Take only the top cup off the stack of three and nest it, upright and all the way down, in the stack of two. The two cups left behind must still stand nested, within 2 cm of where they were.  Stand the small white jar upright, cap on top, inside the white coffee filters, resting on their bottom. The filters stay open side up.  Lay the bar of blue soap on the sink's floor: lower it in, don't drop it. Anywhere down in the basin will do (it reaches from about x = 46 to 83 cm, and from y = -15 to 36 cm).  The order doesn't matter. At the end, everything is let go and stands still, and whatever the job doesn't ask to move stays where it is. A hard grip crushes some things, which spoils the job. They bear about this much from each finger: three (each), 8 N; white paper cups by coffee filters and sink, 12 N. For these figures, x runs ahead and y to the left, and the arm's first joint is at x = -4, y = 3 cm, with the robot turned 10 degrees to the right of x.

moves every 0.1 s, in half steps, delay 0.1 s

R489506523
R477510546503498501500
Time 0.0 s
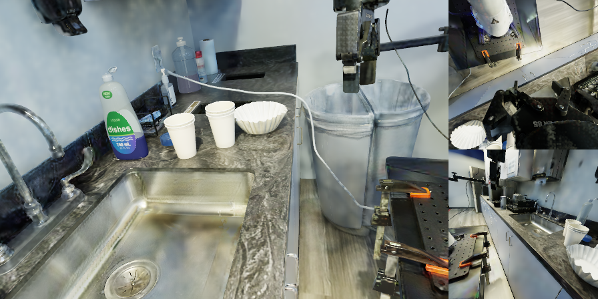C528 R548541360497597477442479421087e658452332

R465516571505498503500
R457518591507498502500
R453518598506498500500
R451518603506496500500
R449518604506496500500
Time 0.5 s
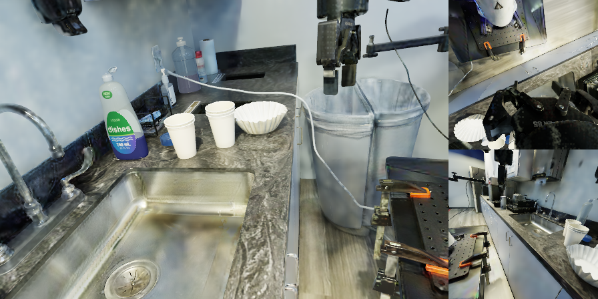C528 R542544372495598480442481420087e650447336

R447518605506496500500
R459514579504496499500
R459514579504496499500
R457514586506496500500
R452514596507496502500
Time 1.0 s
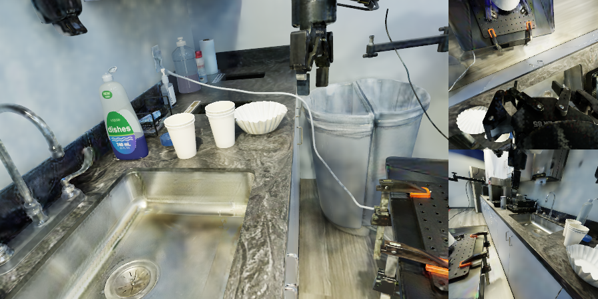C528 R534548387494598483443483419087e636442342

R463512578506496500500
R462514580506496500500
R459514586506494500500
R455516598507494502500
R464512580506496500500
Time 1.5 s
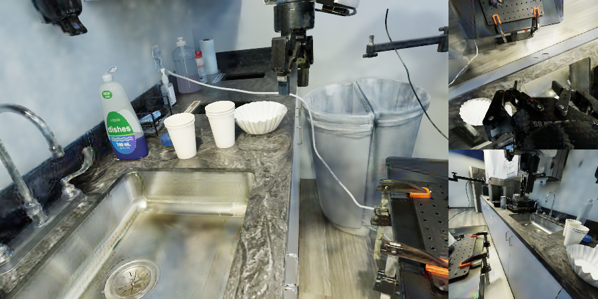C528 R528550398494599485445484418087e626440348

R463514584506496500500
R460516587506496500500
R455516598509496501500
R464512580506496500500
R462514582506496500500
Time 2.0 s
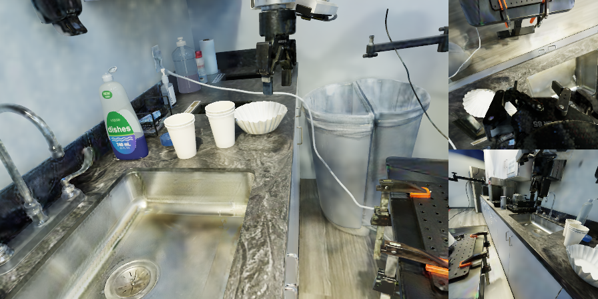C528 R522553411493599488445486418087e615440354

R457516586506496500500
R453516598509496501500
R464514580507496502500
R462516582507496502500
R459516586507496502500
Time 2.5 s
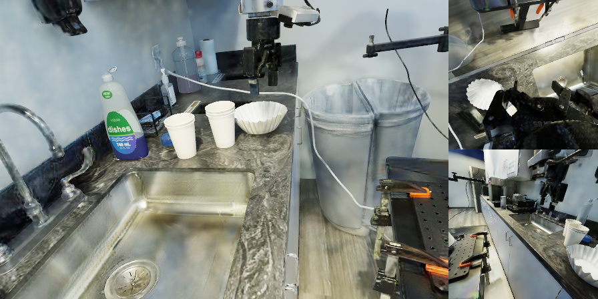C528 R516557424493599491446489417087e605442360

R452514596507496502500
R461510577505496503500
R457514580505496503500
R454516583505496503500
R447516594506496504500
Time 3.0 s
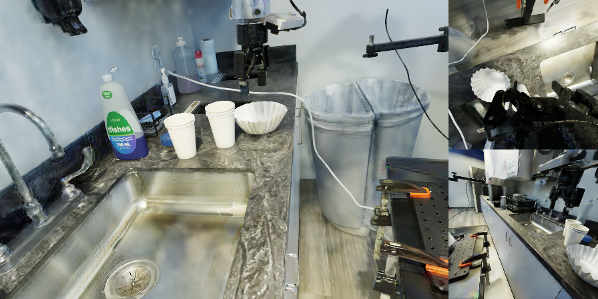C528 R511559436493600494447492415087e596445366

R456512576504496505500
R455514581504496505500
R452514584506498504500
R447516594506498504500
R456512576503498503500
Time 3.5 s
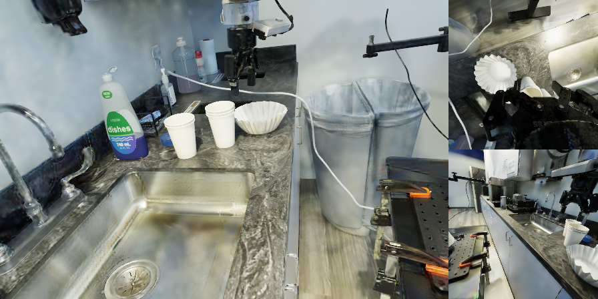C528 R504562449492600498448494415087e587450373

R455514579503496503500
R454516583503496503500
R449514591506496504500
R459510573
R458512575
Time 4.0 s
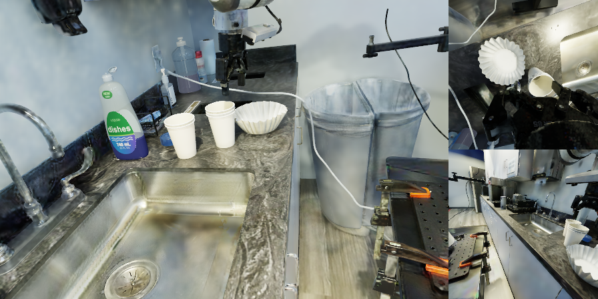C528 R498566463491600501449496414087e580457380

R455514581503496503500
R450514589503496503500
R459510571
R459512571
R459512567501496502500
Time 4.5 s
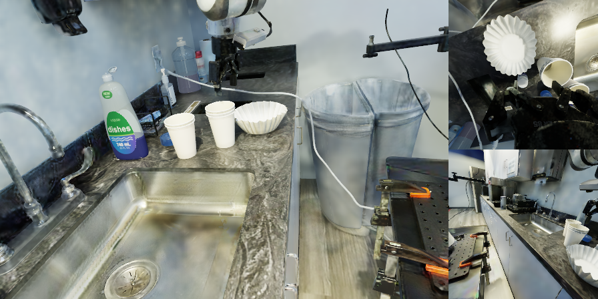C528 R492569475490599504450499414087e573465386

R457510567
R462510562501496504500
R467508551
R473512539
R477514527499496503500
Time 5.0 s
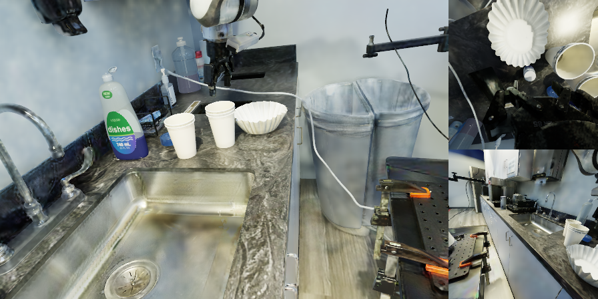C528 R487572485490599506450501413087e569474392

R481514519
R484512514
R486512513499496504500
R486510513
R486510513
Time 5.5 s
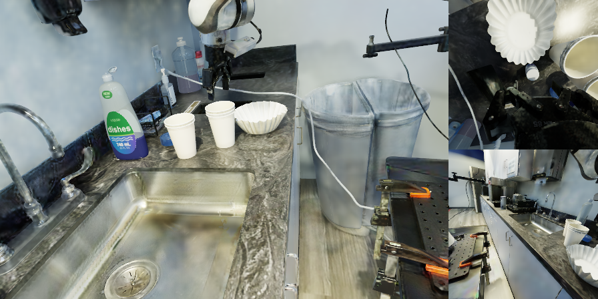C528 R486575487490599506451501413087e567477394

R486506513
R486502513
R487498511
R487494511
R488494508
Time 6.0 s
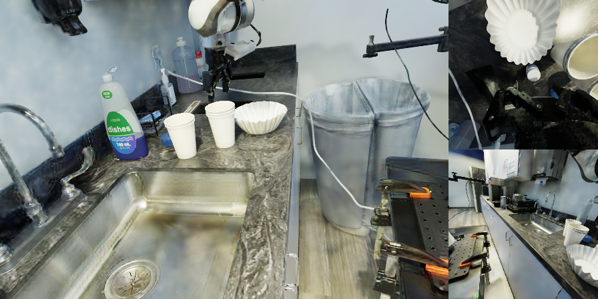C528 R486577487490599506451501413087e567479395

R488494508
R492496507
R493498504
R497500503
hold
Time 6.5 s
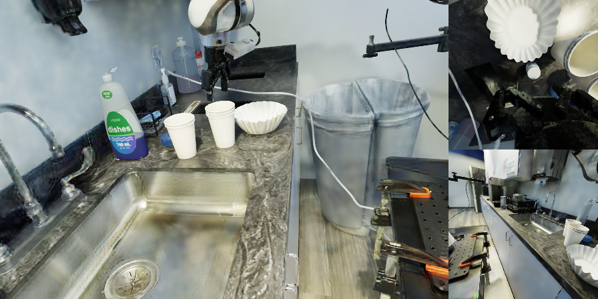C528 R485576488488599506452500412087e567479395

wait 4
R502488493502506499500
R502476489502512499500
R502506482502518499500
R507536477499522498500
R511540477499518498500
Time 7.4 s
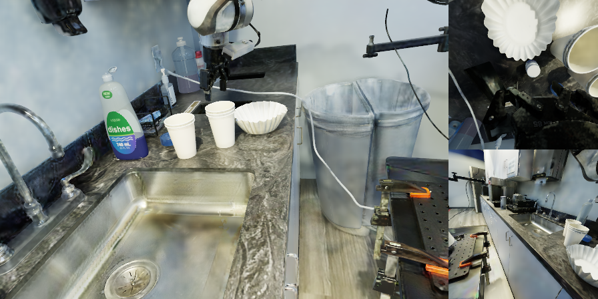C528 R483576488487599507448499415087e566480395

R514556485501516496500
R513558494501512496500
R511556496501512497500
R510552499501510497500
R508540499501508497500
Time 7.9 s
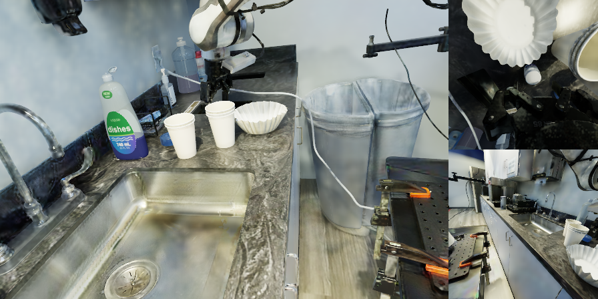C528 R483587487488599507444499417087e565483396

R508530499501508497500
R508522499501506497500
R506518500501506497500
R506518500
R504520501
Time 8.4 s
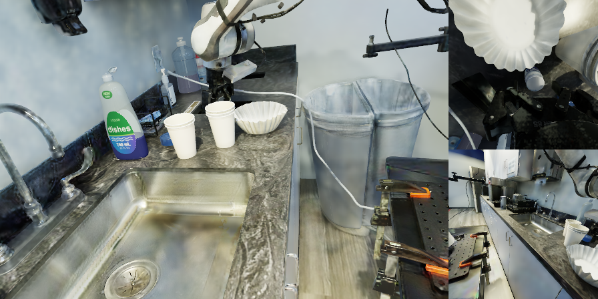C528 R484592487488599507443499418087e563485397

R504520501
R504516501
R503510501
R503504501
hold
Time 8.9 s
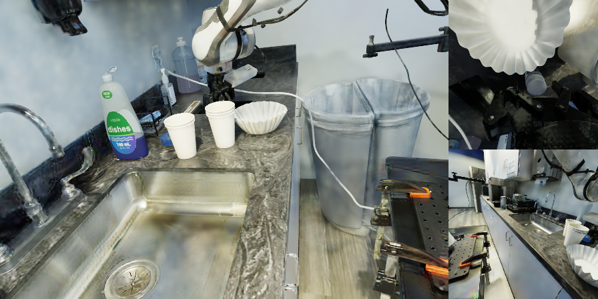C528 R484595487488599507443499418087e563486397

hold
hold
R503498501502504499460
R503500501502502499460
R503500501501502497460
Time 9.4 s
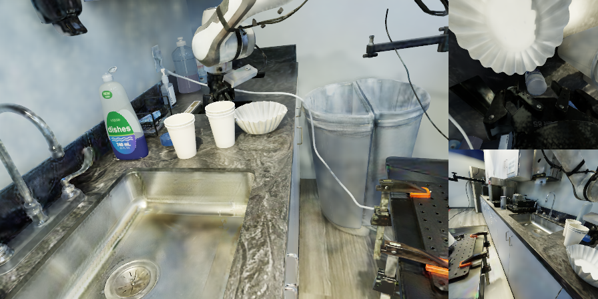C528 R484595487488599508441500419075e563487397

R502500499501500497460
R501500497499500498460
R501502497500500500460
R504502499500500500460
R504502499500500500460
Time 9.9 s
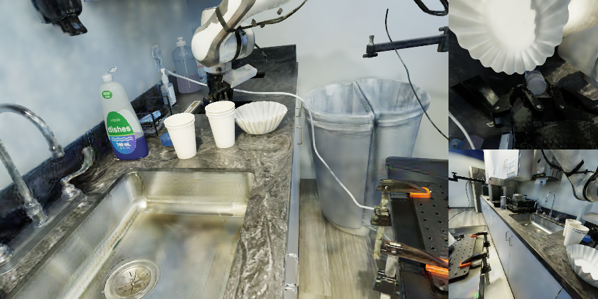C528 R484595487489599509441500419048e563486396

R504502499500500500460
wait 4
R505474496
R504448494
R506402487
R506360481
R511330471497498499490
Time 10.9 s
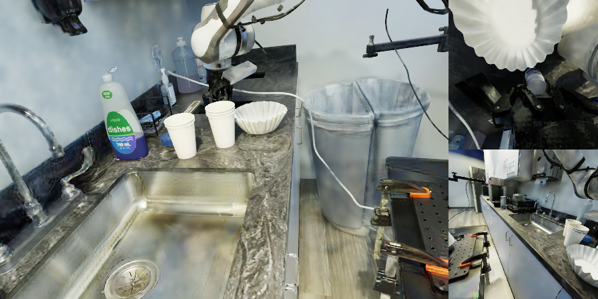C528 R483588489488599510441501420048e564483395

R516318467497496497490
R524320464496496495490
R528326463496498495490
R537334464496498495490
R546336468
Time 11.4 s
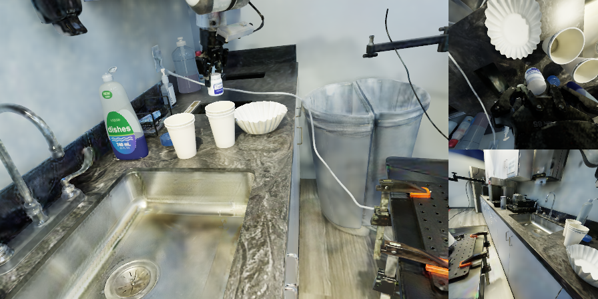C528 R485554485487599508442499419048e571470389

R568374471
R588410474
R600444472498496494490
R604488471498494494490
R602516472499492496490
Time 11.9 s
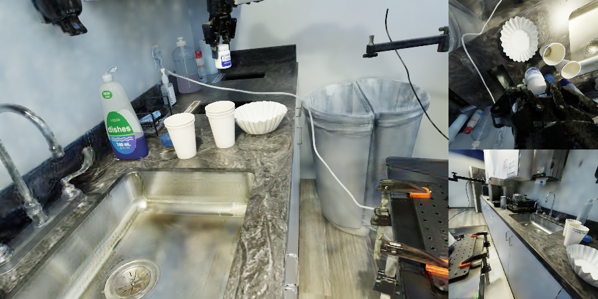C528 R498542483488599508441499419048e578460385

R599536475499492498490
R575530479502492499490
R561538479502494499490
R551546481503492501490
R549558481503492501490
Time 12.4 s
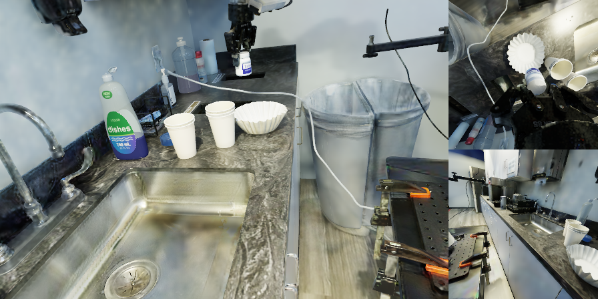C528 R509551482489599507441499419048e583456383

R539544485503492501490
R532548487501494502490
R520544489501494502490
R513546489501494504490
R508544493501494504490
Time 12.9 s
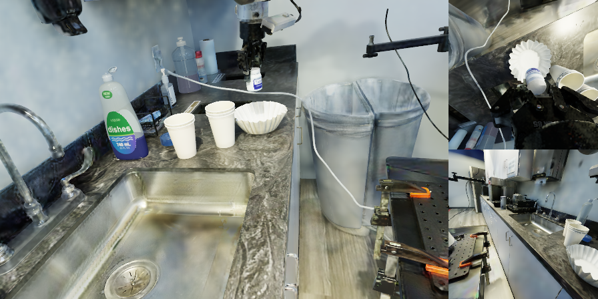C528 R515563480490599507442500418048e584456383

R503534495501494504490
R497528499501494504490
R492522501499494504490
R490518501499494504490
R490514501499494504490
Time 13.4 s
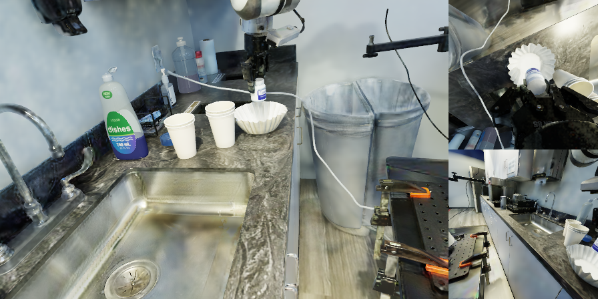C528 R517571480490599507442500418048e583457384

R491512503501494504490
R490512501501494504490
R490512501501494504490
R490508501499494504490
R488502502499494504490
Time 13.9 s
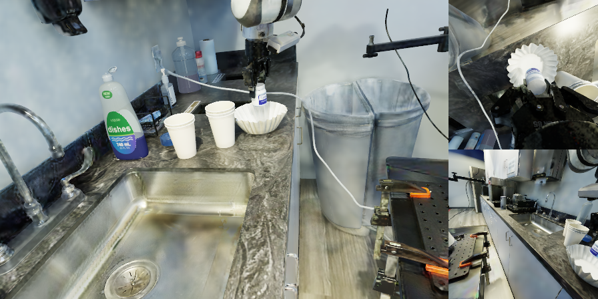C528 R517575480491599508443501418048e582458385

R488496502499494504490
R488492502499494504490
R488492502501496504490
R488492502501496504490
R490492501
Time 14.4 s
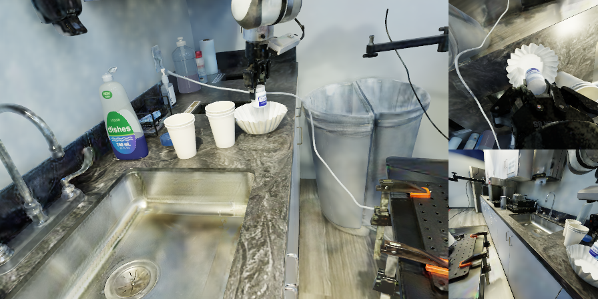C528 R517575480490599508443500418048e582458385

R492492503
R496492501
R499492503
R498494501
R499496498
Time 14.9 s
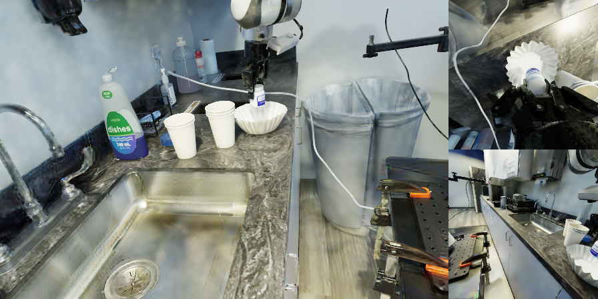C528 R516575480489599508444500417048e582458385

R499496498
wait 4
R503500497
R503500497
R503500497
R503500497
R507522496
R511542494
R509566497
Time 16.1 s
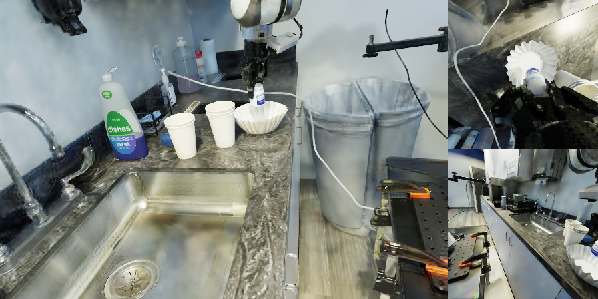C528 R516576479489599507444499417048e582459386

R506578500
R502580506
R499574509
R497556510
R497546510
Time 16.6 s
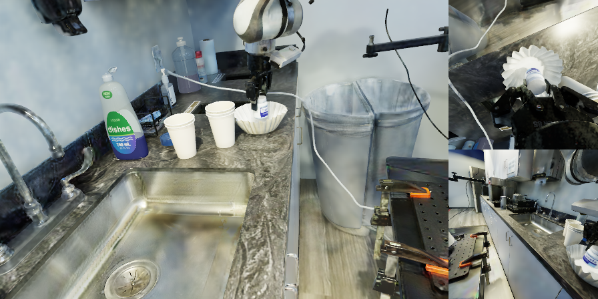C528 R517586478490599506444499417048e580461388

R497538510
R497536510
R497536510
R497536510
R497536510
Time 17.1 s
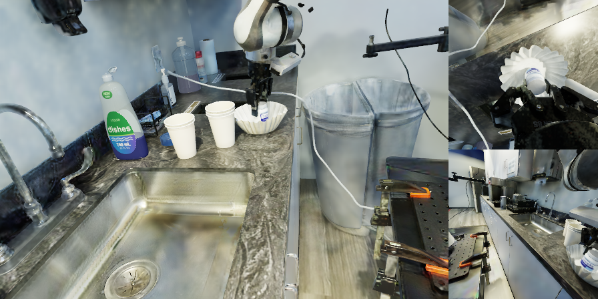C528 R517590478489599506444499417048e578463389

R497534510
R497528510
R497522510
R497518510
R497516510
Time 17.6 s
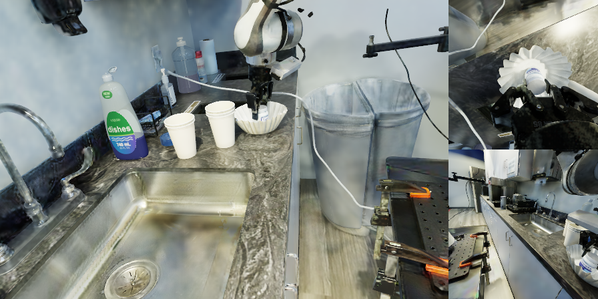C528 R517592478489599506444499417048e578464390

R498514507
R499512504
R499506503
hold
hold
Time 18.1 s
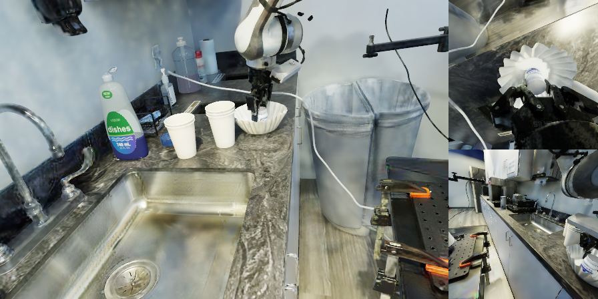C528 R517594479489599508444500417048e577465391

R500502500498500501514
R500502500498500501509
R500502500500500500509
hold
hold
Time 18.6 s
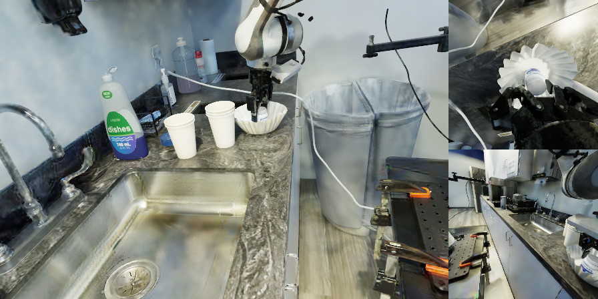C528 R517594479488599507444500417057e577465391

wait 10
R500474500
R500452500
R504414499
R507384496500500500500
R501366483501500502500
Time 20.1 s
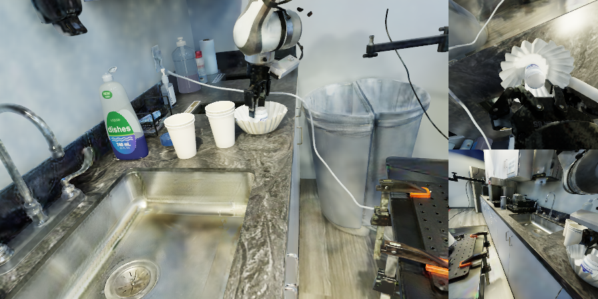C528 R515586481487599509445500416057e579463389

R492360471501500504500
R473392452
R459426436501500502500
R455458431
R452480427500500500500
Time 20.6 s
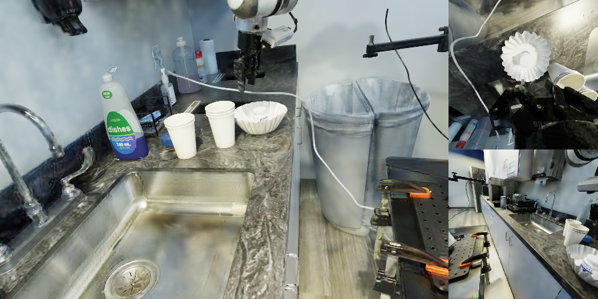C528 R505565475482598512447500415057e583455381

R448490429
R450492434500502500500
R452492438501502502500
R456492445
R464492455503502501500
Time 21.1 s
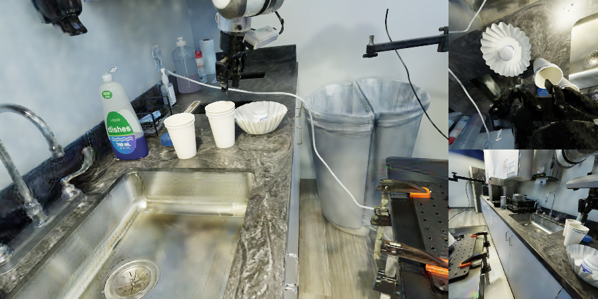C528 R493564464480597512448500415057e581455377

R471494463
R480494471503502501500
R489502479
R495510485
R500516487503504501500
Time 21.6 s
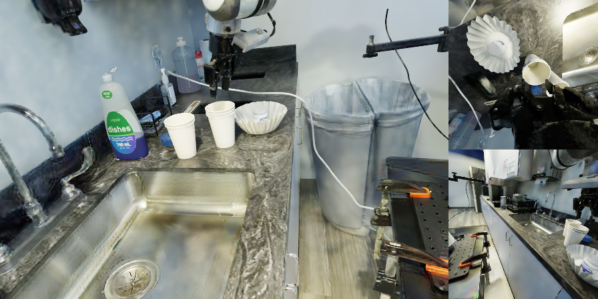C528 R488563460479597512448500415057e580455376

R501522489
R501524489
R501526489
R499524492
R500520494
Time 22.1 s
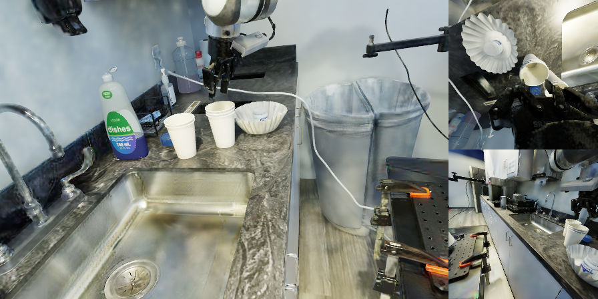C528 R487566458478597513447500415057e580455376

R503516495
R503512497
R506510498
R506510498
R506510498
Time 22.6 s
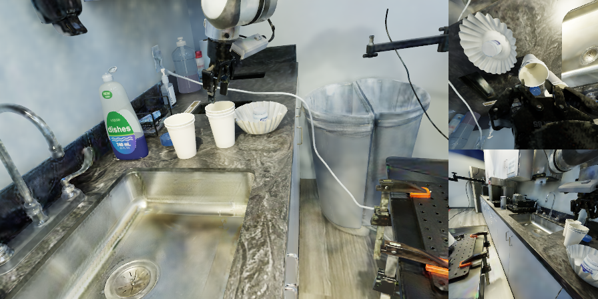C528 R487566458478597513447500415057e579455376

R506510498
R504508499
R502504499
hold
hold
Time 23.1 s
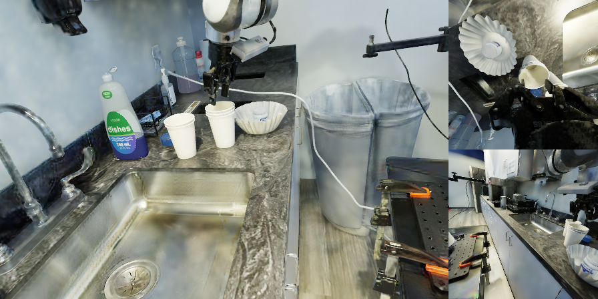C528 R487568458479597514446500416057e579455376

hold
R498502501501498502500
R498508501
R500516500
R500524500
R501532502
R501534502
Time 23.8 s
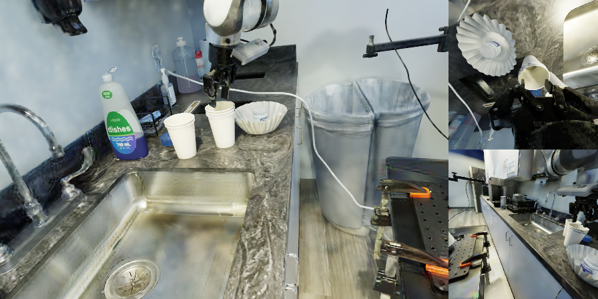C528 R487571457479597515446501416057e578456376

R499528503
R499524503
R498520501
R498518501
R498518501
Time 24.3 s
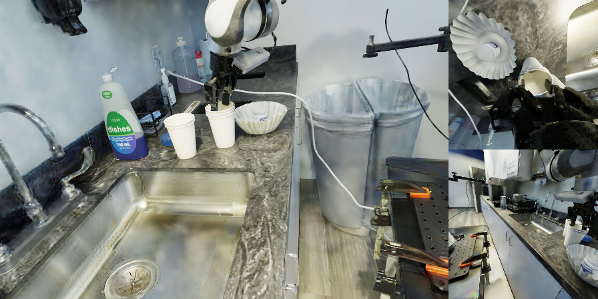C528 R487575458479597515446501416057e577457377

R498520501
R498518501
R500516500
R502514499
R502512499
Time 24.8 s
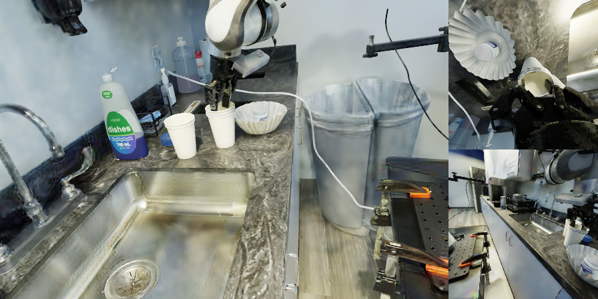C528 R487576458479596515446502416057e576458378

R502512499
R502510499
R502510499
R502510499
R502508499
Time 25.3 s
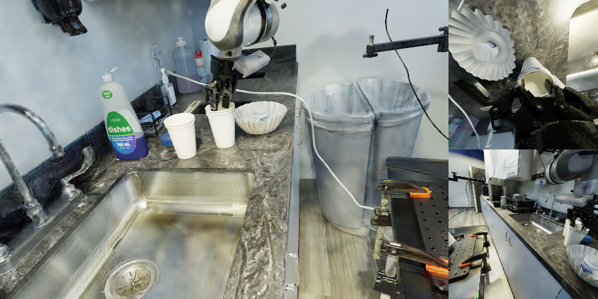C528 R487577458478596514447500415057e576458378

R502508499
R502508499
R502508499
R502508499
R502506499
R502506499
R502506499
R502506499
R502506499
R502506499
R502484499
R502460499
R502420499
R502380499
R502344499
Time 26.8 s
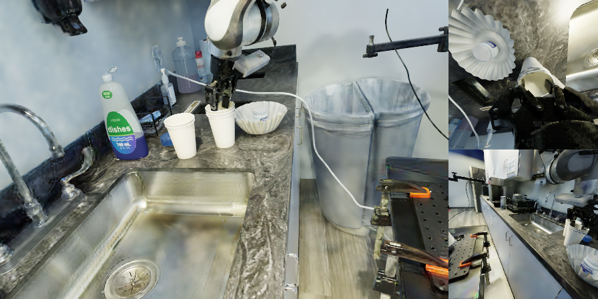C528 R486574458477597513447500415057e577457377

R506322500
R510358499
R512380498
R511398496501504496500
R508424499503504495500
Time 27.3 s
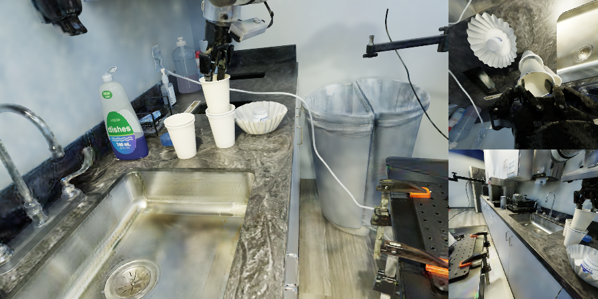C528 R486554458476596512449498414057e584452374

R506440500503506495500
R508454499503506497500
R508462499503506497500
R508462499503504497500
R508462499503504497500
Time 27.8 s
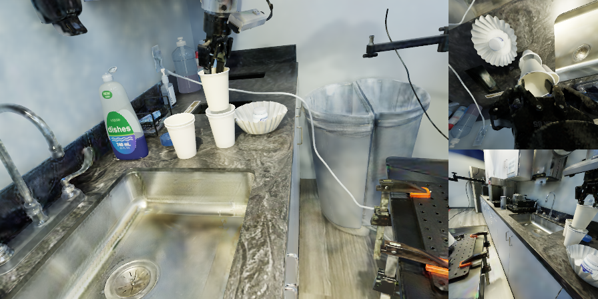C528 R486550458477596513448499414057e585451373

R506466498
R505474496
R504486499
hold
R501506502
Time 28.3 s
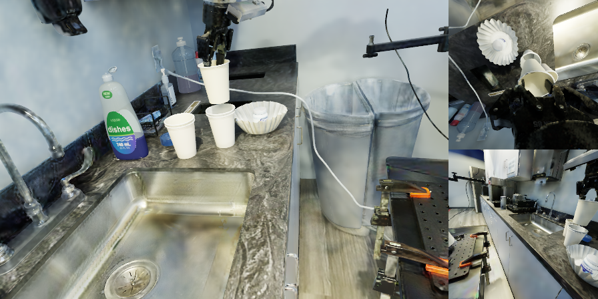C528 R487545458478596514447500415057e586450371

R498508501
R498508501
R498508501
R498508501
R498506501
R498506501
hold
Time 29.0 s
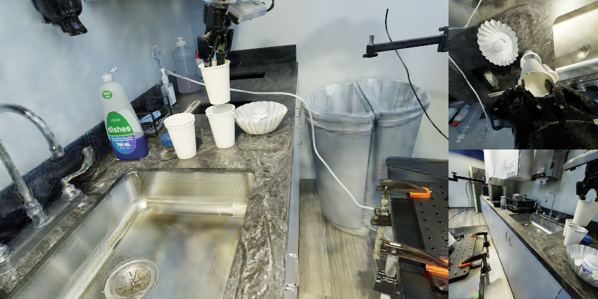C528 R487546458478597514447500415057e586450371

hold
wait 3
R475498496
R454498488
R426498481
R406500479
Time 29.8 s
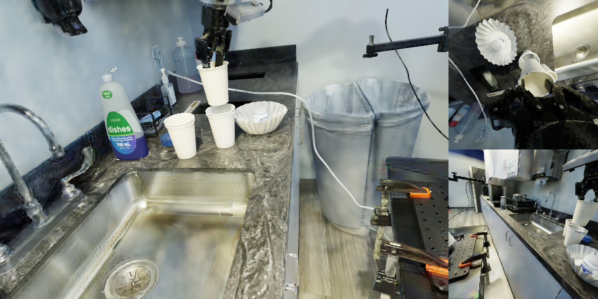C528 R484546455478597514448500415057e584451372

R405502481
R408504485
R420502487
R430500492
R441500495
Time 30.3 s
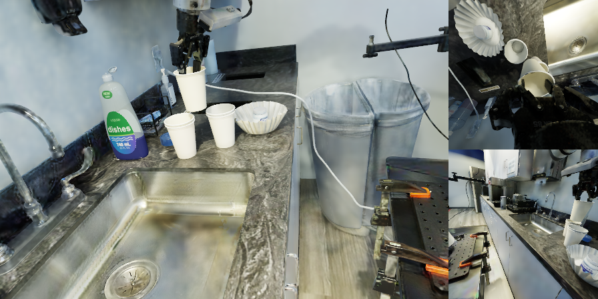C528 R468546450477596515448500414057e577455372

R455498498
R461500498
R468498498
R472498497
R474498498
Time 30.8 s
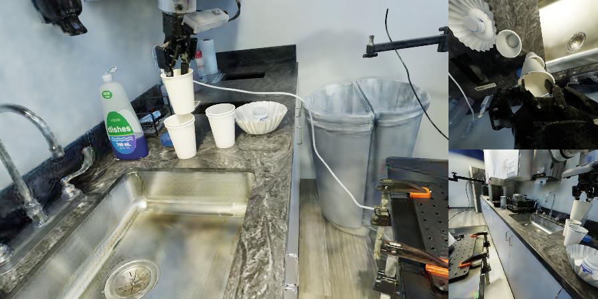C528 R461547449477596515448501415057e573458373

R476498498
R478498497
R478500497
R485500499
R489500499
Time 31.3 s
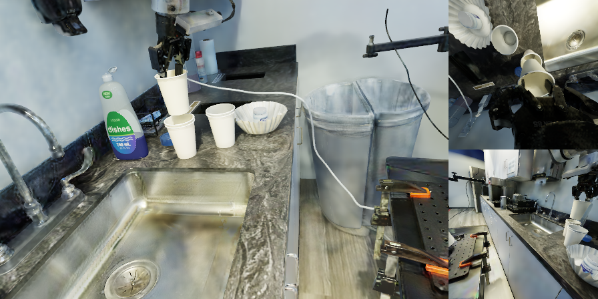C528 R457547448477596515448501415057e570460374

R494498502
R496498501
hold
hold
hold
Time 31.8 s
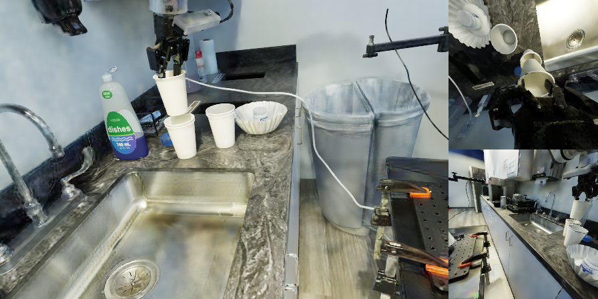C528 R457546448478596515448501415057e570461374

hold
hold
hold
hold
hold
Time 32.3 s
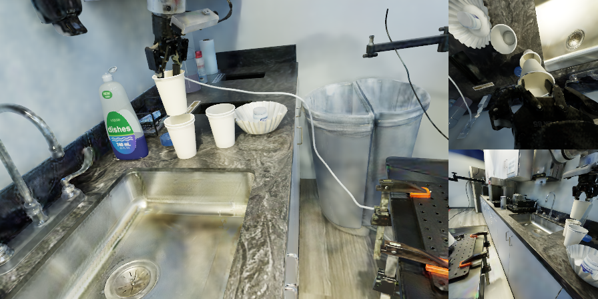C528 R456547448478597514447501415057e569462374

hold
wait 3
R500520500
R500542500
R500570500
R498592501
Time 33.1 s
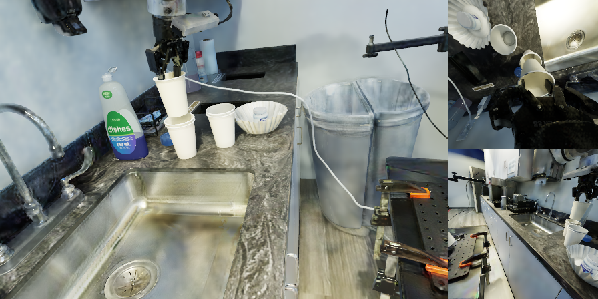C528 R457550448479597514447501415057e568463375

R498590501
R500588500
R502576499
R501564497
R501552497
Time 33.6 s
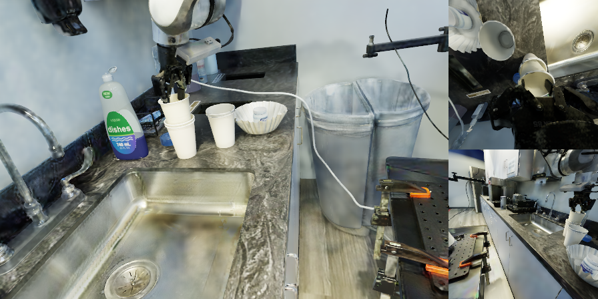C528 R456567449480597514447501415057e564467377

R501540497
R501532497
R501526497
R503524497
R503524497
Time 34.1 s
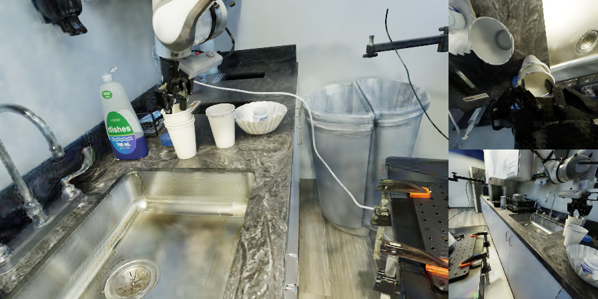C528 R456572449480597514447502415057e562469378

R503524497
R503524497
R503522497
R501516497
R501510497
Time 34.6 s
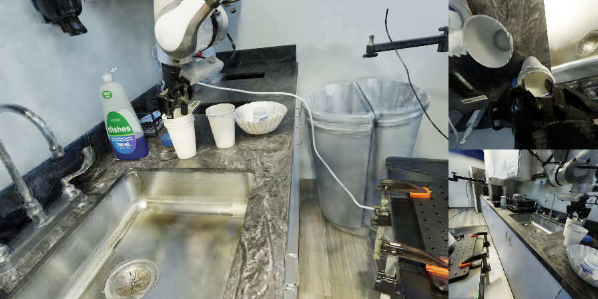C528 R456576449480597514447502415057e562471378

R501504497
R501502497
R501502497
R503502497
R505502496
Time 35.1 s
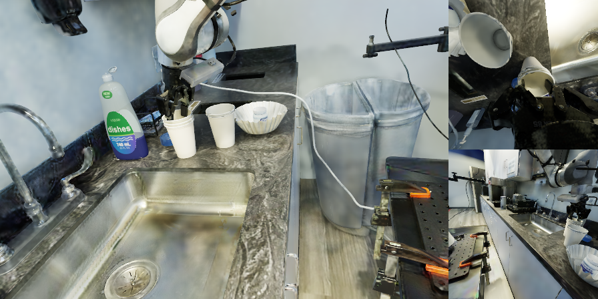C528 R456576449479597515447501415057e562471378

R505498496
R505496496
R505496496
R505496496
R505496496
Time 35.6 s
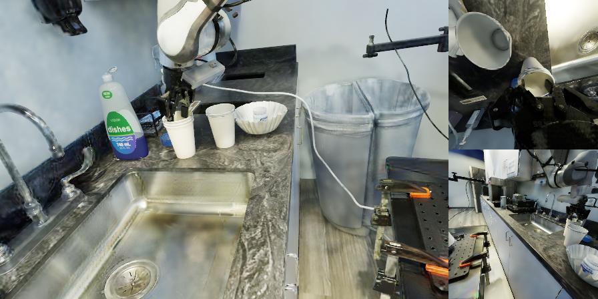C528 R456577449478596514447500415057e562470378

R503496497
R502496499
hold
hold
hold
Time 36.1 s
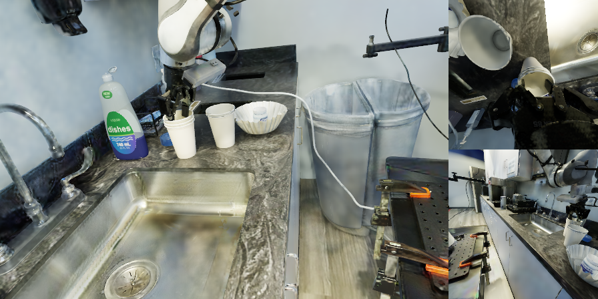C528 R457576448478596514447500415057e562470378

R500502500500500500488
R500502500500500500488
R500500500500500500490
hold
hold
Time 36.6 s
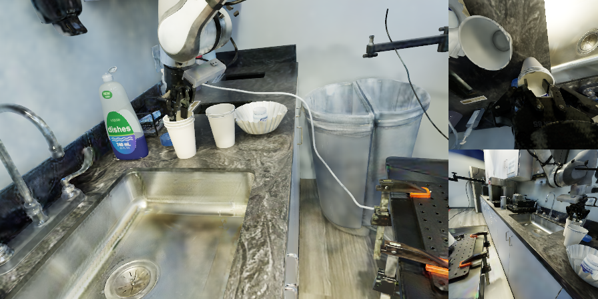C528 R457576448478597514447500415045e563469378

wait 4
R500474500
R500448500
R487440523494500502500
R476442546488500502500
R473460551488500502500
R461490566488500502500
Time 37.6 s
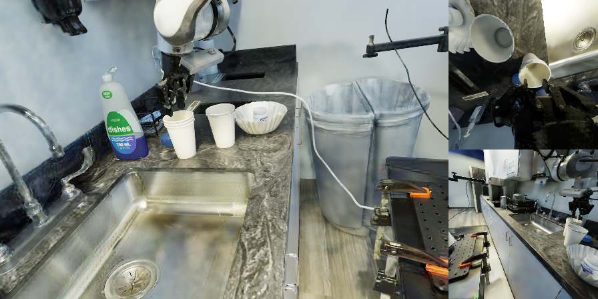C528 R455565453476596511447496415045e563470380

R452518569488500502500
R445534569488498502500
R445540567491498503500
R451534555492500503500
R455528547492500503500
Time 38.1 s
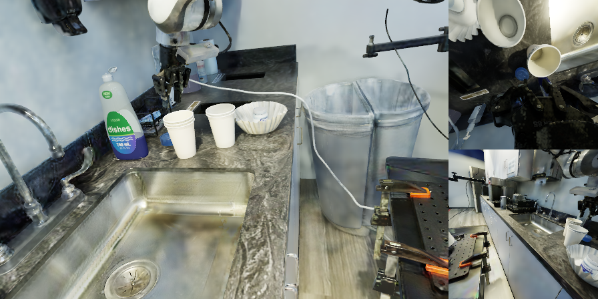C528 R451567461474596506448491415045e561477386

R460520539494500502500
R465516535
R471516533494500502500
R475518532
R477518531
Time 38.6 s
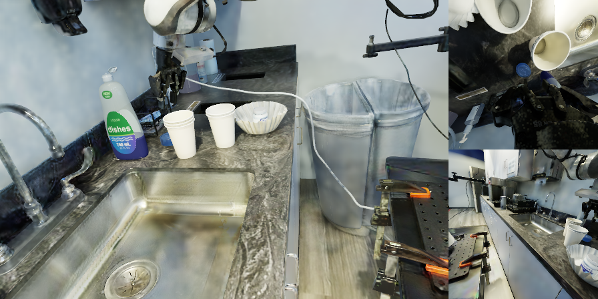C528 R447569466473596504448489415045e558486390

R477520531
R479518526496500501500
R484518520
R487516517
R492514513
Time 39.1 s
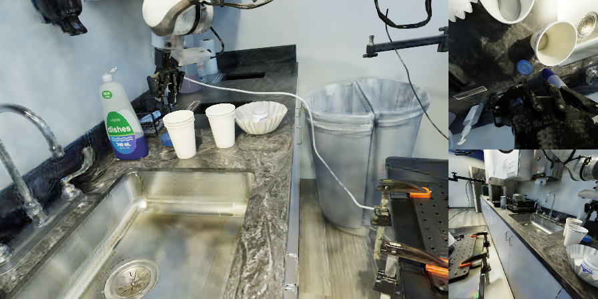C528 R445570468473596503448488415045e556492392

R493512511
R494512508
R496512508
R495508510
R493500511
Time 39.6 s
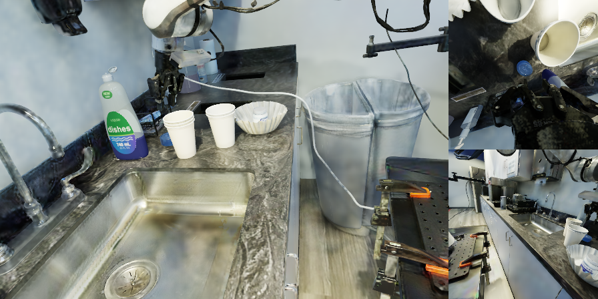C528 R445572469473596501448487416045e556494393

R492492509
R493488504
R496490501
R499494498
hold
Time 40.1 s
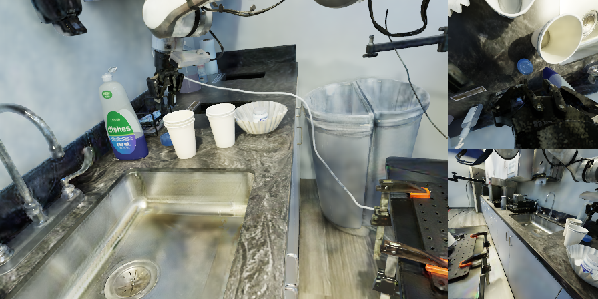C528 R444571470472596502448486416045e556497394

R504502499
R504502499
R504502499
R504502499
R504502499
R504502499
R504502499
R504502499
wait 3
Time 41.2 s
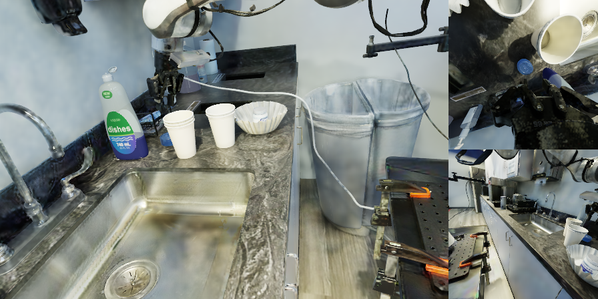C528 R444571470472596501448486416045e556497394

hold
hold
R499518504500498500538
R498538507500494500538
R498566511499490503535
R494588515499484504526
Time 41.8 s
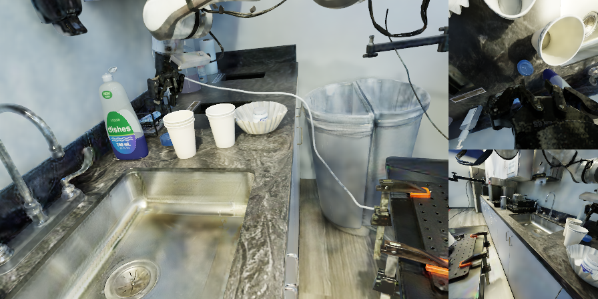C528 R445575469474597501449487415065e555498395

R489588518500482506518
R487586517500484506509
R482574517501486508500
R480562515501486510500
R478552516499488511500
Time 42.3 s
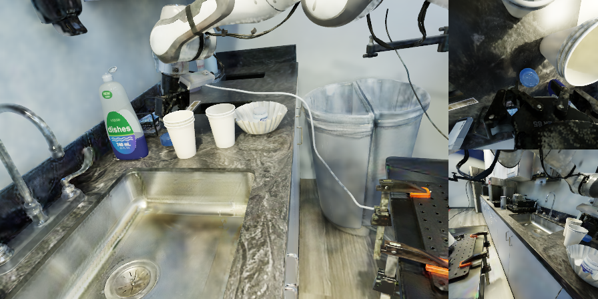C528 R446590470475597498455487411083e555505396

R480538515499490511500
R480530517501494510500
R482524517501496508500
R482522515501496508500
R482522515501496508500
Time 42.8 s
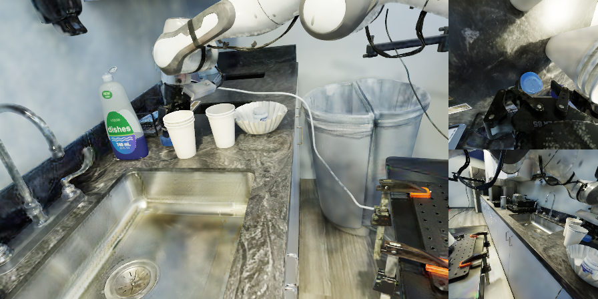C528 R445597470474597498458487410083e554511397

R484522514501496508500
R486524513501496508500
R486520513501496508500
R486514513501496508500
R484508514501498508500
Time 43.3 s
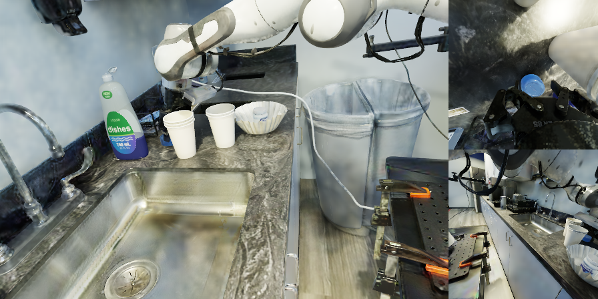C528 R445600470474597497458487410083e554514397

R484504514501498508500
R486502513499498509500
R487502511501498508500
R489496510500498506500
R489490506e501514502
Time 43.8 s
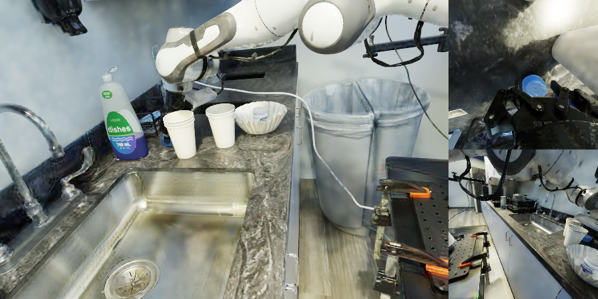C528 R445602471472596497459486410083e554516398

R490488501
R495490497
R499496496
R503500495
R504502494
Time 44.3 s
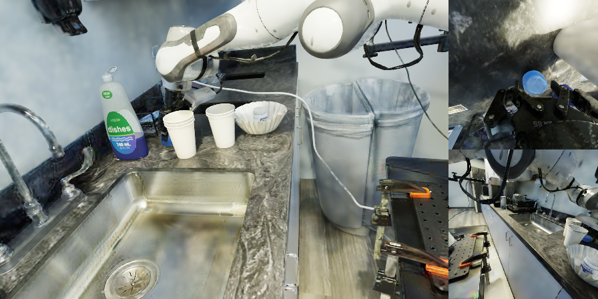C528 R443600472470595498460485410083e554518398

R505502496
R503500497
hold
hold
hold
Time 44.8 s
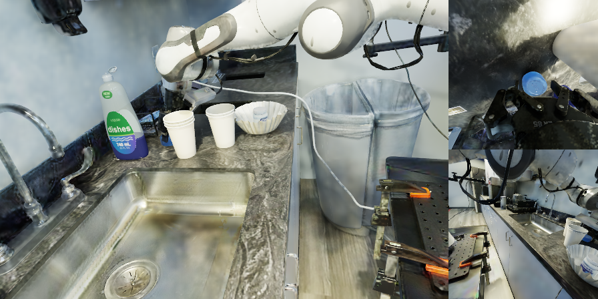C528 R443601472471596497460485410083e554518398

hold
R502498499500500500460
R502498499500500500460
R502498499500500500460
R502498499500500500460
R502500499500500500460
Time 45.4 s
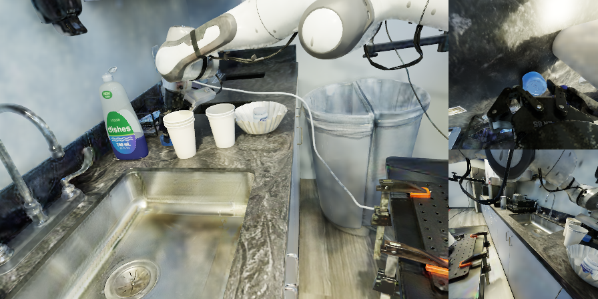C528 R443601472471596497460485410065e554518398

R502500499500500500460
R502500499500500500460
hold
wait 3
R502474499
R501450497
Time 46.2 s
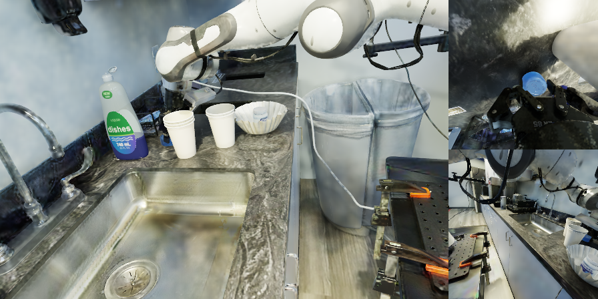C528 R443600471471596497460485410065e554516398

R501408496
R502376493
R504356488
R509350484
R513370483
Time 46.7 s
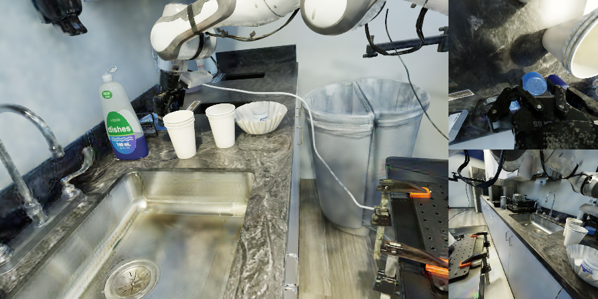C528 R442580471469595498462485409065e555506397

R514394485498504494490
R511440488498504494490
R510474492498504494490
R507498496498504494490
R506506498499504496490
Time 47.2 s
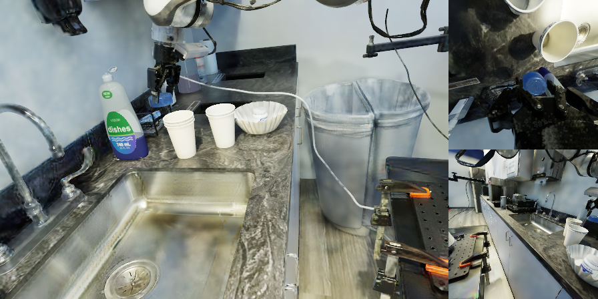C528 R443566470469595496462484409065e557497396

R504504499501504496490
hold
hold
hold
R501496502
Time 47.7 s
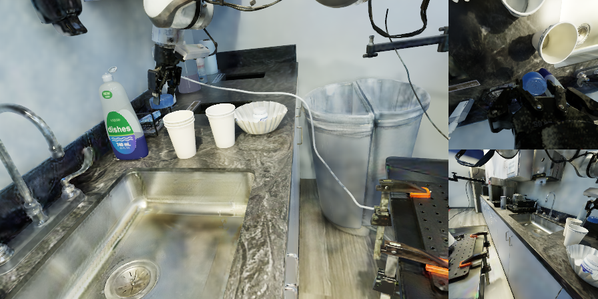C528 R444567469470595497460484410065e557497396

R501496504
R499496504
R499496504
R497498503
hold
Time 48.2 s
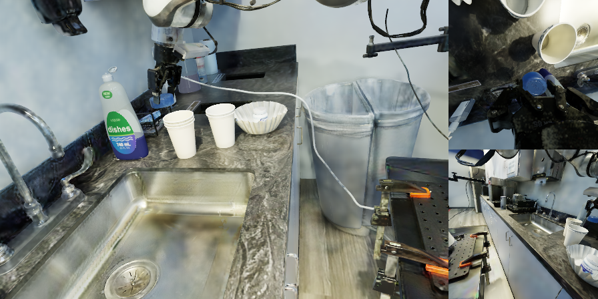C528 R444566469471596497460485410065e557497396

R496502501
R496504501
R496504501
R496504501
R499486484
R501466466498498501490
R507438432498496501490
R516414404498492501490
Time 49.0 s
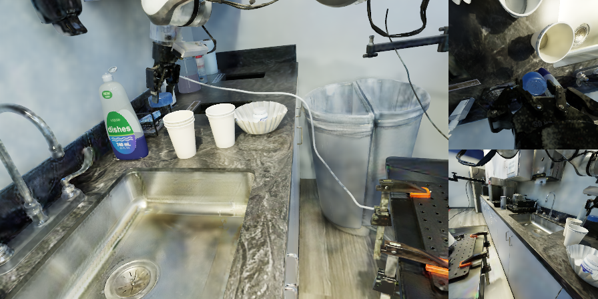C528 R442564467471596497461485409065e557494394

R525420386498492501490
R533438379498492501490
R539460379498492501490
R541484408
R542508412499496498490
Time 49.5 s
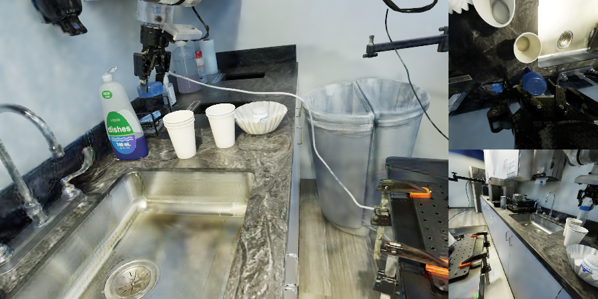C528 R442552450471596495466485407065e560479386

R539524411500496500490
R536536401500494500490
R531528418
R532534420
R533540423501496502490
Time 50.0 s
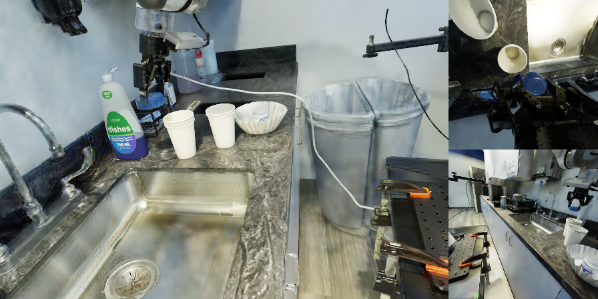C528 R444558437472596494468485406065e563471381

R533550417
R530538433501496504490
R529540429501496504490
R528542427501496504490
R530548420501494504490
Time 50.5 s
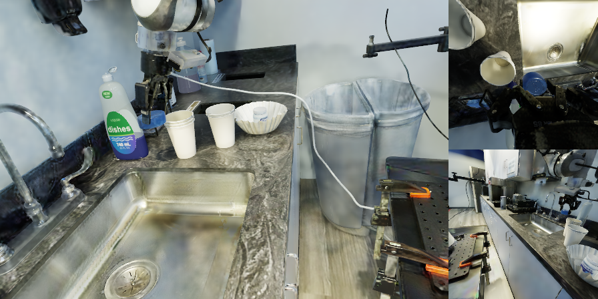C528 R446567426473596493471485406065e564468377

R528536433
R528538432
R529540429501496502490
R528548421
R526536434501496504490
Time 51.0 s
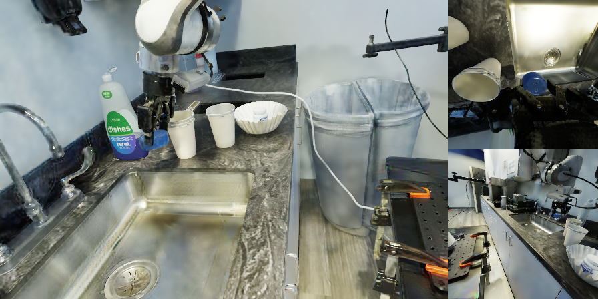C528 R447579413473596492474485405065e563467375

R524540435
R524544435501496504490
R524554428
R523542442
R519550443499498504490
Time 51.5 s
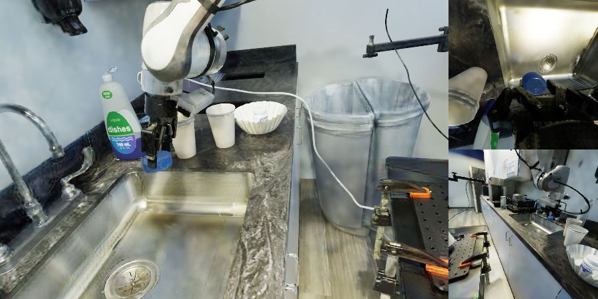C528 R449587403474596492476486404065e562468372

R517560446499496504490
R516572442
R514558453
R512566460499496504490
R509570465499494504490
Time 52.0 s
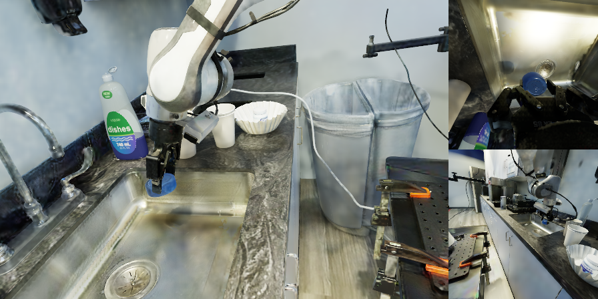C528 R450598395474596491479485403065e559471372

R510582467499494504490
R508566474499494504490
R506572481502494506490
R502576489502492506490
R500586494502492506490
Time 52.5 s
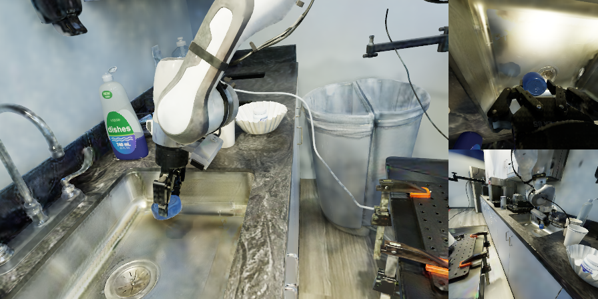C528 R452614391475596491481485403065e554478373

R498568494500494506490
R492572496500494506490
R490568497500496506490
R489566499500496506490
R489562499498496507490
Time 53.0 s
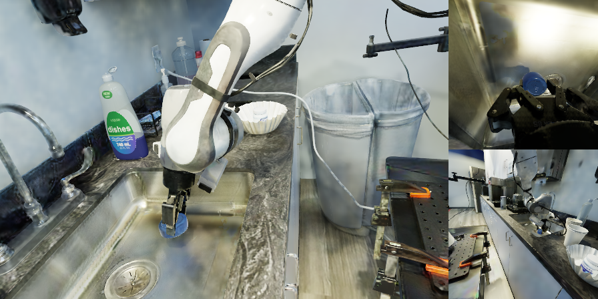C528 R453627391475596490483486403065e549486375

R489546499498496507490
R491538499498498507490
R491528499500498506490
R491524499500498506490
R493520498500498506490
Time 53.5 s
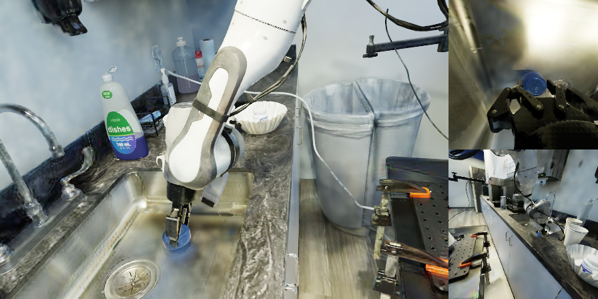C528 R452634391475596490483485403065e547492376

R493520498500496506490
R495520497500496506490
R495518497500498506490
R495516497500498506490
R495510497500498506490
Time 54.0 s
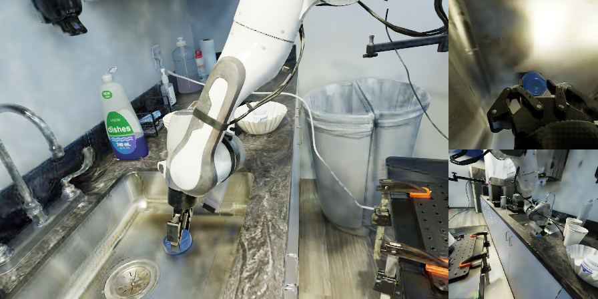C528 R452638391475596490483486403065e546495376

R495504497500498506490
R497502497
R499502496
R499502496
R499502496
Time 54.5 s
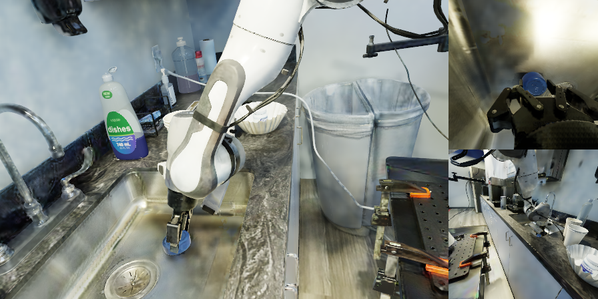C528 R451638391473596490484486402065e546496377

R503502497
R506502498
R506502498
R508502497
R508502497
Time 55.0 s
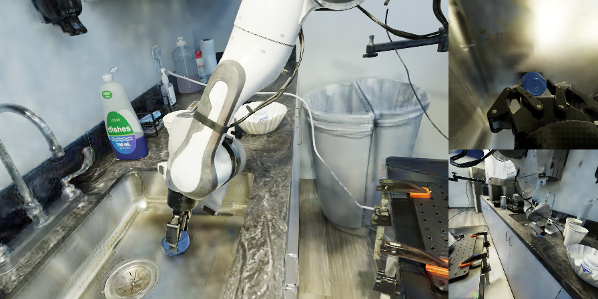C528 R451638391472595490485485402065e546496377

R508502497
R508502497
R508502497
R508502497
R508502497499500498522
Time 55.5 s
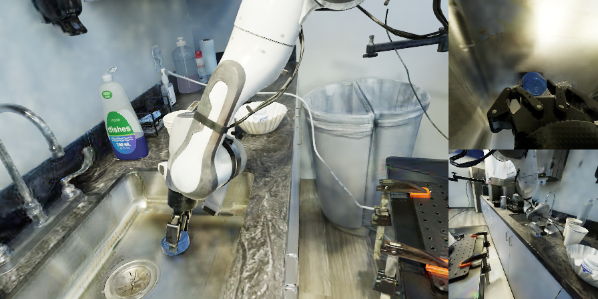C528 R451638391471595490484485402065e546496377

R508502497499500496522
R508502497499500496522
R500498500499500498516
R491490505500500500507
R489490506
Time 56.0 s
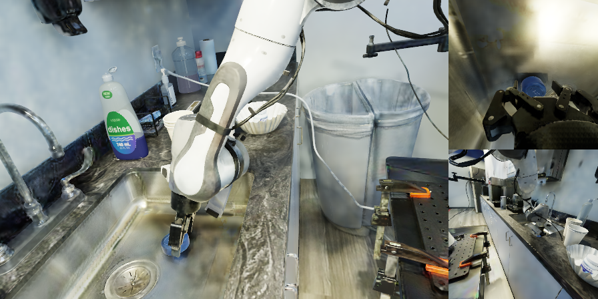C528 R453640390473596489484485402087e546496377

R489490506
R489490506
R493492504
R497494503
hold
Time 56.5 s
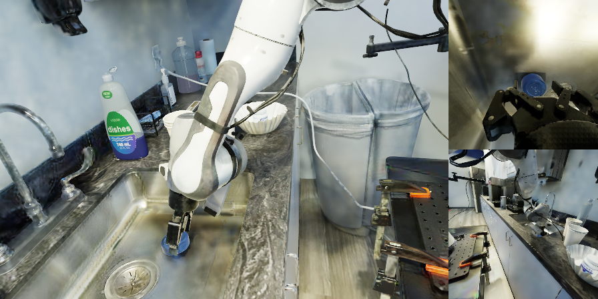C528 R451639390472596489484485402087e546496377

hold
R502478499
R502456499
R502418499
R506388498
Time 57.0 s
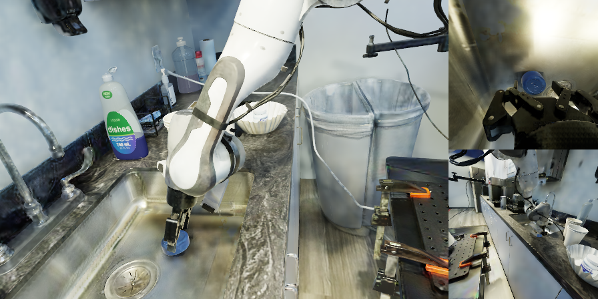C528 R450634391472595489485485402087e548492377

R513366496
R521354493
R527352493
R531354492
R531360492
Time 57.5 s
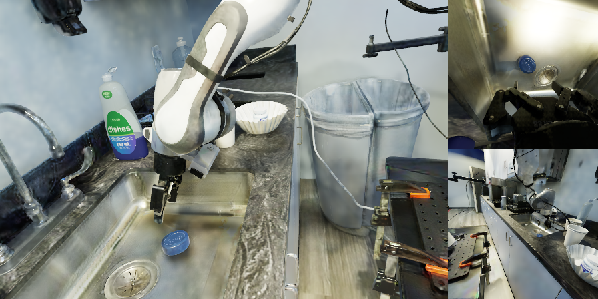C528 R448609392472595489486484402087e555478374

R528364490
R527386491
R525406492
R523446492
R521476493
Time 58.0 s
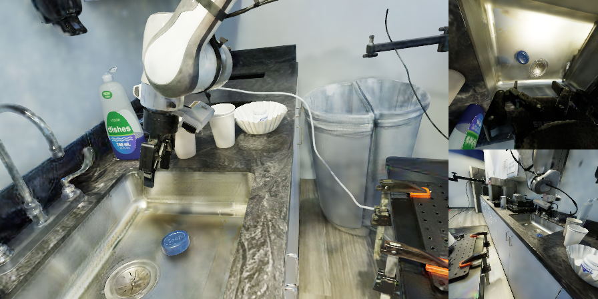C528 R450585391472595488486484402087e563465370

R517498494
R513508496
R511508496
R508506497
R506502498
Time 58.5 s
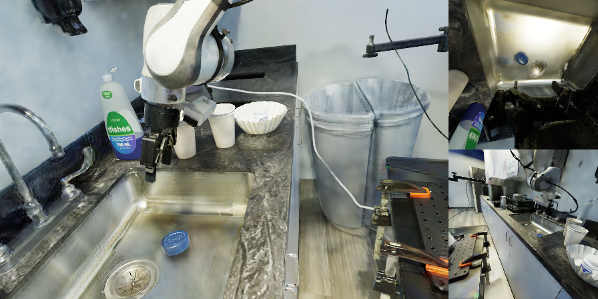C528 R451586391473596488485484403087e565463369

hold
hold
hold
hold
hold
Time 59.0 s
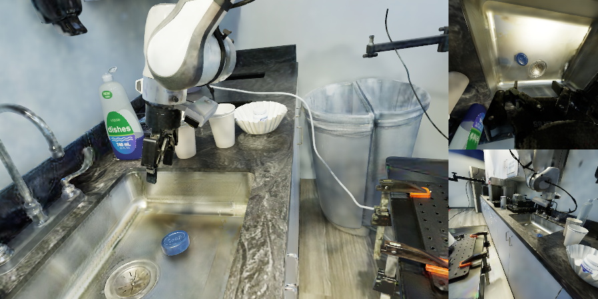C528 R452586390473596489484484403087e565463369

hold
hold
hold
hold
hold
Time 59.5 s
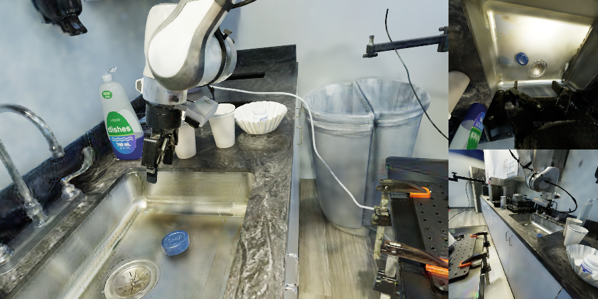C528 R452586391473596490484485402087e565463369

hold
hold
hold
hold
hold
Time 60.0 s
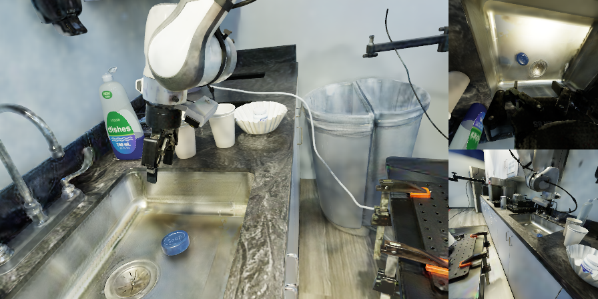C528 R452586391473596490484485402087e565463369

hold
hold
hold
hold
hold
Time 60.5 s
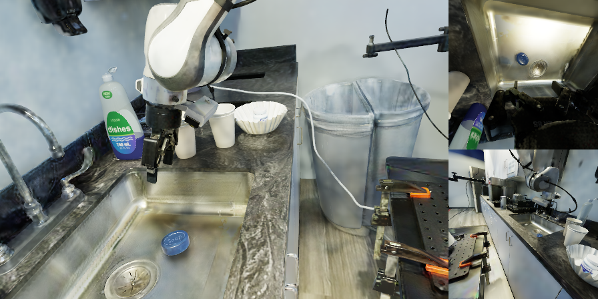C528 R452586391473596490484485402087e565463369

done
